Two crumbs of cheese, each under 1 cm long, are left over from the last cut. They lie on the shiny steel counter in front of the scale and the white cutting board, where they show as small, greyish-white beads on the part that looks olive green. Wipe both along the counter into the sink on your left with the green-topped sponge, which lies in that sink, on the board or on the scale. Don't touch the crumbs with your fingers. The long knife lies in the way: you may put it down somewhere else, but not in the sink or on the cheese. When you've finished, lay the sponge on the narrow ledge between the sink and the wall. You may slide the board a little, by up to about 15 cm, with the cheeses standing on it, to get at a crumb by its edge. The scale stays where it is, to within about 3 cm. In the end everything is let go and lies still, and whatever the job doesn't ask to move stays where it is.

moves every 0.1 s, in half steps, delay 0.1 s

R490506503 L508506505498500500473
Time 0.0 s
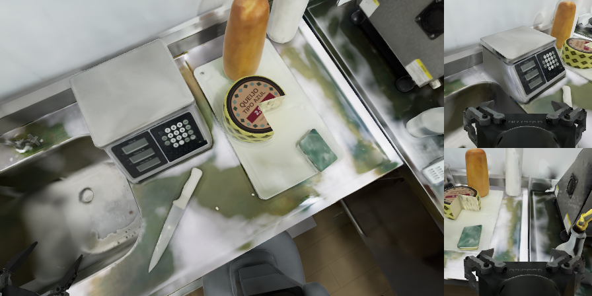C577 R642623269461558572586496551102e660590127 L416626227518558580598497480102e441593087

R480512505 L518512507498502502473
R471514506496498500500e510464503 L525514510498504502481e492458495
R471514506e516450505 L525514510e488442493
R472518504 L525518508496504502500
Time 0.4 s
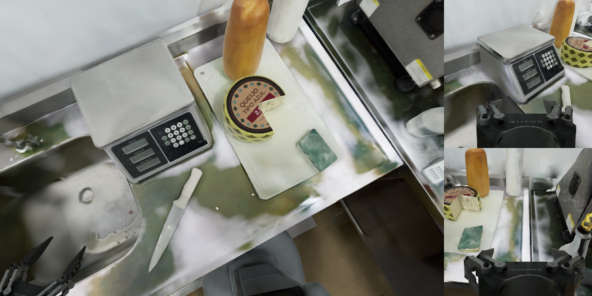C577 R638625270461558571586496550102e661588127 L419628229518559579598497479076e440589087

R482510501 L516510505
R480510503e510466507 L516510507e490464501
R478512504496500500500e513460511 L520514507498502502500e488456501
R472518502494498498500 L528518506496504502500
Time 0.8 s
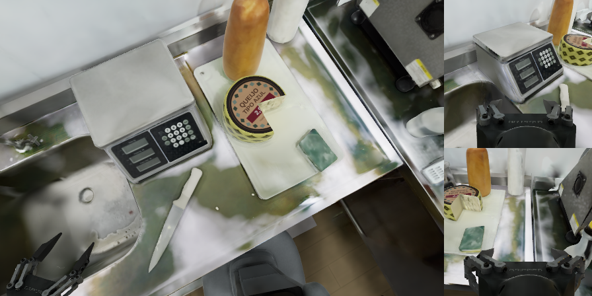C577 R635627271461559571586497550102e662582128 L422630230519560578598498478076e439583086

R471514506 L525514510496504500500
R470516504498498500500 L525516510
R470514504e513482517 L525516510498502502500
R469514506496498500500e515478519 L525516510496504502500e487482507
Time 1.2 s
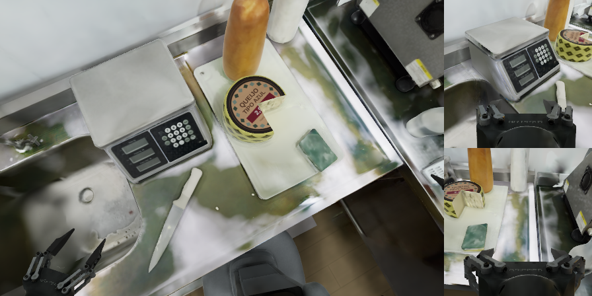C577 R629630272461560570586496551102e664580131 L427633232520562576597498476076e437580088

R476514502 L521510508e485480509
R476510504 L520510507
R476514504 L521514510498502502500
R472516504496498500500 L527516510
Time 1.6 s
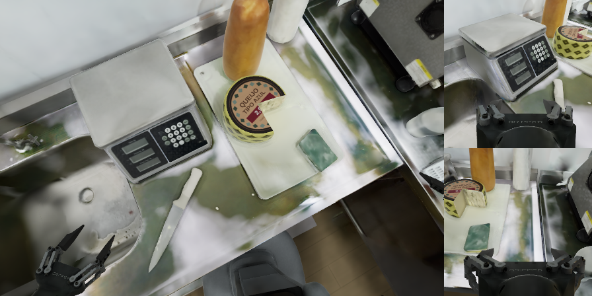C577 R625632273461562569586497551102e666578134 L430636233520563575597499475076e434578089

R469514506 L525514508498504502500
R469512506 L525514508496504502500
R470514504498498500500e512488523 L525516510
R470514504e514486525 L525514510498504500500
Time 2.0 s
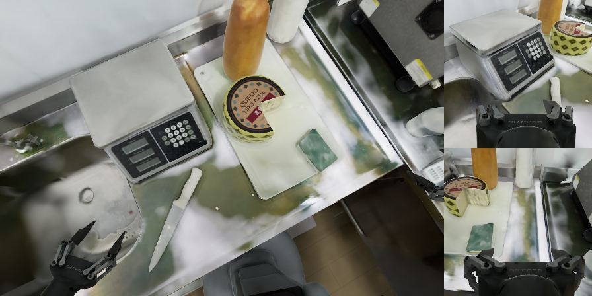C577 R620635274462563567586497551102e668578137 L435639235521565573596499473076e432578091

R474514504496498500500 L523512508e483490513
R474514502 L521512510498502502500
R474514504496498500500 L523516508496504502500
R472516504 L527516508
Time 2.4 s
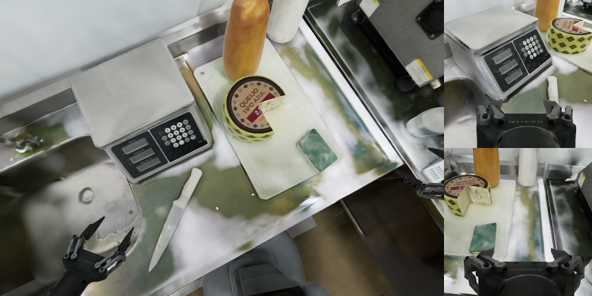C577 R615638275462565566585498552102e671576141 L439642237521566572596500472076e429577093

R472514504 L523516508498502500500
R470514502498498500500 L525514508496504500500
R470514504496498500500 L525514510
R470514504 L525514510498502502500
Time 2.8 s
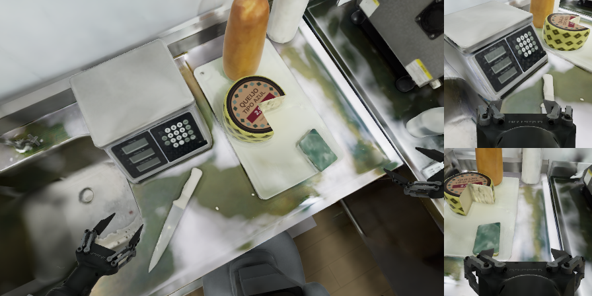C577 R610641276462566565585498552102e673576146 L443645239523568570595499470076e425577096

R474512504498498500500 L524512506
R474512502498496500500 L523512508498504500500
R474514502496498498500 L523514510496504500500e476492522
R472516502 L523514510
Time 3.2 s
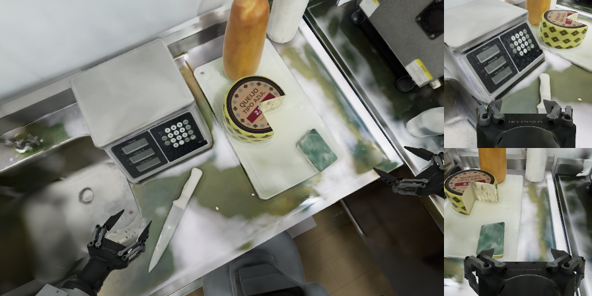C577 R606644277462567563585499553102e675576152 L448648241523569568595500468076e422577099

R468514502498498500500 L524516506498504502500
R470514502496498500500 L526516506496504502500
R470514504 L525514510
R472514504498498498500 L525514510498502502500
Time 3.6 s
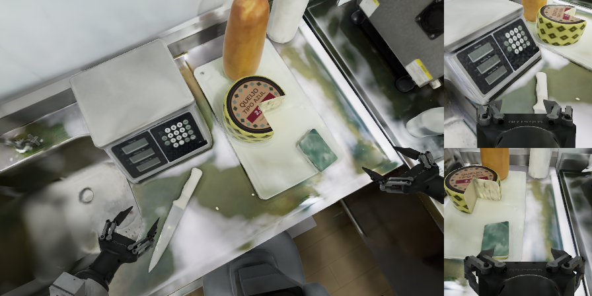C577 R600647278462569562585499553102e677576158 L452651242523571566594500467076e417576104

R476512500 L522512506
R474512500496498500500 L524512506498504500500
R472514500496498500500 L523514508
R472516502496496498500 L523514510496504502500
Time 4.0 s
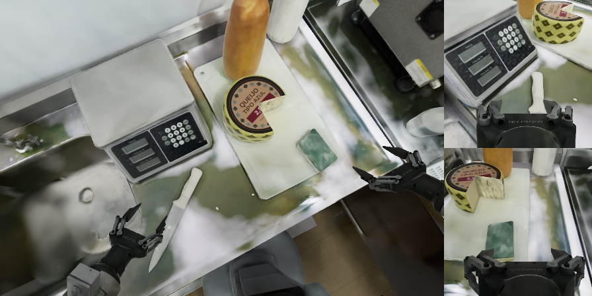C577 R596649279463571560585499553102e678576165 L456654244524572565594500465076e414576109

R472516500 L523514510
R474516500496498498500 L525514510
R474516500 L524514506498502500500
R474514500496498498500 L524512506496504500500
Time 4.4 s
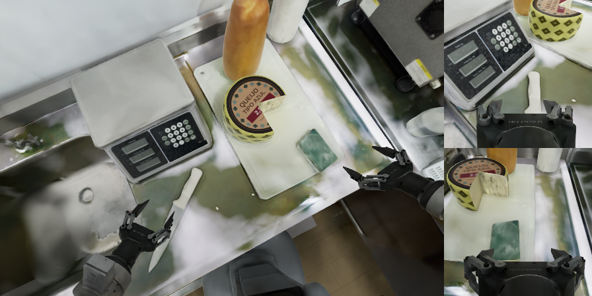C577 R591653279463573558584499554102e679576173 L460657246524574563593501464076e410577115

R476512498 L520510507
R484508499 L512508505
R486508499498500500500 L510508505500502502500
R486510499496500500500 L512508505
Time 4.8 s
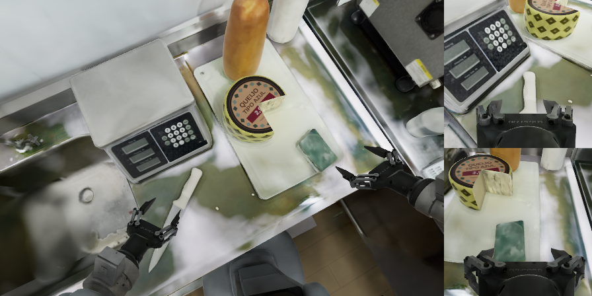C577 R587655279464574557584499555102e680575179 L464659247525575562593500462076e407576120

R482510497 L514508505498502500500
R486510499498498498500 L514506505
R488510497 L510506505
R490508497 L508508503
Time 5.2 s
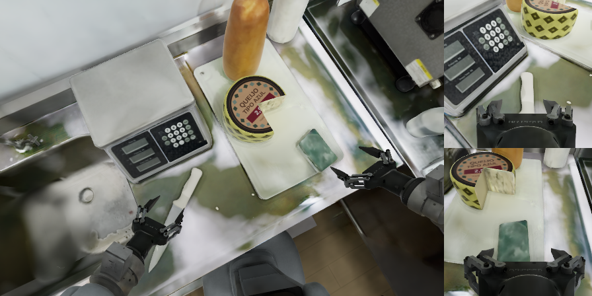C577 R584656279464575556583499555102e680575184 L466660248525575561592500461076e405576124

R490508497496500500500 L510506503498502500500
R490508499 L508506503
R492506501 L506504504
R494506502 L506504502
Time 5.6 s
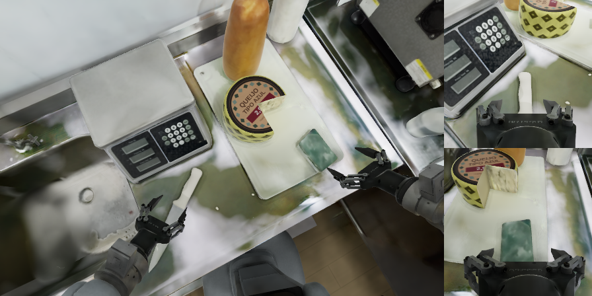C577 R582657279464576554583500555102e679575188 L467662249526576560592500461076e404576127

R492508497498500498500 L508504505500500502500
R492508497 L510504503
R490508497 L512504503
R490508497498498500500 L510504503498502500500
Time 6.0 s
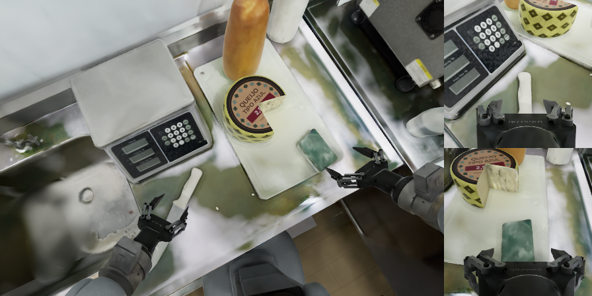C577 R581658279465576554583499555102e679574191 L468663249525576560592501461076e402576130

R490508497 L508504503
R492506499498500498500 L506506502
R494506500 L506504502
R496504500 L504502500
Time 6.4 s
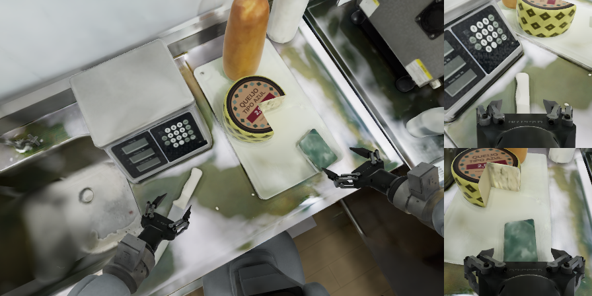C577 R580659279465577553583499555102e679574193 L470663250525577559592501460076e401575132

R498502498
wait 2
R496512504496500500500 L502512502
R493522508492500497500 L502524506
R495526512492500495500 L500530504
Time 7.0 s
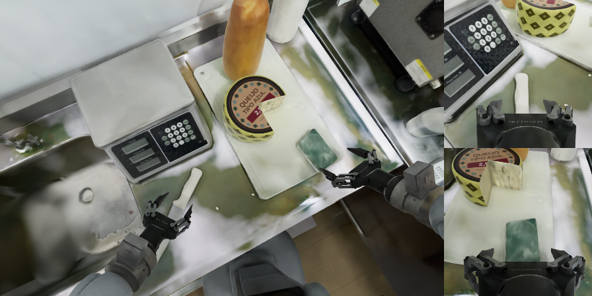C577 R578661279465578552583500555102e678574196 L471665250525576559592501460076e401575134

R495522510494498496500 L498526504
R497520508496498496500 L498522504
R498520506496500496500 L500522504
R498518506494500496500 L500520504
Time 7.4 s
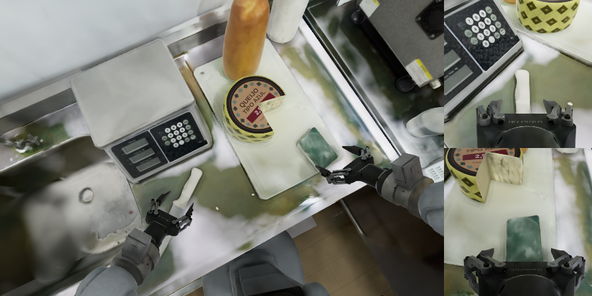C577 R577665281467581548583500556102e676573204 L471670251525576559592501460076e400574139

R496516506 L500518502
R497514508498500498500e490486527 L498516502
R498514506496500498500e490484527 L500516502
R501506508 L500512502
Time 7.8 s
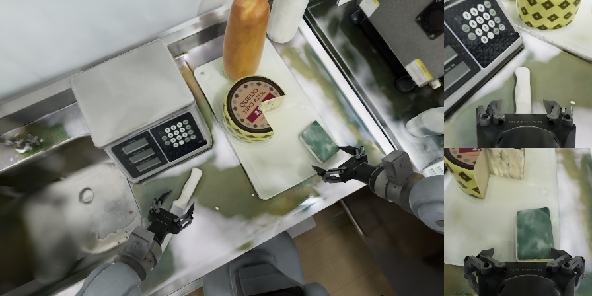C577 R576669282469583546583500556102e675572209 L471673252525576559592501460076e399574142

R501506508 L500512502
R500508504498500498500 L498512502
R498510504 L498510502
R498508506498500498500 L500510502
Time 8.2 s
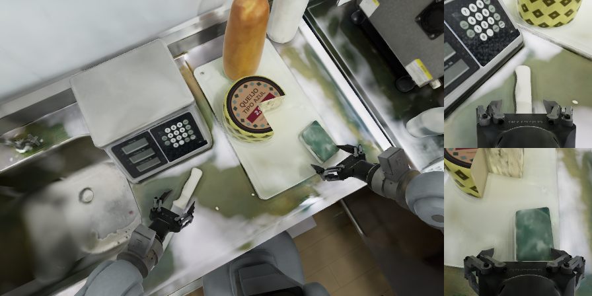C577 R576670283470584545583500556102e673571212 L471675253525577559592501460076e398574145

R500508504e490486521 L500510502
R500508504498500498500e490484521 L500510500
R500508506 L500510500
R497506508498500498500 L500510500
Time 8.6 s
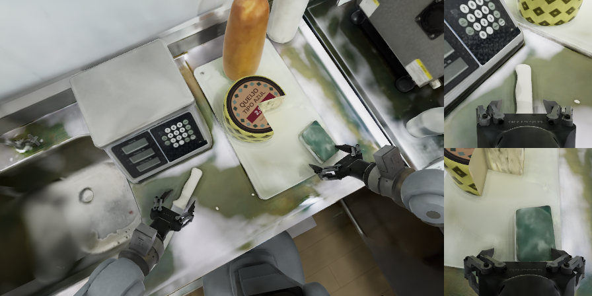C577 R576672283471585544583500556102e672569216 L471677253525576559592501460076e398574147

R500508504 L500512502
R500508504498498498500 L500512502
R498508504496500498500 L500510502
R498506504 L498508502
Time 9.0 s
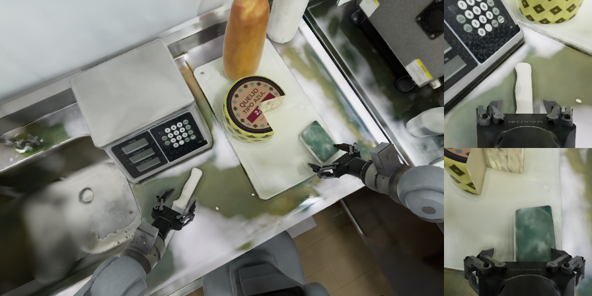C577 R575673284472586542583500556102e671569218 L471679253525576559592501460076e398574149

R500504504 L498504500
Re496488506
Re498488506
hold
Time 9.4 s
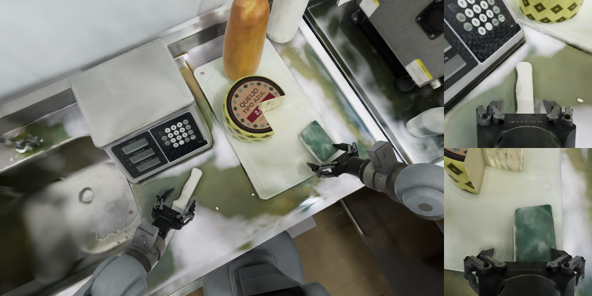C577 R575674284472587541583500556102e670568220 L471679254525577559592501460076e397574149

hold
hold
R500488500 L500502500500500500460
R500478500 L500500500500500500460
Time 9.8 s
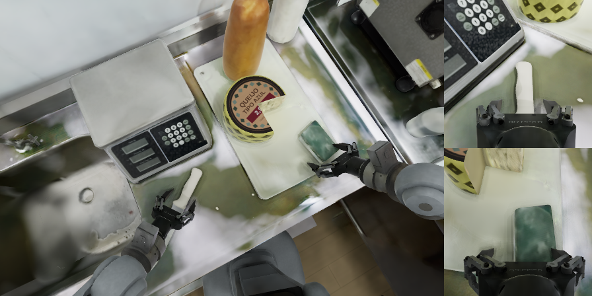C577 R575674284472587541583500556102e670567220 L471679254525577559592501460070e397574149

R500474504 L500500500500500500460
R501476508 L500500500500500500460
R505484512 L500492500500500500460
R507490517e498482502 L500484500500500500460
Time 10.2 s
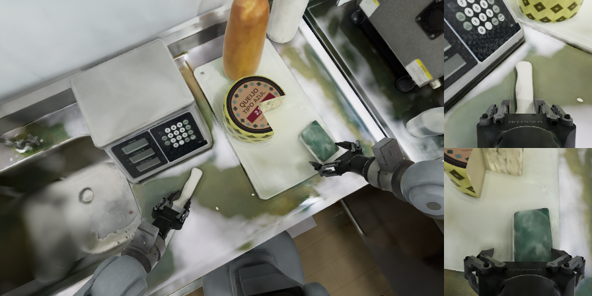C577 R576670285472587541583500556102e670566219 L471680253525577559592501460041e397574149

R509494517e496478504 L502482502500500500460
R509496517 L504482504
R507500515 L502482502
R507502513 L502482502
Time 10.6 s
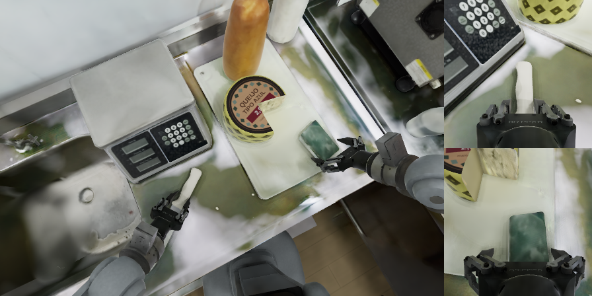C577 R577669288472587541583500556102e670564219 L471677253525577559592501460041e398574147

R507502511 L504484502
R506504506e493482508 L504486502
R504506504e491478511 L502488502
R502506504 L502488502
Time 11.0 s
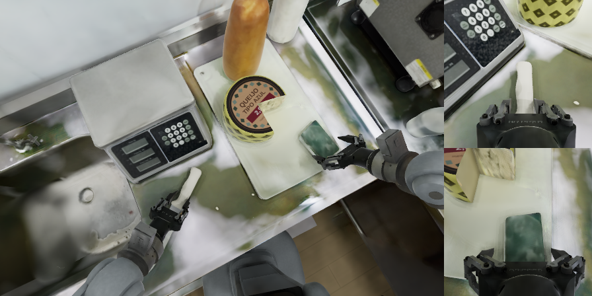C577 R578670289472587541583500556102e669563220 L471675253525577559592501460041e398574146

R502508504 L502486502
R502508502 L502486500
R502506500 L502490500
R502506500e493486510 L502490502
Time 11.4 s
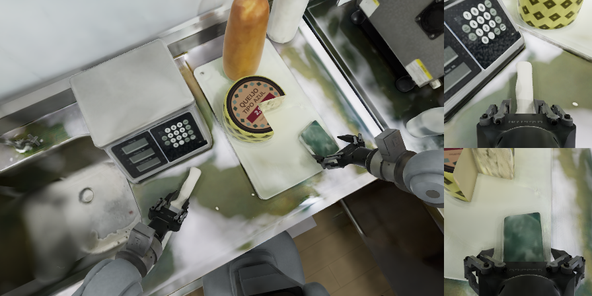C577 R578671290472587541583500556102e668561222 L471673253525577559592501460041e398574144

R500508500e491484511 L502488502
R502510500 L502486502
R502510500 L502488500
R502510500 L502488502
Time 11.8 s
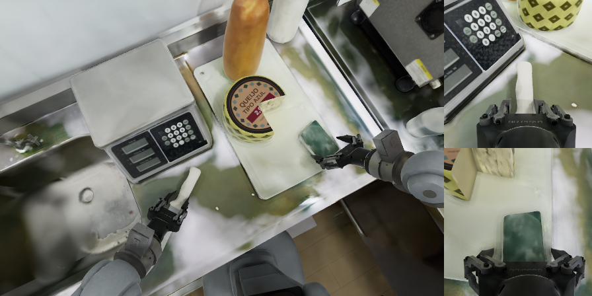C577 R578673290472587541583500556102e667560223 L471671253525577559592501460041e399574143

R500508500 L502490502
L502492502
Re496490504 L502496500
Re496490504 L502496500
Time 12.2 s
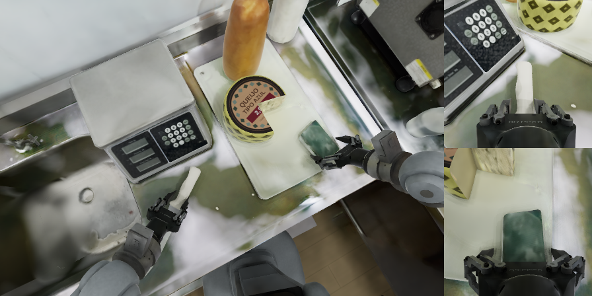C577 R578674290472587541583500556102e666560224 L471670253525577559592501460041e399574142

L502496502
L502496502
hold
hold
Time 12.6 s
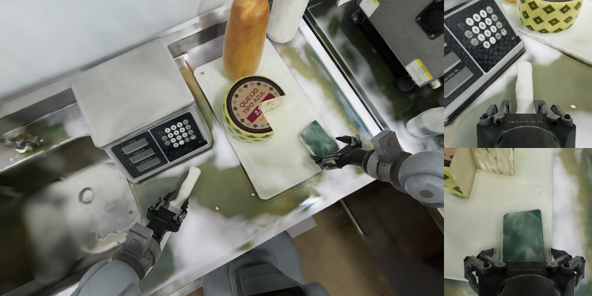C577 R578674290472587541583500556102e666559225 L471670253525577559592501460041e399574142

hold
R500500500500500500460
R500500500500500500460
R500500500500500500460
R500500500500500500460
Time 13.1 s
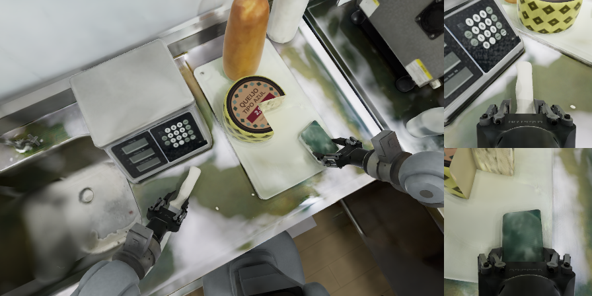C577 R578674290472587541583500556071e666559225 L471670253525577559592501460041e399574142

R500500500500500500460
R500500500500500500460
R500500500500500500460
R498486494
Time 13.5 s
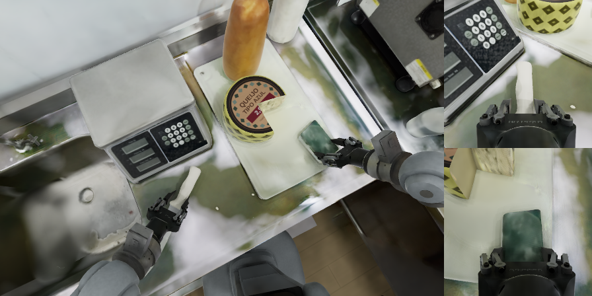C577 R578674290472587541583500556068e666559224 L471670253525577559592501460041e399574142

R497474490
R495462488
R495458488
R494472494
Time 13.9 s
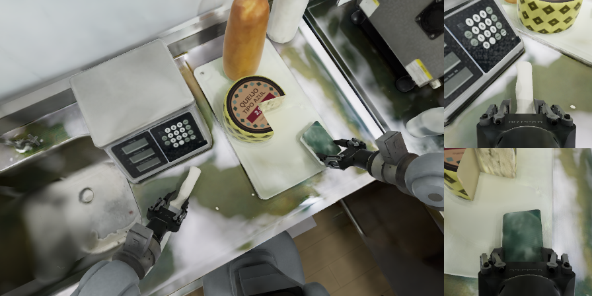C577 R578669288472587541583500556068e668558222 L471670253525577559592501460041e399574142

R496488500e500490496
Re498492500
hold
hold
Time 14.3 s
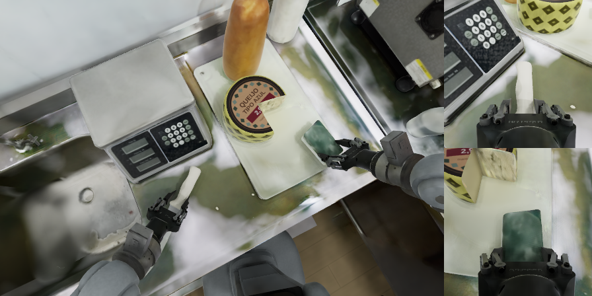C577 R578667288472587541583500556068e668557220 L471670253525577559592501460041e399574141

hold
R488498493 L495502490500504500490
R479500488 L490502479500508500490
R473500484 L482504475500506500490
R473502484500502500490 L482504475500506500490
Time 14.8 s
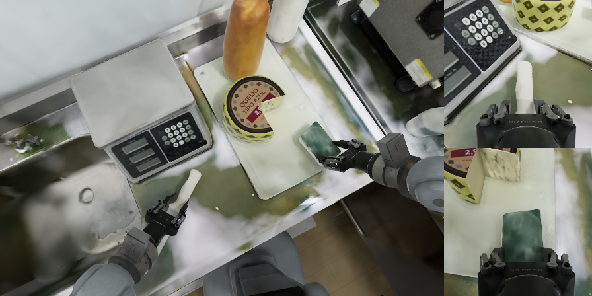C577 R575667286472587542583500556068e667556222 L470669251528577558590501456041e400575137

R473500486 L484504475500506500490
R473502484 L485502481500504500490
R475500484500502500490e480486527 L489502485500504500490
R473502484e478488528 L489502487
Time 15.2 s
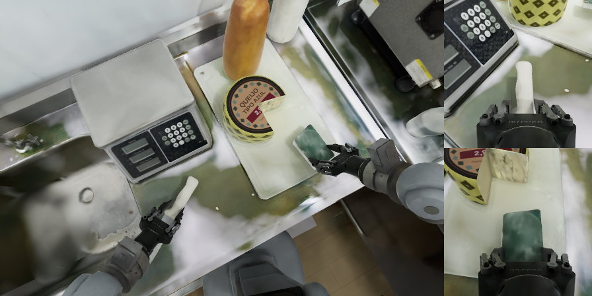C577 R570667284473586542584500554068e664555227 L468670246530577557588500452041e403575129

R473502484 L489502487500502500490e510510475
R473502484 L491502487500504500490e510512475
R473500484500502500490 L491502487500504500490
R473502484 L489504487500504502490
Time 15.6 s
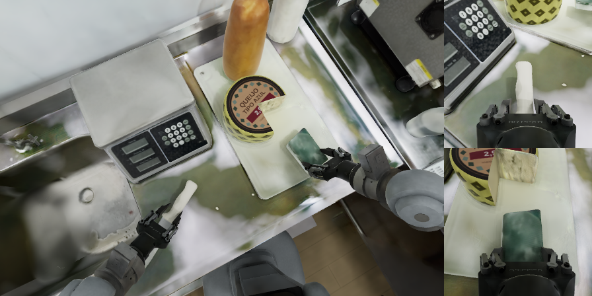C577 R565667281473587543585500553068e660554232 L467670243532577556586500449041e404576125

R481502487 L491502491
R481502489 L493502491
R477500488500502500490 L493502489500502500490
R473500486 L493502487500504500490
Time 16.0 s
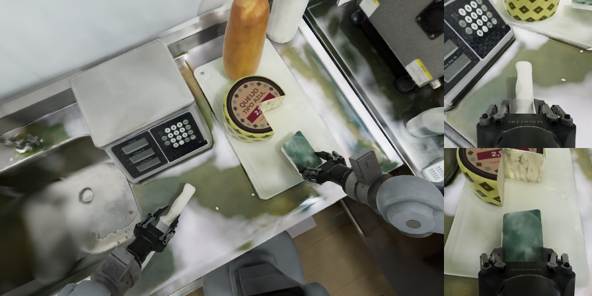C577 R561667278474587543585500552068e656554236 L465670241533577555585501448041e406576122

R471500484500502500490 L489502489500504500490
R473502484 L489502487
R471502484 L489502487500502500490
R473502484500502500490 L491502487500504500490
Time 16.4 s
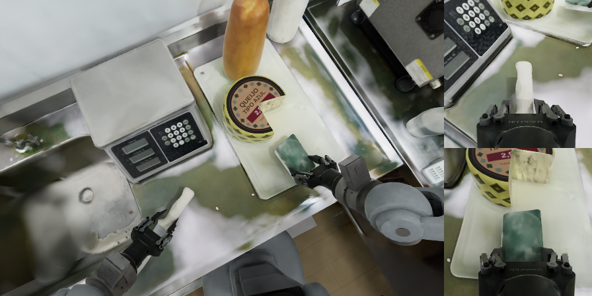C577 R555667275475587543586500551068e650554242 L464670238535577554583501445041e408576118

R479500488 L491502491e509512485
R477502488 L489502487500504500490e512512479
R477502490 L489502481500506500490
R473500488500502500490 L485502481500504500490
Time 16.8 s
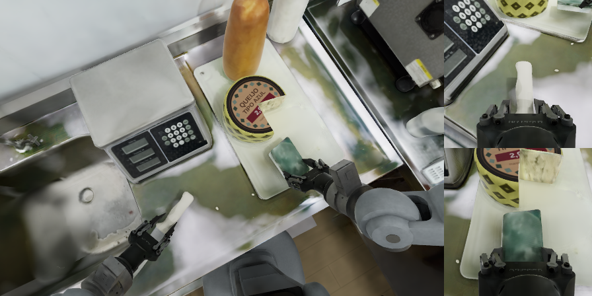C577 R551667273475586544587500550068e646554246 L463670235537577553582501442041e410576115

R473500486 L485504481500504500490
R469502486 L485504481500506500490
R471502486500502500490 L486504479500506500490e516510477
R473502488 L484502479500506502490e518514473
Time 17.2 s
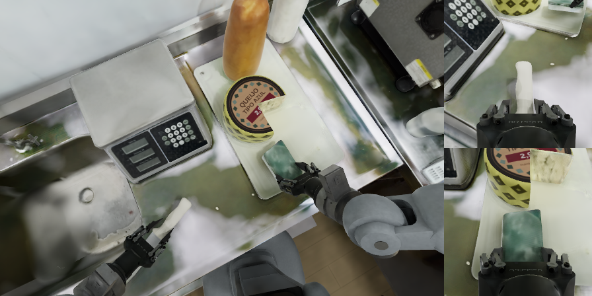C577 R545667271476586544588500548068e640555251 L461670231539577551579501438041e412576111

R479500490 L489502487
R479500492 L489502485500504500490
R474502494500504500490e475516518 L486502477500506500490
R471502492e470518520 L482504475500506500490e520510475
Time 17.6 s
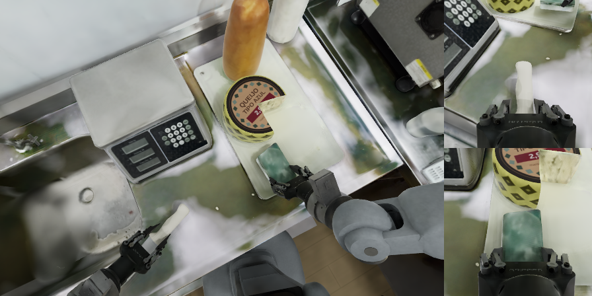C577 R541667269476586544588500547068e634556255 L459670227541577549576501435041e415577107

R471502490 L484504475500508500490e520516475
R471502492500502500490 L484502477500506500490
R473502492 L482502475500506500490
R471500492 L482504475500506500490
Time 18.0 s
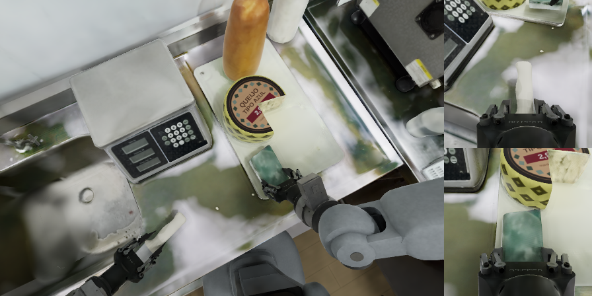C577 R535668267477587545589500546068e628559259 L456671222544577547572501431041e418579103

R478500494500502500490 L485504481500504500490e515512485
R478502496 L487504481500506502490e515518485
R474502496500502500490 L486502479500506500490
R470502496500504500490 L484502475500506500490
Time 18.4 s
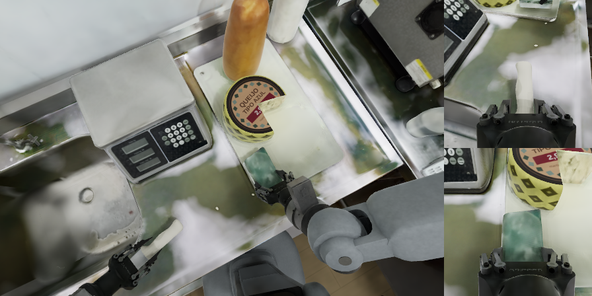C577 R530668265478587545589500545068e622561261 L454671217546577545569501427041e421580100

R468502498 L482504475500506502490
R468502496 L484504473498508500490
R470500496502502500490 L482504473498508500490e513512489
R470502496502504500490 L480504474500506500490e517516485
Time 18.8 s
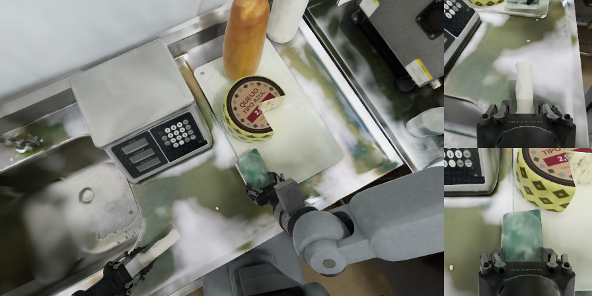C577 R524668264479587545590500543068e614562264 L451671212549577541564500423041e423579098

R478502496 L487502485
R478502498 L487504483500504500490
R474502500500502500490 L488506477500506502490
R470502500500504500490 L484506475500506502490
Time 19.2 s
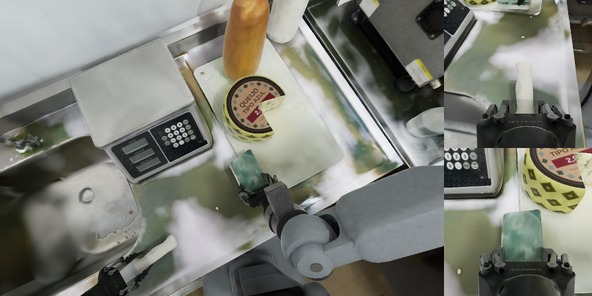C577 R520669263479586546591499542068e608564265 L449671208551577540561501421041e425581096

R470502500 L484506475498506500490e511510493
R468502498 L482506475498506500490e511514493
R470502498500504500490 L484504477500506500490
R470502500e464498503 L484506477500506500490
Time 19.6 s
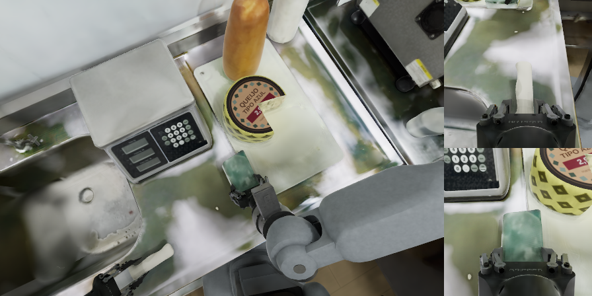C577 R514669263480586546592499540068e601566267 L446672203553577536556500417041e427582095

R478502500e474494502 L487504483
R482504503 L487508483500502500490
R484510503 L487510483500504500490
R482512501500502500490 L485512481498504500490
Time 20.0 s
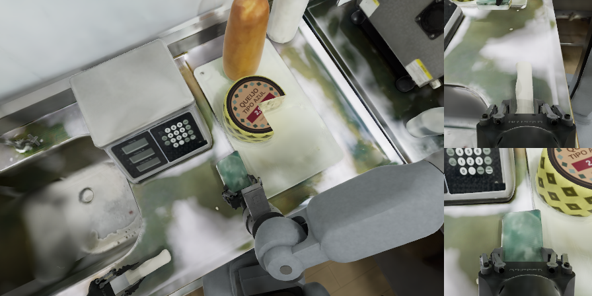C577 R509670263481586547592499539068e596566267 L444673200554576535554501416041e428581094

R484512501 L487512481
R486510499 L489510485500504500490
R486510501 L491510485
R488508501 L491510485
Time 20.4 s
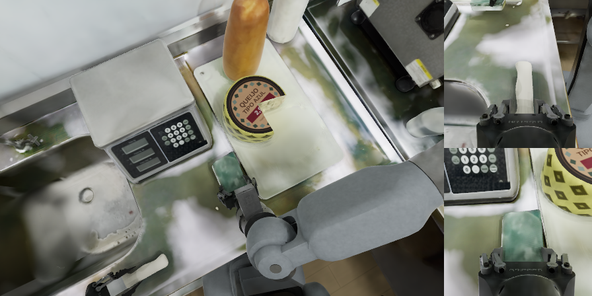C577 R506672262481586547592500538068e592568267 L442674197555576534551501414041e427581095

R488506501500502500490 L493508487498502500490
R490506501 L493506489
R492506501 L493508491
R494508502 L495510492
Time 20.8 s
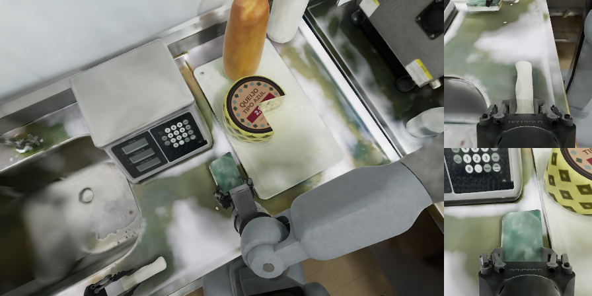C577 R504673262481586547593500538068e590569267 L440675195555577533550501414041e427581095

R494508502 L494510494
R496510502 L494510496
R496510502 L494510496
R496510502 L494510496
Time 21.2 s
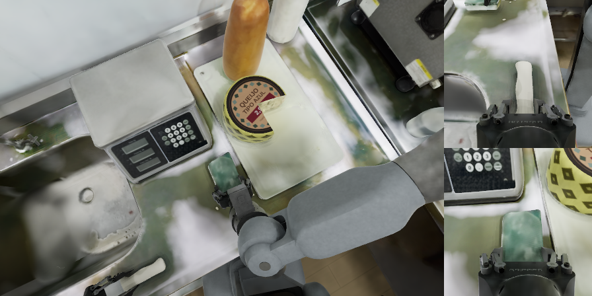C577 R503675262481586547593500538068e588570267 L439677194555577532550500414041e427581095

R494508502 L494508496e494492506
R494508502 L492508497500502502490e492492505
R494508502 L494510496
R496510502 L494510496
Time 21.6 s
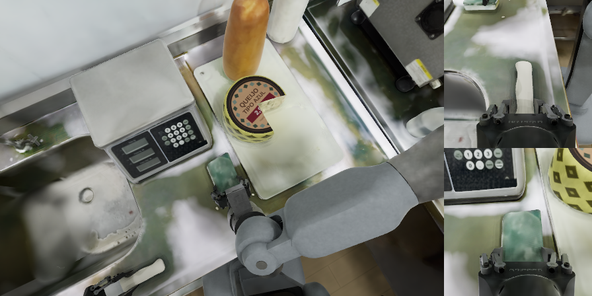C577 R502676262481586547593500538068e587571267 L439678193555577532550501413041e426580095

R496508502 L494508496
R498506502 L496504500
hold
hold
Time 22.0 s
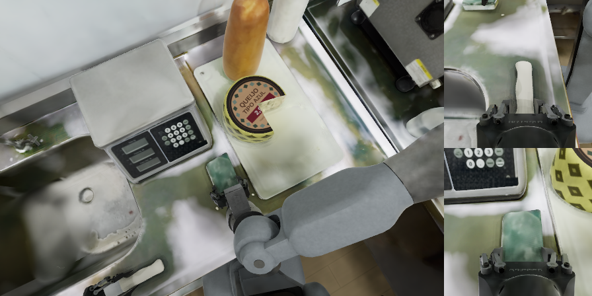C577 R501677263481586547593500538068e586572267 L438679193555577532549501413041e426580095

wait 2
R500500500500502500534 L498502500500500500540
R500500500500502500534 L498502500500500500540
R500500500500500500529 L500502500500500500540
R500500500500500500511 L500500498500500500538
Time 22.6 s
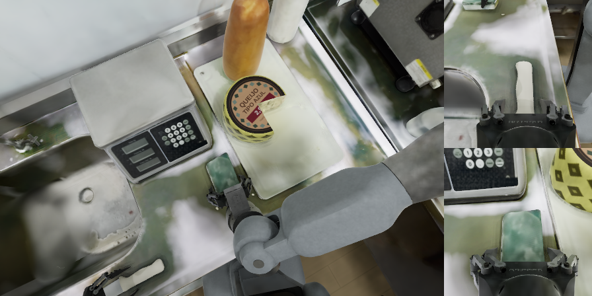C577 R501677263482586547593500537095e586572267 L438680193555577532549501413071e426580096

L500500498500500500524
L500500498500500500513
hold
hold
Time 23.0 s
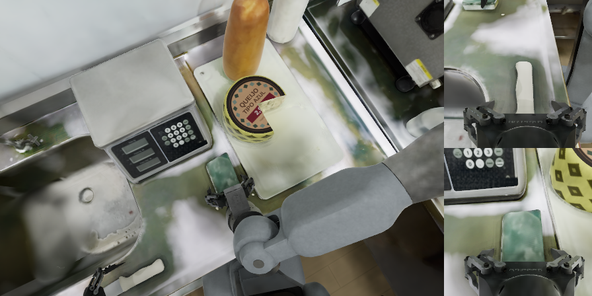C577 R501677263482586547593500537101e586572267 L438680193555577532549501413101e426580096

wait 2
R502490498 L502490504
R502482494 L505478508
R503476492 L507472513
R504474494 L509474513
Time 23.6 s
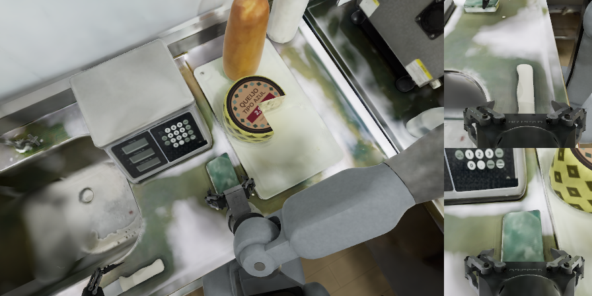C577 R501675262482586547593499537101e586571267 L438677194555577532550501413101e426580095

R504474494 L507474511
R506480496 L511478515500498498500
R510486497 L515484519500496500500
R512488497 L516486523500496500500
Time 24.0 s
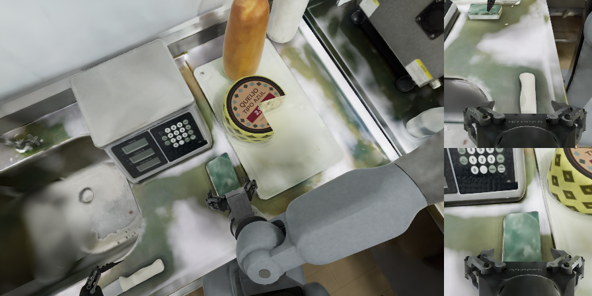C577 R502671260482586547593500537101e588569267 L440672196555577533551500414101e426580095

R512486497 L516484525500496500500
R512486497 L514484525502496500500
R512488499498500500500 L516484525502496500500
R512488497 L516484525500496500500
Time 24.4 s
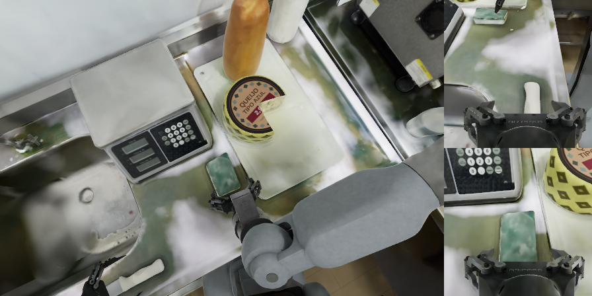C577 R505669260482587547593499537101e590567267 L443670201554577534553500415101e426580096

R508490499 L513488519
R510494499 L513494519502496500500
R514496501 L514498523500494500500
R516496501498498500500 L520498526500494498500
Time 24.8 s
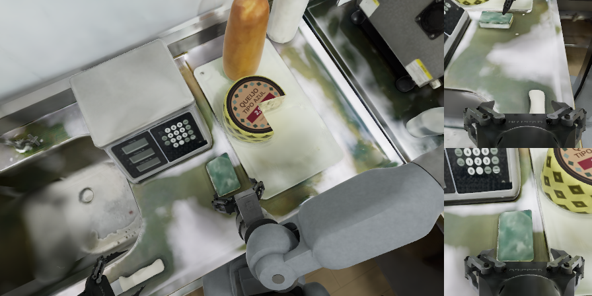C577 R507668259482587546593500537101e592566267 L445668205552577536556501417101e425580096

R518498499 L520498528502494498500
R520498501 L520498526500494500500
R518500499 L520498526500494500500
R516498501500500498500 L522498526500496498500
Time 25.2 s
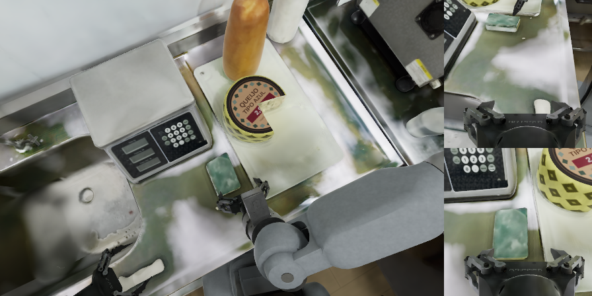C577 R510668259481587545592500538101e596565267 L448668210550577539560501420101e424581097

R514498499 L519498519500496498500
R516498501498498500500 L516498521500496500500e496512506
R518500501 L518500523500494500500
R520500501 L518498527502494500500
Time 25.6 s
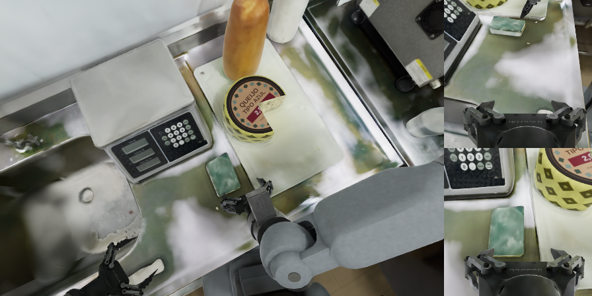C577 R513667259481588544592500539101e599565267 L451668215549577541563500423101e423583099

R518500499 L520498526500494500500
R518500501498500498500 L520498526500494500500
R518500501 L520498526500496498500
R518498501 L520500524500496498500
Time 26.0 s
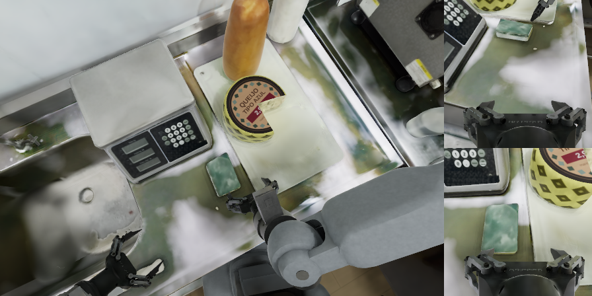C577 R516668259482588543592500539101e602564266 L454668220547577543567501426101e421585101

R516500499 L516500521500496500500
R516500499498498500500 L519498519500494500500
R516500501 L518498523500494500500
R518500503 L520498524500494500500
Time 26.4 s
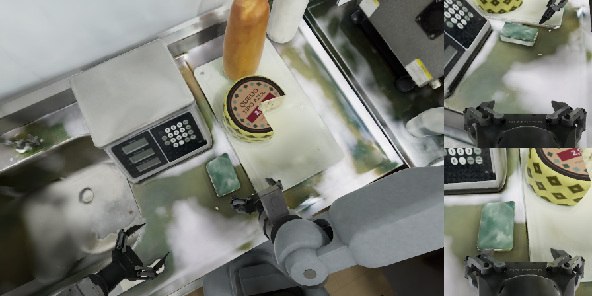C577 R519668259482589542592500540101e606563266 L457668225545577545570501429101e419586104

R518500499 L520500526
R518500499500498498500 L522500524500496500500e480490525
R518500499 L518498523500494500500e478486524
R518500501498498500500 L519500519500494500500
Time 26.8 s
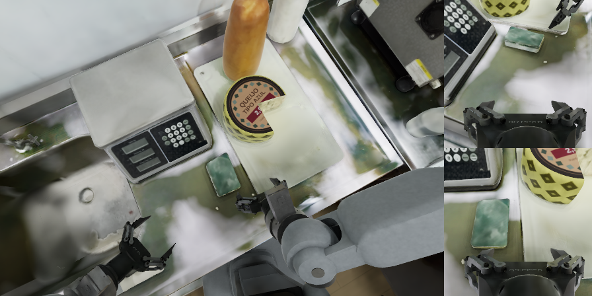C577 R522668259482589542592499540101e609563265 L461668230543577547573501432101e416586108

R516500501 L517500519500496500500
R516498503 L519500519498494498500
R516500499 L518500521498492500500
R518500499 L520500522500494500500e476482532
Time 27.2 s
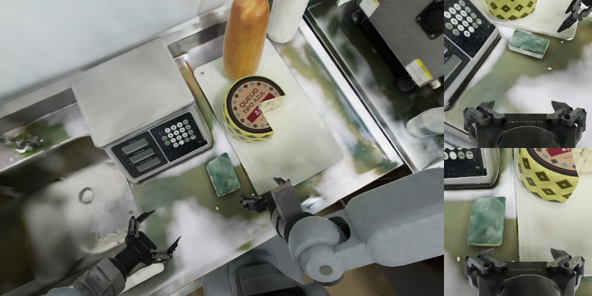C577 R525668259482589541591500541101e613562264 L464668234541577549577500436101e412585112

R518500499498500498500 L522498522500494500500e473476536
R518500499 L518500521498494500500
R518500501 L520500522498494500500
R518500499498498500500 L518500521500492500500
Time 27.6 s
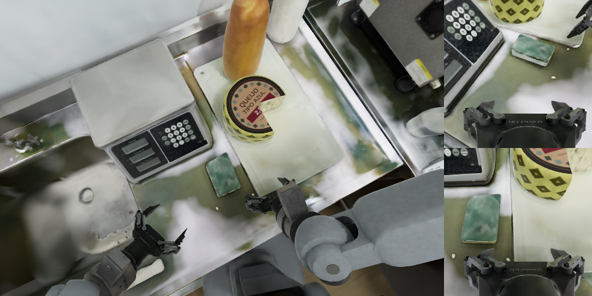C577 R529668259483590540591499541101e616561263 L467668239538577551580500440101e408583119

R516500501 L519500517e479480535
R518498501 L519500515498494500500e477474542
R518500499 L519500519498490502500
R518500499498498498500 L523500520498490502500
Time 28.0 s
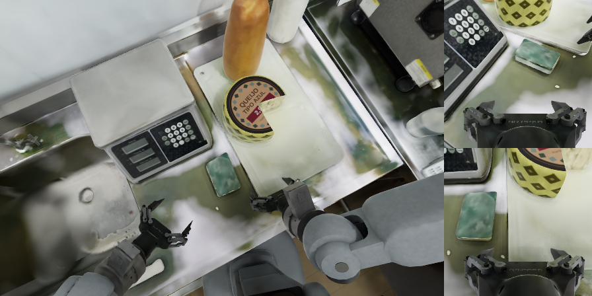C577 R532668259483590539591500541101e620560262 L470667244535577553584500446101e404580126

R520500499 L525500518498492500500
R520498501 L523500518498492500500
R520500499 L521500520498492500500e482478559
R518500499498498500500 L521500520498492502500e483478561
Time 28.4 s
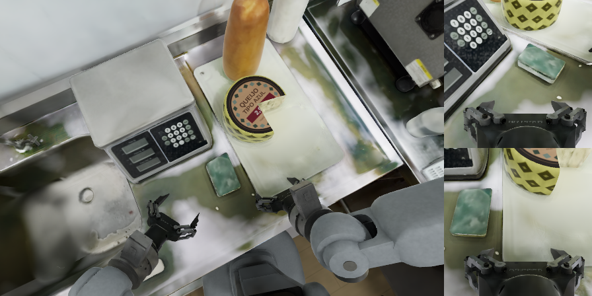C577 R536668259483591538591499542101e624560260 L474668248530578554588499452101e401578136

R522500500 L521502518498490502500
R526500502 L525500516496488500500
R528502498498500498500 L525500516496488500500
R526500498 L525498518498488502500
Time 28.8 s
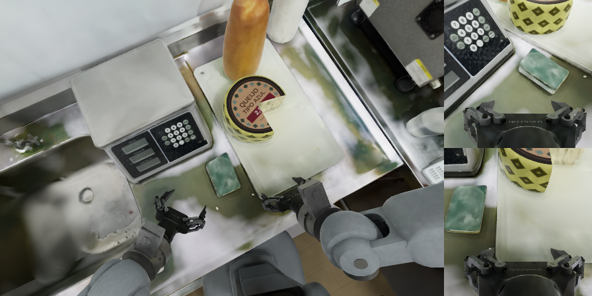C577 R540669259483591537590499543101e629559258 L478668253525579555592498460101e398574150

R526500500498498500500 L525500514496488502500
R528500500 L525500510496488500500
R532500500498500498500 L521500512496486500500
R530500498496500498500 L523500510494484502500
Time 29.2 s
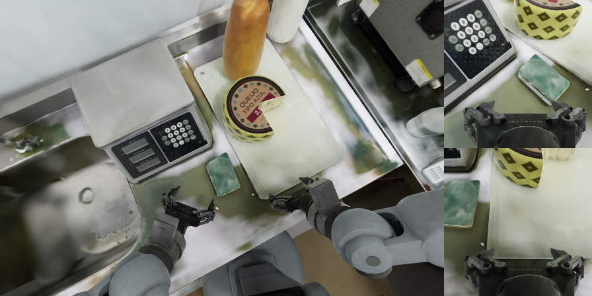C577 R545669259483592536590499544101e635558254 L483668256519581556596498471101e397570165

R530500500 L523500510494484502500
R522500500 L520498505498492500500
R522500498498498500500 L516500503498492502500
R526500498 L516502501494486502500
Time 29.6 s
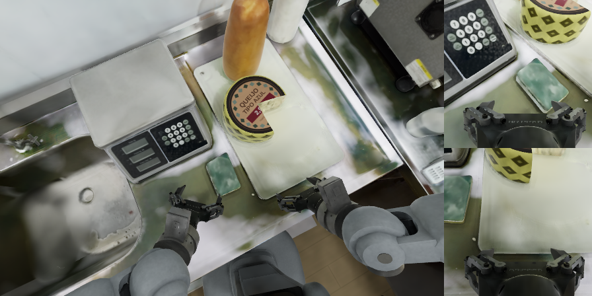C577 R551669258484593534590499545101e641557251 L486668258513583555598497481101e399567179

R530500502498500500500 L522498504494486500500
R530500498 L518498503494484500500
R522500502498500498500 L512500503496490502500
R522502498 L512500503498490502500
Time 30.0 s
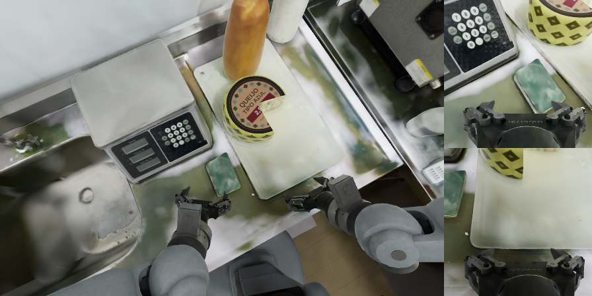C577 R556669258484593532589499545101e647556246 L490667258507585552600497492101e403566191

R524502502498498500500 L514500501496484500500
R530502500 L520500499494484500500
R530502500 L518500503494486502500
R518502497 L510500503496492502500
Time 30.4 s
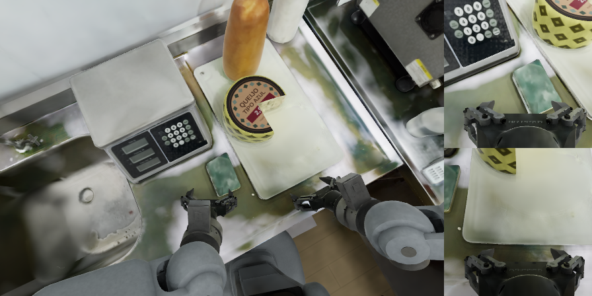C577 R561670258484594531589500546101e652556241 L492668258501587549600497503101e407565200

R514506499498500498500 L510498503496490500500
R516510501 L514500501494484500500
R520510503498498500500e521510482 L518498503496486502500
R518510501e522512480 L514500503496488502500
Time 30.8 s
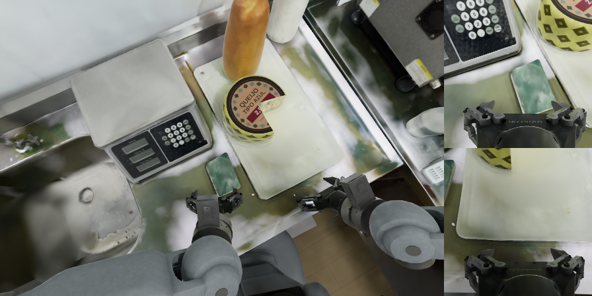C577 R564671258485594530588499547101e655557239 L495667258496589546599497513101e411565208

R516508503 L512500501496490500500
R510512501 L512500503496488500500e528480534
R506514502 L512500501496488502500e533476537
R504514500 L510498505496490502500
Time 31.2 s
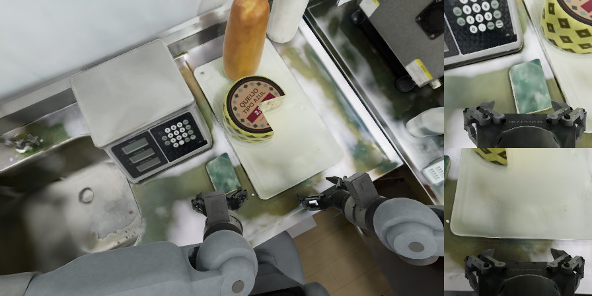C577 R567673259484594530588500548101e658558236 L497668258492590543598498522101e416564215

R504512500 L508500501496490502500
R502512500 L510500503498490500500
R502512502 L510500501496492500500
R502510500 L506500500496492502500e519490517
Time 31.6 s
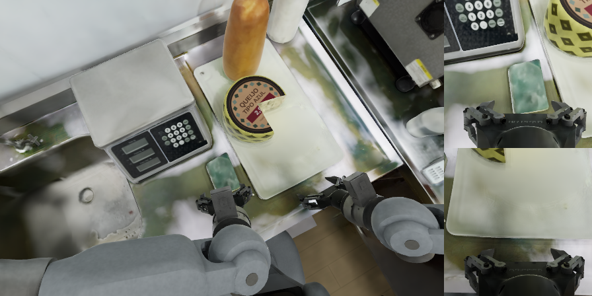C577 R567675259484594530588500547101e658559236 L499667258489591540596499529101e421563220

R502510500 L508500503498494500500e519488517
R502510500 L506500502498494500500
R502510502 L506500500498492502500
R500510502 L508498501498492502500
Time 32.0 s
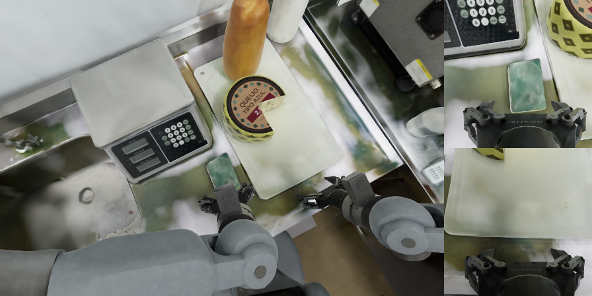C577 R567677259484594530588500547101e657560237 L501667258487592537594500534101e424562223

R500510502 L508500501498494500500
R500510500 L506500502498494500500
R500510500 L508502499496492500500
R500510500 L508500501496492500500
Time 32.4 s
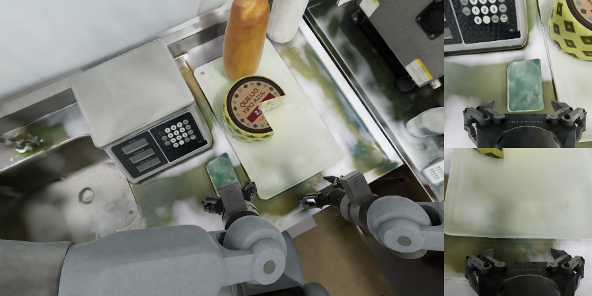C577 R567679260484594530588500547101e657561238 L502667258485593535592500539101e426562225

R500506500
hold
hold
hold
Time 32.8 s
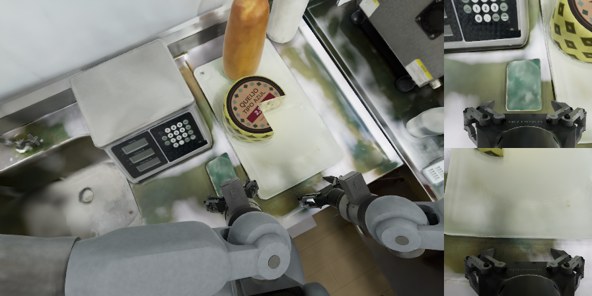C577 R567680260485594529588500547101e656561239 L503667259484593533591501541101e428563226

R497500508 L500508502
R493500516 L499514508
R491500519 L499516512
R491498517500502500500 L499516512
R493498516 L499516510
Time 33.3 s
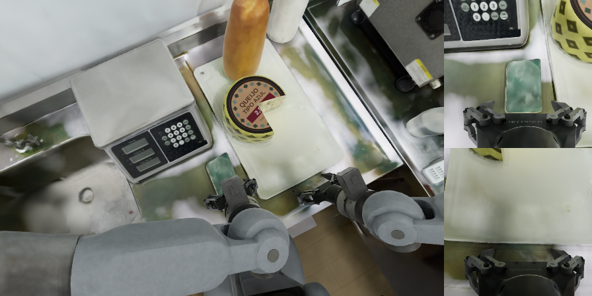C577 R566680262485594529588500547101e655561240 L502670260484593533591501541101e428564227

R493498516 L499516510500502502500
R493500518 L499516510
R488498521 L499518510
R486494531 L499518508
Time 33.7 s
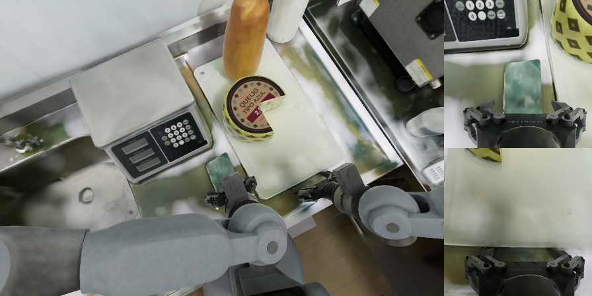C577 R565681263485595528588500547101e653561242 L502673262483593533591502541101e429565228

R483492539 L500516506
R480488549506500502500 L500516506
R478486557508500503500 L500516506
R500500500500500500500 L500500500
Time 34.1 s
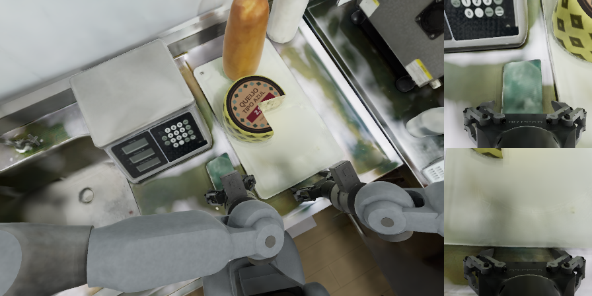C577 R565682263487596525588500547103e651561243 L502676263483593533591502541101e430567229

R500500500500500500500 L500500500
R498500506
hold
hold
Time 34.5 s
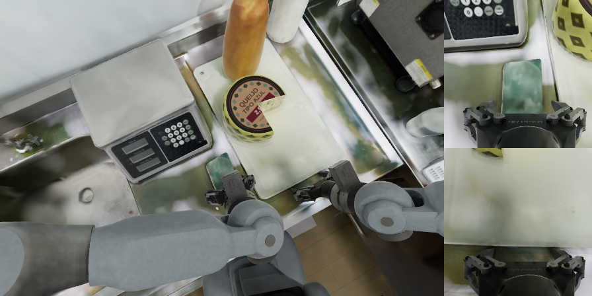C577 R565682263487596525588500547102e652561243 L502677263483593533591502541101e430567229

hold
R502492494506500502500 L500506502
R507486488512500507500 L500510504
R513484483521500512500 L498512504
R513482485529502516500 L500512506
R510490477529502518500 L500512506
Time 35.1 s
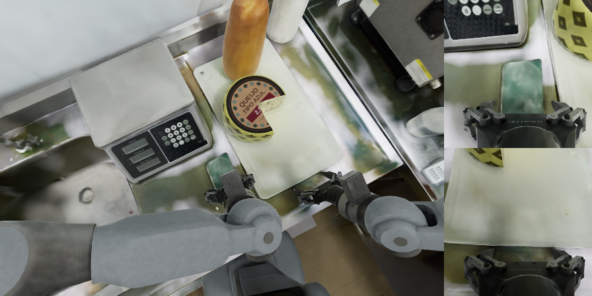C577 R566679263481590538588499548102e657563238 L502678264483593533591502541101e430568229

R508498479527502518500 L500512504
R505504482527502516500 L500506502
R505506486529502516500
R505512486527502516500
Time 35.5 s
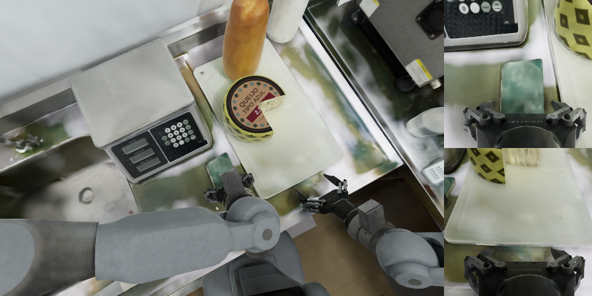C577 R566677262469575559588499547102e664570230 L502680265483593533591502541101e430569229

R507518490527504516500
R506518496525502514500e469542540
R502520496521500512500e460540547
R498516504516500507500
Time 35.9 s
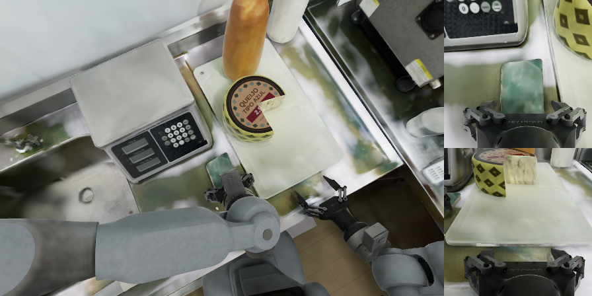C577 R566678262462556573589501546102e661579233 L502680265483593533591502541101e430569229

R498516506510500505500
R493504514508500503500 Le504490502
R495502516e478500524 Le502490502
R491494515e480488525
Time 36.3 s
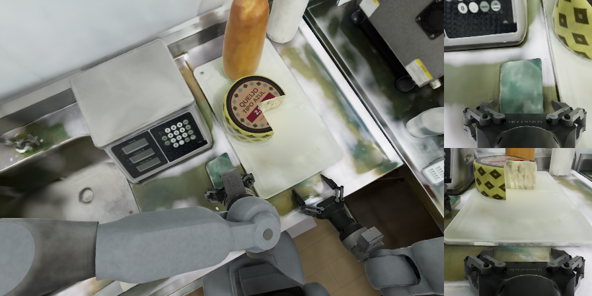C577 R566680264460550577589500546102e657583237 L502680265484593533591502540101e430568229

R491490515
R493488516
R491486515
R488486521
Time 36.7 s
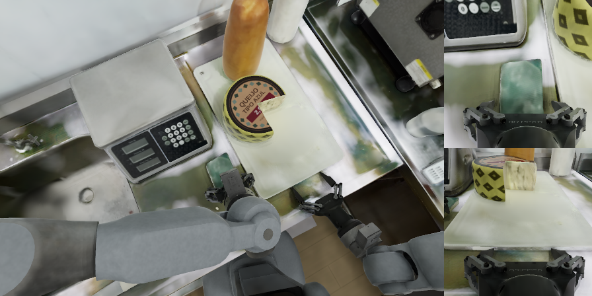C577 R565679266461551577589500545102e655582240 L502680265484593533591502541101e431568229

R486486525
R484484531
R481482539506498502500
R479480543506498502500
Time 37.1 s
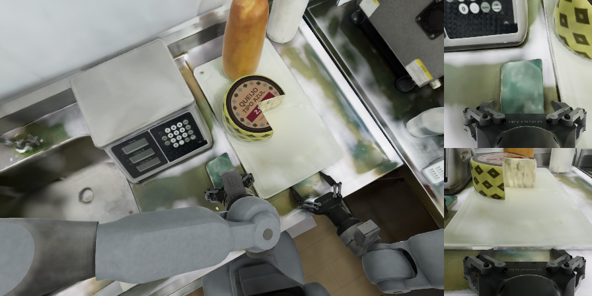C577 R564680267462554575589500545103e654581241 L502680265483593533591502541101e431568229

R477478544508498505500
R477478546510498505500
R476478548508500503500
R476478548508500503500
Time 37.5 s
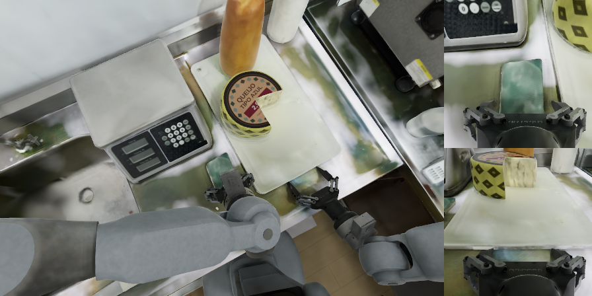C577 R562681270461554575589500545103e653580243 L502680265483593533591502541101e431568229

R476476548508500505500
R478478549508500505500
R478478551510500503500
R480478551508500503500
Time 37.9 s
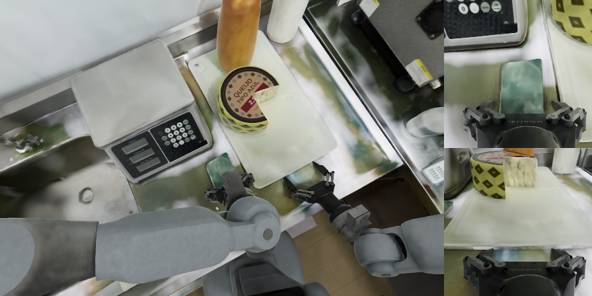C577 R560681274461554575589501545103e651579245 L502680265483593533591502541101e431568229

R480478549508500503500
R482476547508500503500
R483478545508500503500
R485478545508500503500
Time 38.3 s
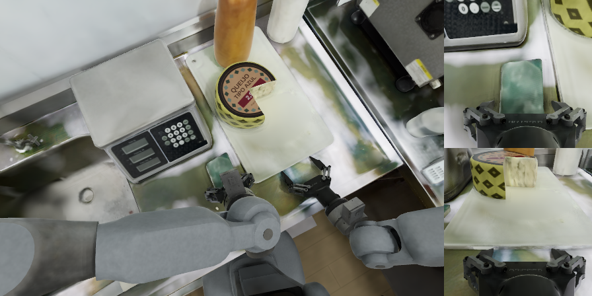C577 R558680278461554575589501546103e649579246 L502680265483593533591502541101e431568229

R500500500500500500500
R500500500
hold
R500498504
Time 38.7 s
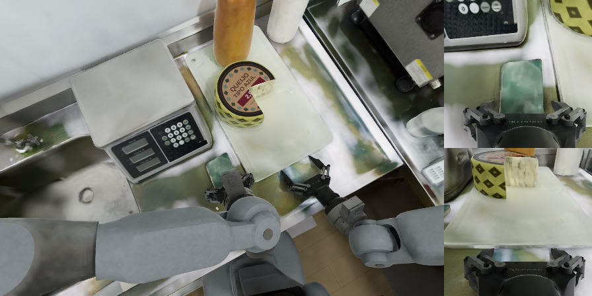C577 R558681279461554575589500546102e649578246 L502680265483593533591502541101e431568229

hold
hold
R502494494 L500500500500500500460
R507490488 L500500500500500500460
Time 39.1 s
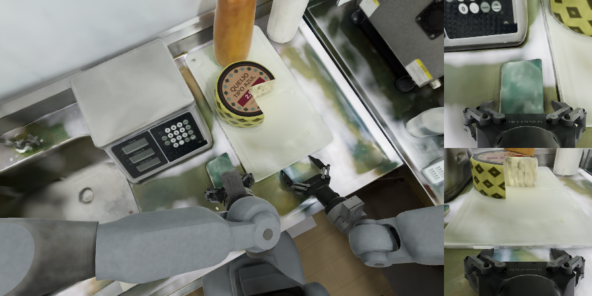C577 R557681279461554575589500546102e649578246 L502680265483593533591502541097e431568229

R509492487 L500500500500500500460
R511490487 L500490498500500500460
R511484487 L500478498500500500460
R513480487 L502470498500500500460
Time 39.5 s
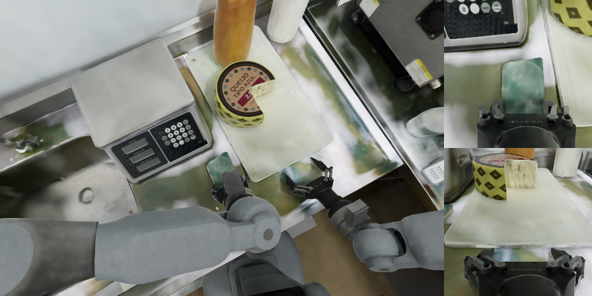C577 R559678277461553575589501546102e651577245 L502679264483593533591502541068e431567229

R513478489 L504472496500500500460
R517478493 L509474493
R516478495 L511474493
R510486497 L508484497
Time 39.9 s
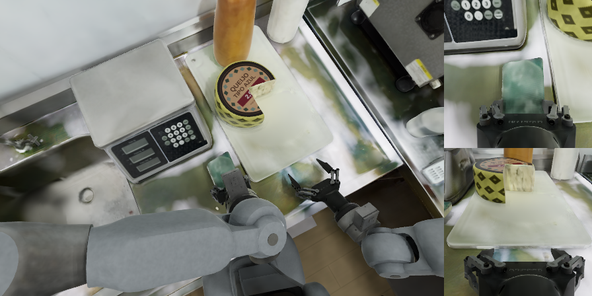C577 R561674275461554575589500546102e655574241 L503674263483593533591502541068e430565229

R504494498 L504494498
hold
hold
hold
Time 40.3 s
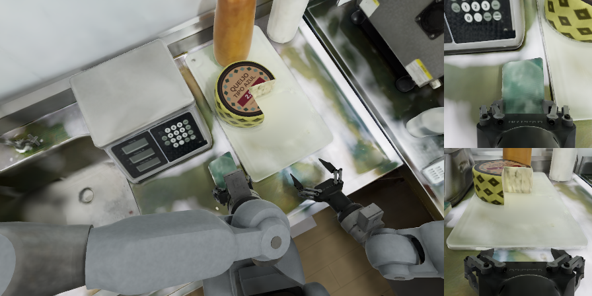C577 R562673275461554575589500546102e657572239 L504672263483593533591502541068e431564229

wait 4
R510496507 L510500495500502500490
R519492511 L521500490500504498490
R527492516502502502500 L527500486
R527492518 L527500486498504498490
R527492520504502500500 L527500486
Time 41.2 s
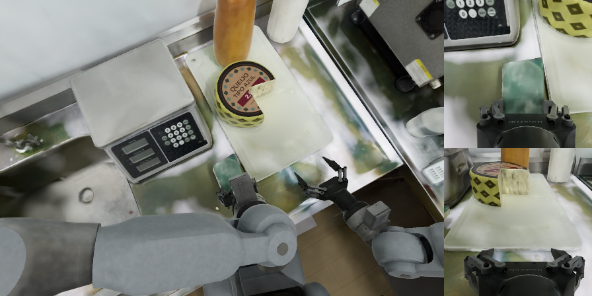C577 R565671277460553575589501546102e660570235 L508672261485593533592501539068e433564231

R519494515e524502468 L515500493
R519494511e527502460 L517500491498504498490
R523492516502500502500 L521500488
R527490520 L527500486500506498490
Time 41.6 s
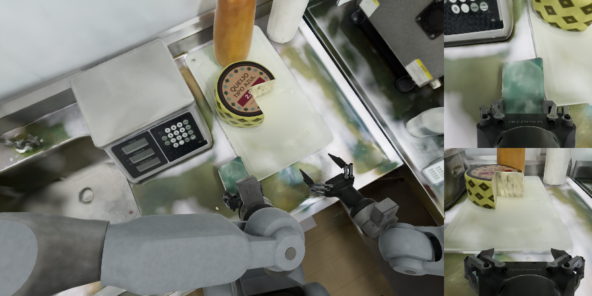C577 R569670279460552576589501546102e665569228 L512672259486594533593501537068e435565233

R529492520504502500500 L527500486
R529490520 L527500488498504498490
R527492518 L527500488498506498490
R529490518504502500500 L525500488
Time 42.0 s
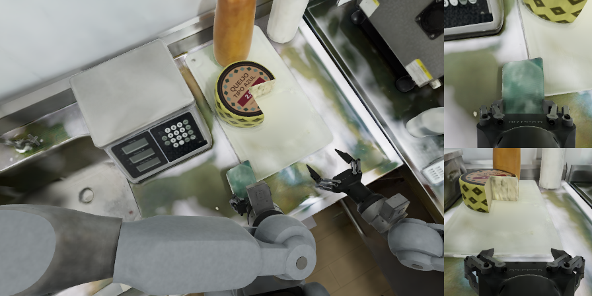C577 R574668282459550576589501547102e670568220 L517672256489594533594500534068e439566235

R525492516e521506457 L523500488500504498490
R525494516e521508453 L523500488e512512507
R527488520504502502500 L525500488498504498490
R528488522 L527500488
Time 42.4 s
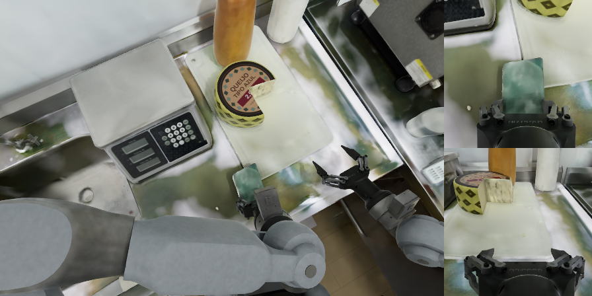C577 R578666285459548577589501546102e674568212 L522672254491594533595499531068e442567237

R529494518502502500500 L525500490498504498490
R527490520504500500500 L525500488
R527490518 L525500488500504498490
R529490518504502502500 L523500490500504498490
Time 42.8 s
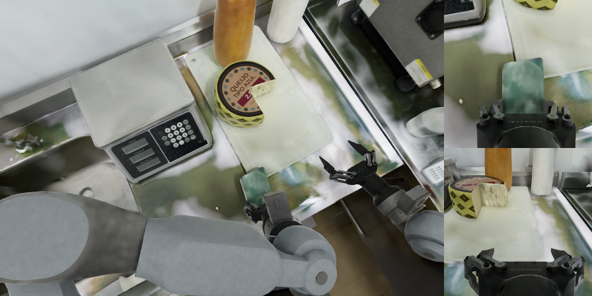C577 R583664288458547578588500547102e677570202 L528672251493594532596498529068e446568239

R525490518 L521500490498504498490
R519496513 L517500493
R515494513 L514502495
R515492513 L514502495500502500490
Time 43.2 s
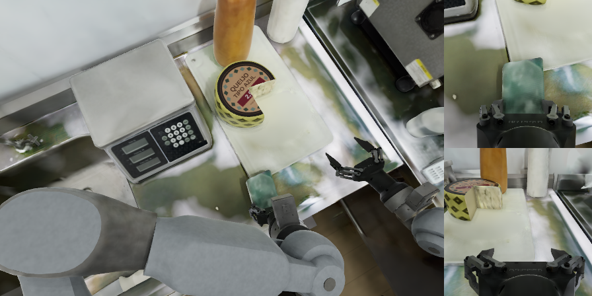C577 R587663290458545579588501547102e679574193 L532671249494595531596497527068e449569240

R517492513504502500500 L515500493
R517492513 L512500495500502498490
R513494511 L512500495
R513494511 L510500495
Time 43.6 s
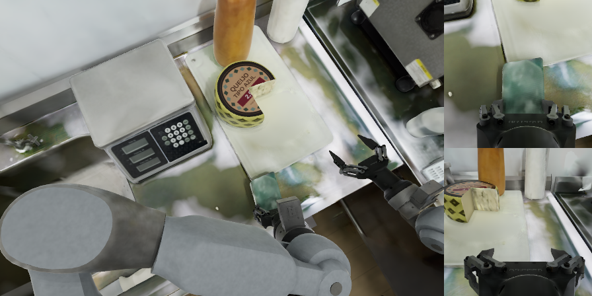C577 R589662292458544579589501546102e679577188 L534671248495595532597497525068e451569241

R511494509 L510500495500502500490
R511496509 L508500497
R511496509502500502500 L508500497498502500490
R511496509 L508502497e500510500
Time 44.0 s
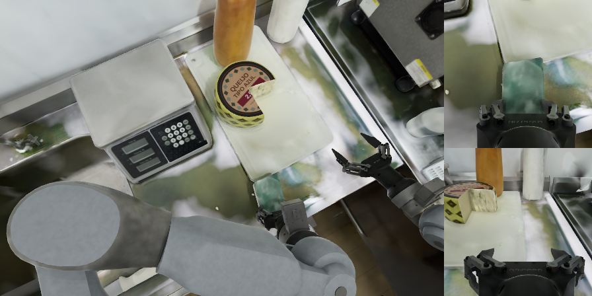C577 R591661293458544579589501546102e679578185 L536671247496595531597496524068e453570242

R513496509 L508502497
R511496509 L510500497500502498490
R510496507 L508500499
R510496507502502500500 L508500499
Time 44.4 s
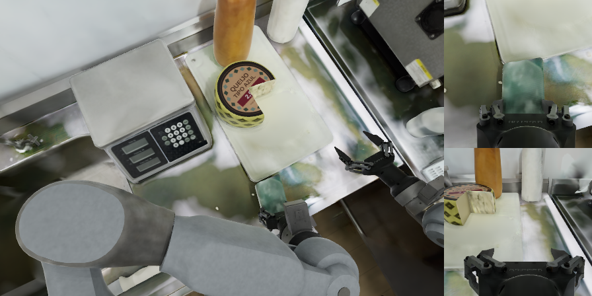C577 R592661294458543580588501547102e679580182 L538671246496595531597496524068e454571243

R512496507 L510500497
R512498507 L510500497500502500490
R510498507 L508500497
R506500504
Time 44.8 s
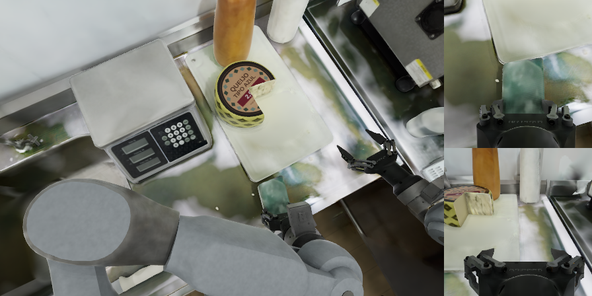C577 R594660296458542580589501546102e679580181 L540671245497595531597496522068e455571243

R504500502
R504502500
hold
hold
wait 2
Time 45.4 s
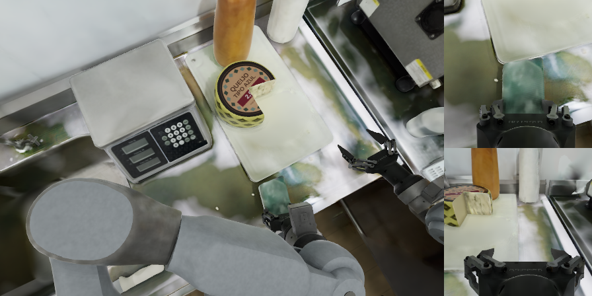C577 R594660296458543580589501546102e679580181 L540671245497595531597496522068e456572243

hold
L500512500
L498524500
L498532500
L500520502
L502520500500502498490
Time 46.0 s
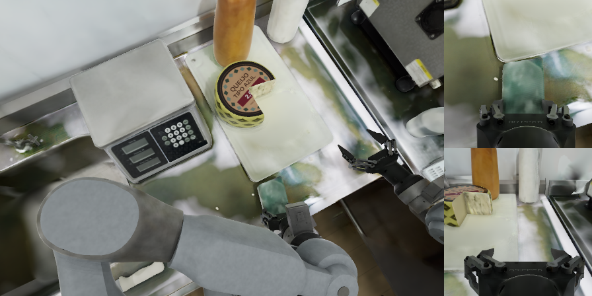C577 R595660296458543580589501546102e679580181 L540676245497595531597496523068e456574243

L502524502
L496530500
L486516497
L477506492
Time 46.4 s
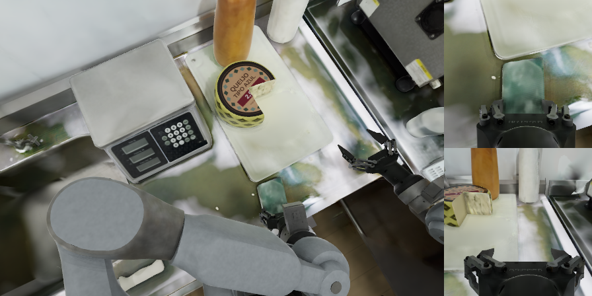C577 R595660296458543580589501546102e679580181 L540680245498595531597495522068e456576243

L477502490
L475504488
L473502488
L469502486
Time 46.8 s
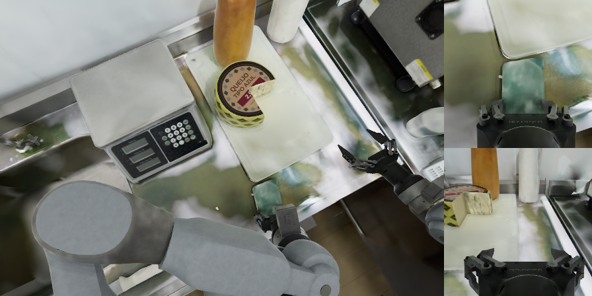C577 R595660296458543580589501546102e679580181 L536680244498595531597494522068e452576242

L475502488
L475502488
L473502490500502502490
L469502488
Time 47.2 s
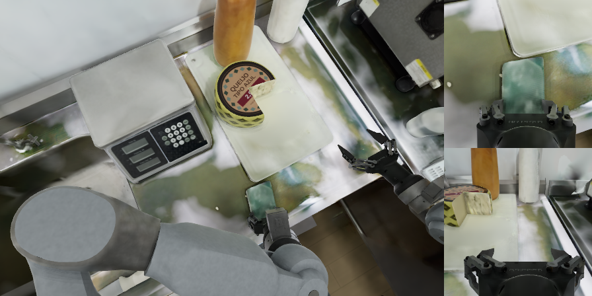C577 R595660296458543580589501546102e679580181 L531680242498595531597495522068e447575240

L469502488498504500490
L469502486
L475502488e485482491
L477504490e486480493
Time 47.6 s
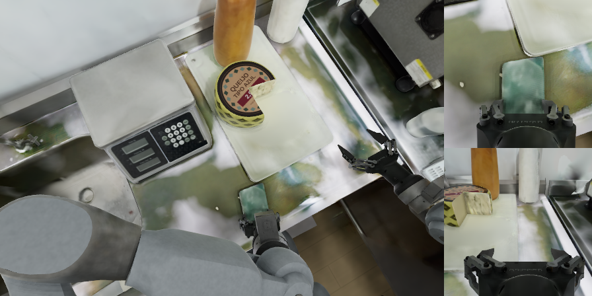C577 R595660296458543580589501546102e679580181 L525680240499595531598495520068e441573237

L470502494
L466502494500502502490
L467502492
L469502490
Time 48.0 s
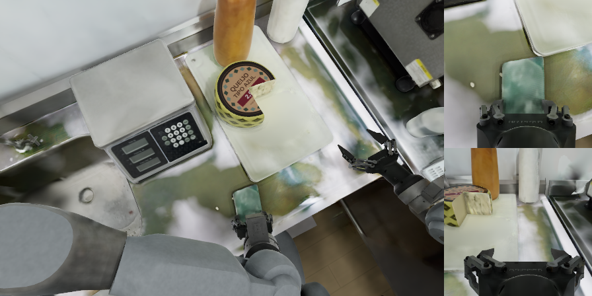C577 R595660296458543580589501546102e679580181 L520680239499595531598495519068e437570234

L469502492500502500490
L469502492
L467502492
L468502494
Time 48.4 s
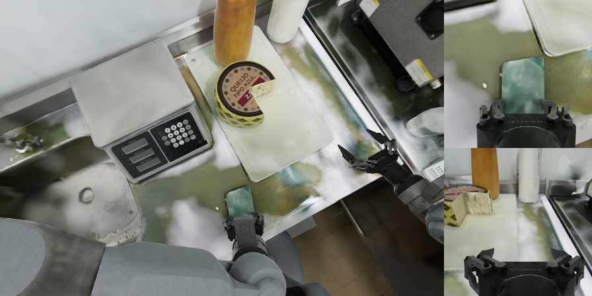C577 R595660296458543580589501546102e679580181 L514680238499595532598495519068e431568230

L466502494498502502490
L467502492
L466502494
L478504494
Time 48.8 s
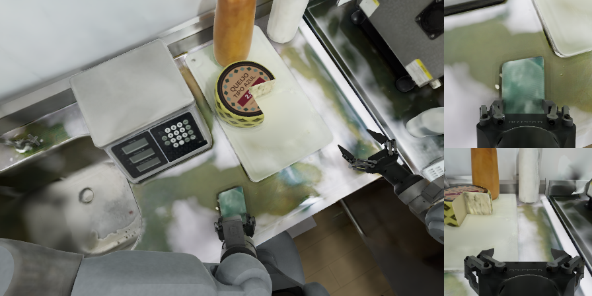C577 R595660296458543580589501546102e679580181 L508680238499595531598495518068e425566225

L480504495
L474502496
L466502495
L466502495
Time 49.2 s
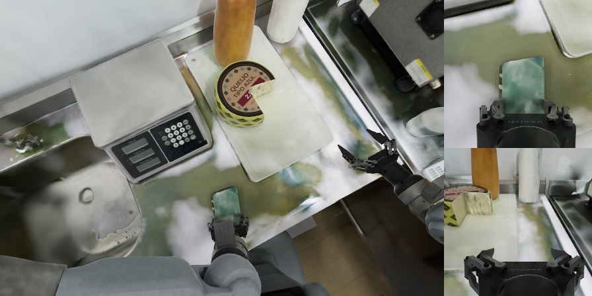C577 R595660296458543580589501546101e679580181 L504680237499595531598495518068e421565220

L468502494500498500490
L468502494
L480502495
L480502497
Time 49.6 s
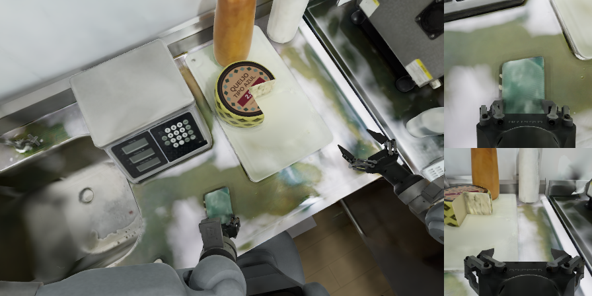C577 R595660296458543580589501546101e679580181 L498680237499595531598495519068e415563214

L474500498498498500490
L468500498
L468502496
L470502496500498500490
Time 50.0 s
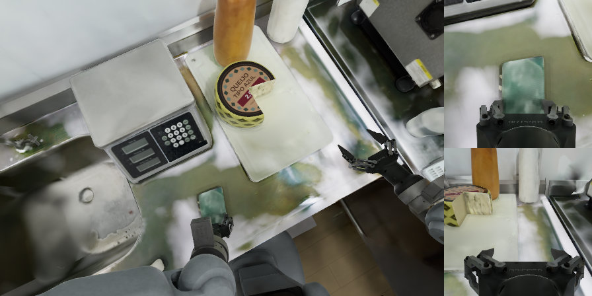C577 R595660296458543580589501546101e679580181 L493680237499595531598495520068e411562208

L470502496
L480502495
L480502495498496500490
L474502496
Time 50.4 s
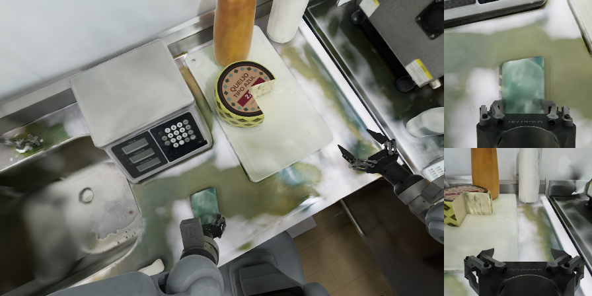C577 R595660296458543580589501546101e679580181 L488680237498595531598495521068e408562201

L470502496
L468502496500496502490
L468502494
L468502494e479508452
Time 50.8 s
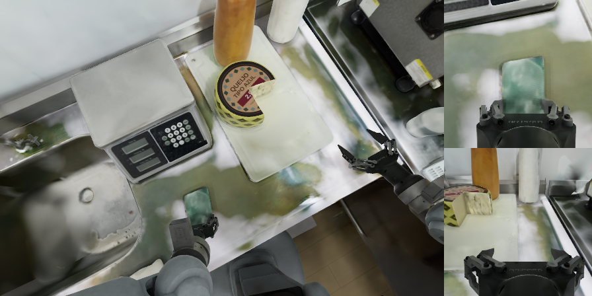C577 R595660296458543580589501546101e679580181 L482680237497595531597495523068e404562194

L480502495e486508467
L480502497500496500490
L474502496
L470502494498496500490
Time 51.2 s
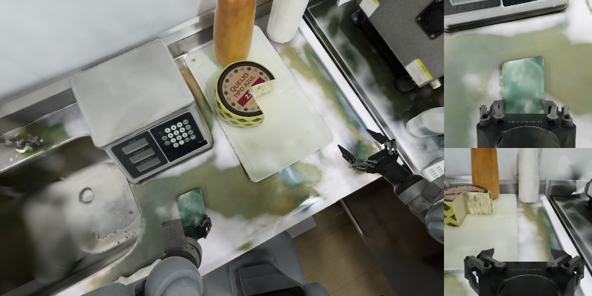C577 R595660296458543580589501546101e679580181 L477680236497595531597495524068e401563186

L470502494
L470502496500496500490
L468502496500494500490
L480502497
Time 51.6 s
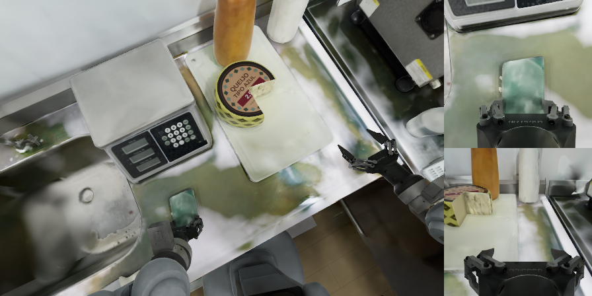C577 R595660296458543580589501546101e679580181 L471680235496595531596495527068e399564177

L480502497
L474502494500496500490
L470502494
L470502496500496500490
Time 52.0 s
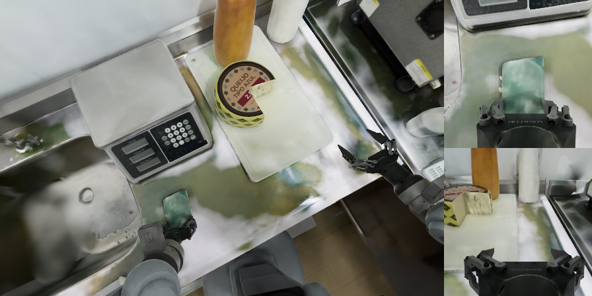C577 R595660296458543580589501546101e679580181 L467680235495595531595495529068e398566169

L468502496500494500490
L468502494
L480502497
L480502497498496500490
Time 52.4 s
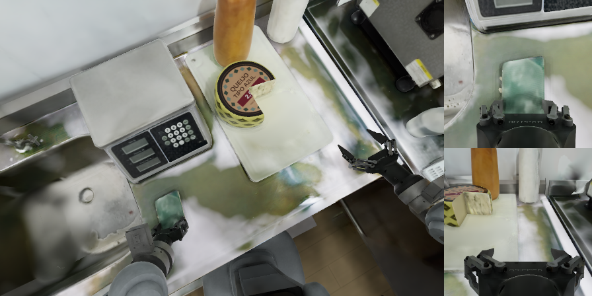C577 R595660296458543580589501546101e679580181 L461680234495595531595495532068e397570158

L472502494
L468502494500494500490
L468502496500494502490
L468502494500496502490
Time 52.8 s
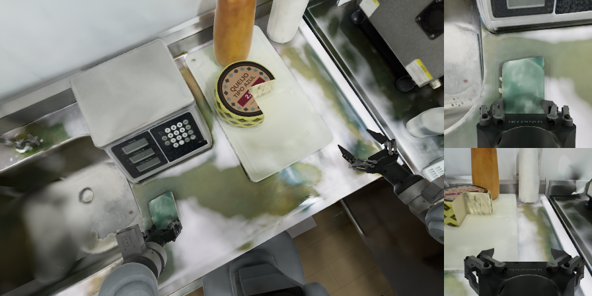C577 R595660296458543580589501546101e679580181 L457680233494595530594495534068e397573150

L466502495500496500490
L478502496
L478502496500496500490
L474500494
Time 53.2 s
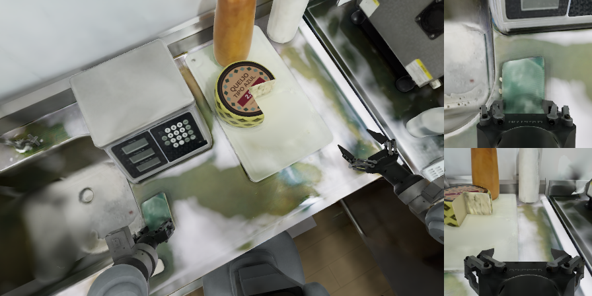C577 R595660296458543580589501546101e679580181 L451680232494595530593495536068e399577142

L468502494500496502490
L468502494e510510467
L467502492498496500490
L469504492
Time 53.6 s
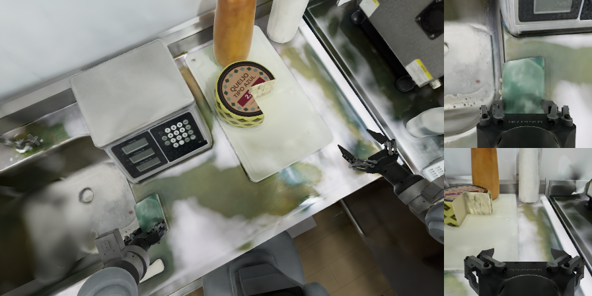C577 R595660296458543580589501546101e679580181 L446680231492595530592495538068e401581135

L478504494
L479504492
L475502490500498502490
L469504490e508492477
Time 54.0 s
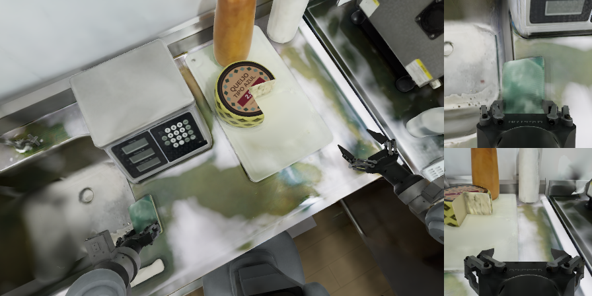C577 R595660296458543580589501546101e679580181 L441680230492595530592495539068e403582129

L469504490500496500490e508486479
L467504488
L467504488
L479504490
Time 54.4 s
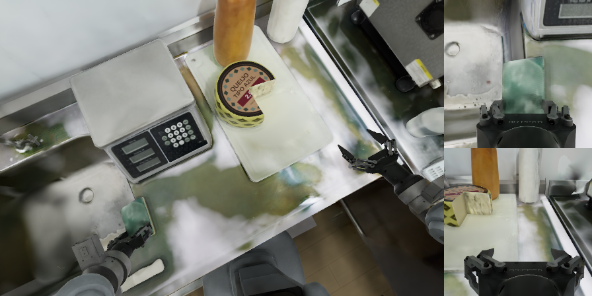C577 R595660296458543580589501546101e679580181 L436680229492595530591495541068e405581124

L481496491498494502490e500482496
L481486489498492502490e500478496
L479482490500492504490
L481482491500492504490
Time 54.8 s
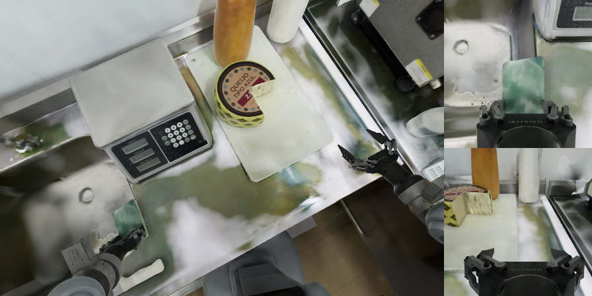C577 R595660296458543580589501546101e679580181 L431679226489595529589497545068e406580122

L483482491500492504490
L484482493500492502490
L485482491500492502490e503482492
L481480491500492504490e503480492
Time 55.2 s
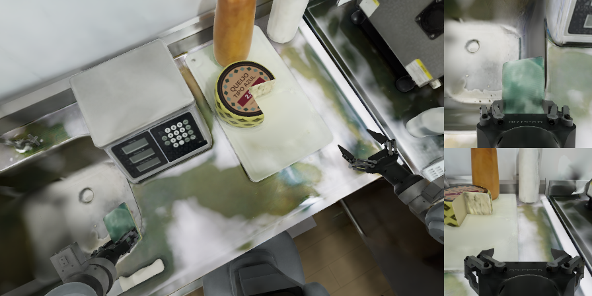C577 R595660296458543580589501546101e679580181 L427675224485595527586499551068e408580119

L483482489500494504490
L483482491500492502490
L483482491500492502490
L490488497
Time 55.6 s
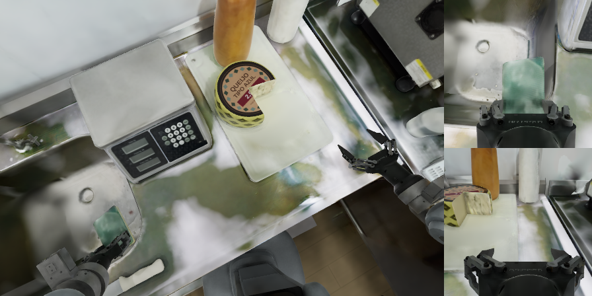C577 R595660296458543580589501546101e679580181 L423672222482595526583501556068e409578117

L500496500
hold
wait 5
L494502506e496500506
L478506520e488498521
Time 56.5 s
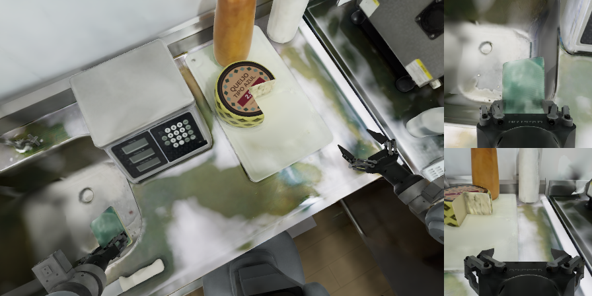C577 R595660296458543580589501546101e679580181 L422671222481595526582501557068e409578117

L459512545502502500490e477494540
L437516568502502502490e470492558
L420518582502502504490e466492574
L411518598504502504490e466490584
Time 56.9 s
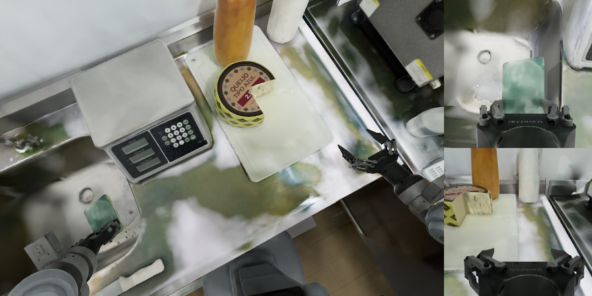C577 R595660296458543580589501546101e679580181 L414673233481594528584501555068e404577125

L404514607506502504490e469488592
L401508615506502504490e473486598
L405502619506502504490e479486601
L413494620506504506490e487488599
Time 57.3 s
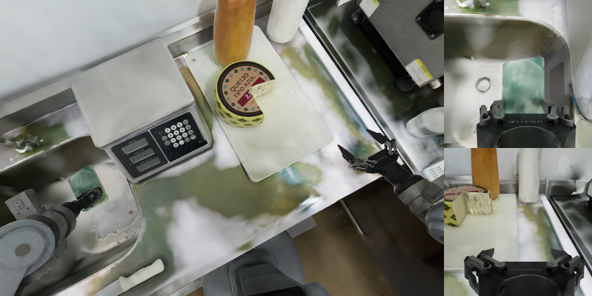C577 R595660296458543580589501546101e679580181 L397675256480592532586500552068e399574144

L423490613506502506490e493490594
L434484601508502505490e498486584
L446484584506502504490e501488568
L457486561504500504490e502494552
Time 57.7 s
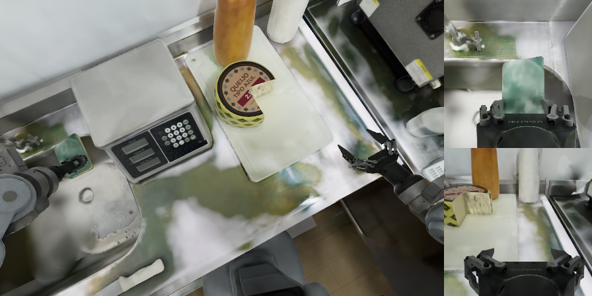C577 R595660296458543580589501546101e679580181 L384673279478590538587501549068e397572162

L477492538e502496532
L489498513e501498512
L496500502
hold
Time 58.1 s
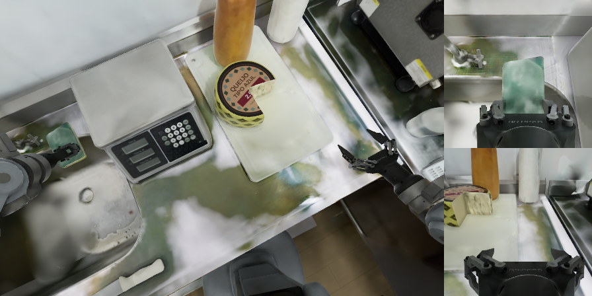C577 R595660296458543580589501546101e679580181 L379671285477589539587501549068e397571169

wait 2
L495502512498502498490
L490502523
L484502527498500500490
L482504523496500500490
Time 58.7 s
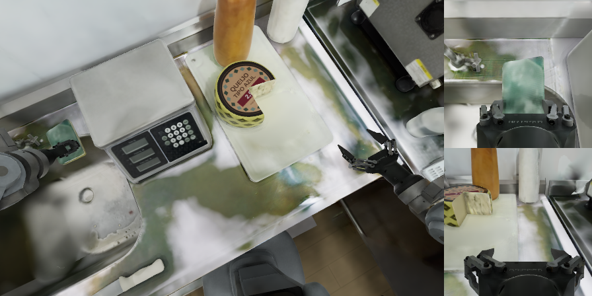C577 R595660296458543580589501546101e679580181 L379671288478590538588501548068e398570173

L482504525e509480543
L482502525496498498490e511476545
L480500525
L482500523498500500490
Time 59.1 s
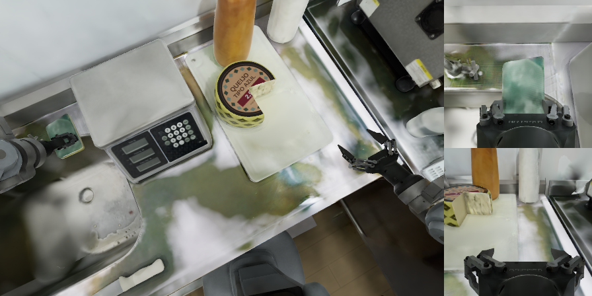C577 R595660296458543580589501546101e679580181 L376672294479591536588501548068e399567181

L485508519496500498490e515472545
L483508519e517474547
L479506518498498502490
L483508515
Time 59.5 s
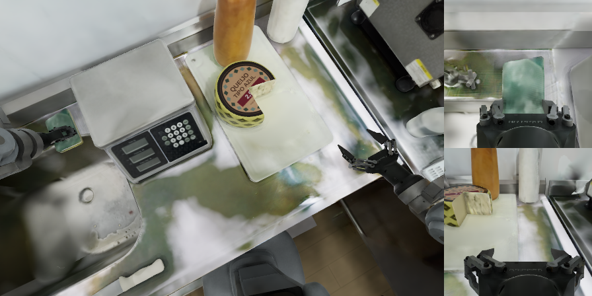C577 R595660296458543580589501546101e679580181 L374673298481592534588501548068e402563190

L489508515496500500490
L491508511e519484540
L487502513
L485504511
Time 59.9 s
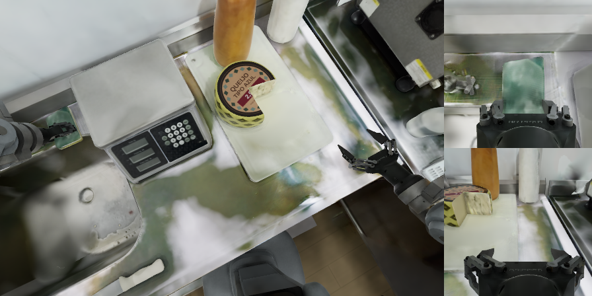C577 R595660296458543580589501546101e679580181 L372675301481593533588501547068e405561196

L491506509498500498490
L496504504e516486527
L492502505
L492506505
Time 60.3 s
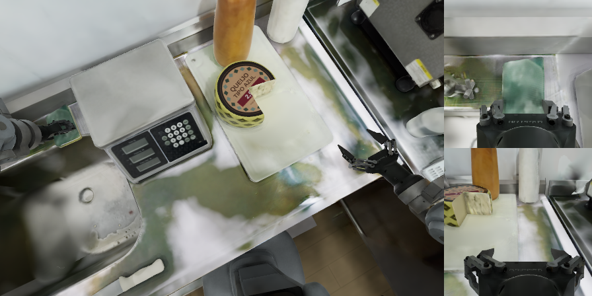C577 R595660296458543580589501546101e679580181 L371675302482593532588501547068e408560201

L496510504
L498510504e516490523
L498508506e520486530
L494504506
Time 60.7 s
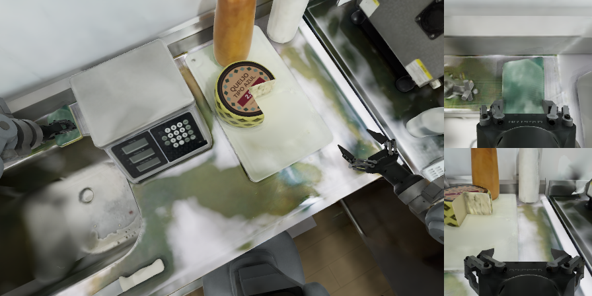C577 R595660296458543580589501546101e679580181 L371677303483593532588500547068e409560204

L492506503
L496508504
L498510506498500500490e516498525
L497508508e520496530
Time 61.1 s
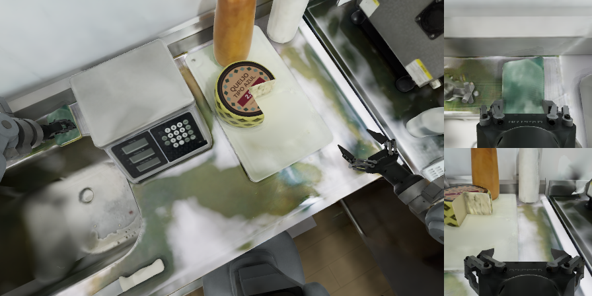C577 R595660296458543580589501546101e679580181 L370679304482593531588501548068e411559207

L494506506
L494506500
L498506498
L498504500e507498509
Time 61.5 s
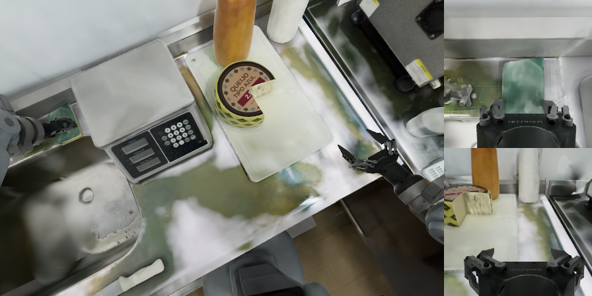C577 R595660296458543580589501546101e679580181 L369679305482593531588501547068e414559210

Le507496509
hold
hold
hold
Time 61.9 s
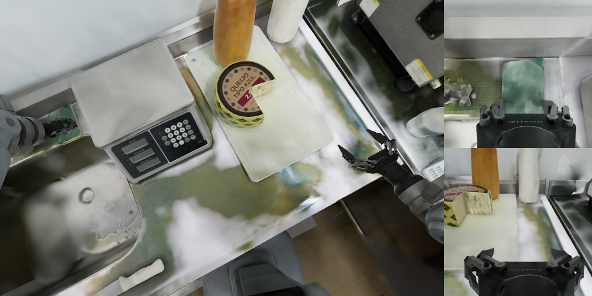C577 R595660296458543580589501546101e679580181 L369680305482593531588501547068e414559211

L500500498500500500527
L500500498500500500527
L502490494500500500522
L505476492502500502507e501468492
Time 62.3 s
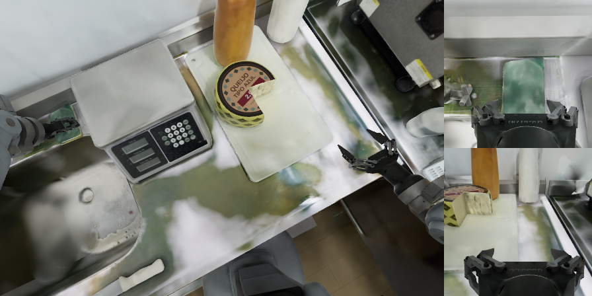C577 R595660296458543580589501546101e679580181 L369680305482593531588501547090e414558211

L505472492504500502500e501460486
L509476489504500502500
L509476487
L509476483504500500500
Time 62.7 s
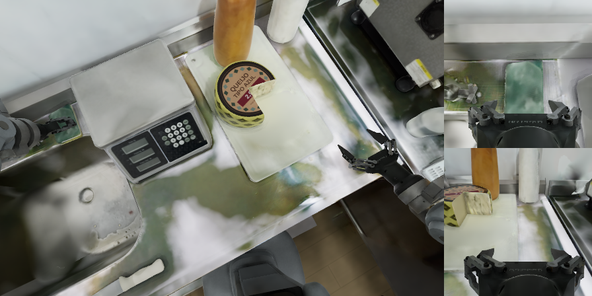C577 R595660296458543580589501546101e679580181 L370674303480592533588502548093e414552207

L509476485506500502500
L511478483504500502500e499464480
L513478485504502500500e505464484
L511476487504502502500
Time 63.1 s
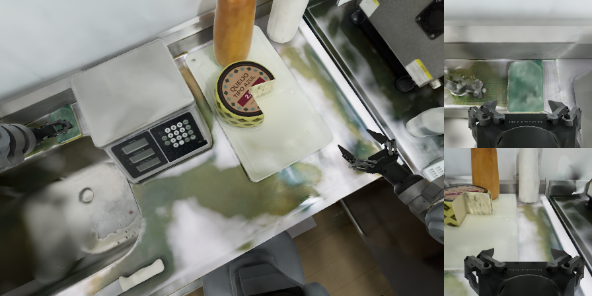C577 R595660296458543580589501546101e679580181 L371668300478590537588501548093e412545201

L509486491
L509486487504500500500
L505480484506500502500
L507478480506500502500
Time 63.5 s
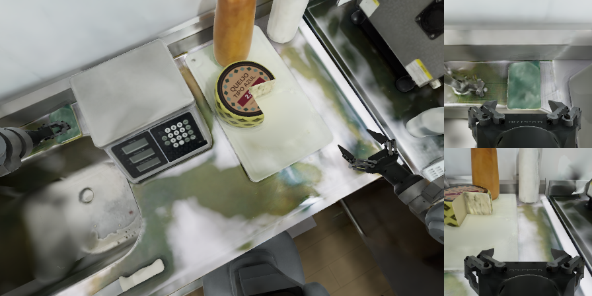C577 R595660296458543580589501546101e679580181 L371664298477589540588501548093e411541197

L513480483506502502500e500472474
L511480481506502502500e502472474
L511480481504502502500
L509482487504500502500
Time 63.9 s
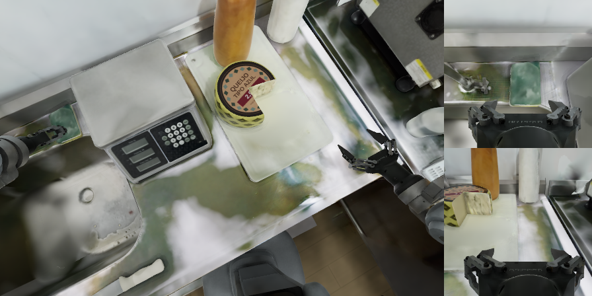C577 R595660296458543580589501546101e679580181 L372660295475586544588501548093e410537191

L509484485504500502500
L509480483506500502500
L509480483506500502500
L511480481506500502500
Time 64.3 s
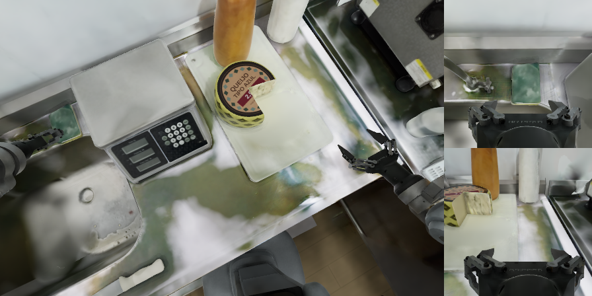C577 R595660296458543580589501546101e679580181 L373655292473584547588501548093e409534184

L509478483506502502500
L509488487
L506498494
hold
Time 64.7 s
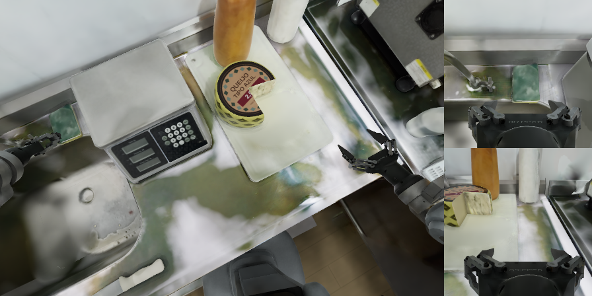C577 R595660296458543580589501546101e679580181 L375652289472582549588501548093e409533179

hold
hold
hold
hold
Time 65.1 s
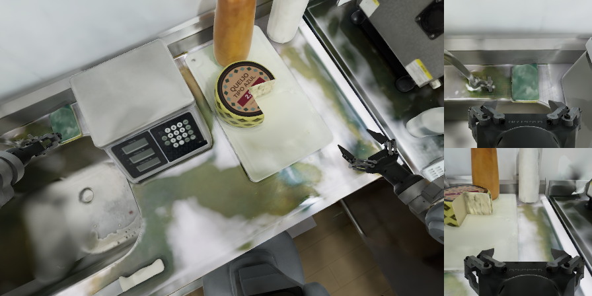C577 R595660296458543580589501546101e679580181 L375652289472582549588501548093e409533178

hold
hold
hold
hold
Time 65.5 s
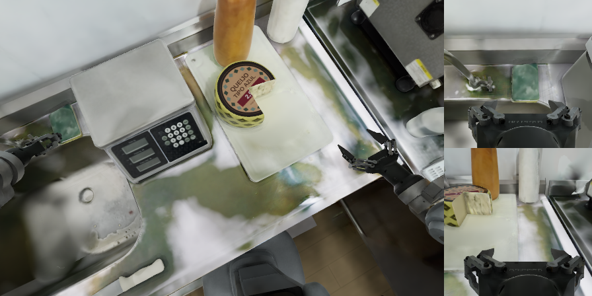C577 R595660296458543580589501546101e679580181 L375652289472582549588501548093e409533178

hold
hold
hold
hold
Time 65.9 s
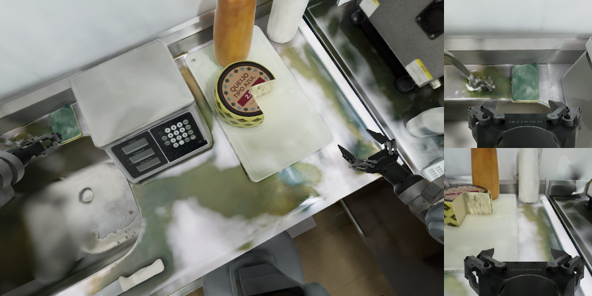C577 R595660296458543580589501546101e679580181 L375652289472582549588501548093e409533178

done
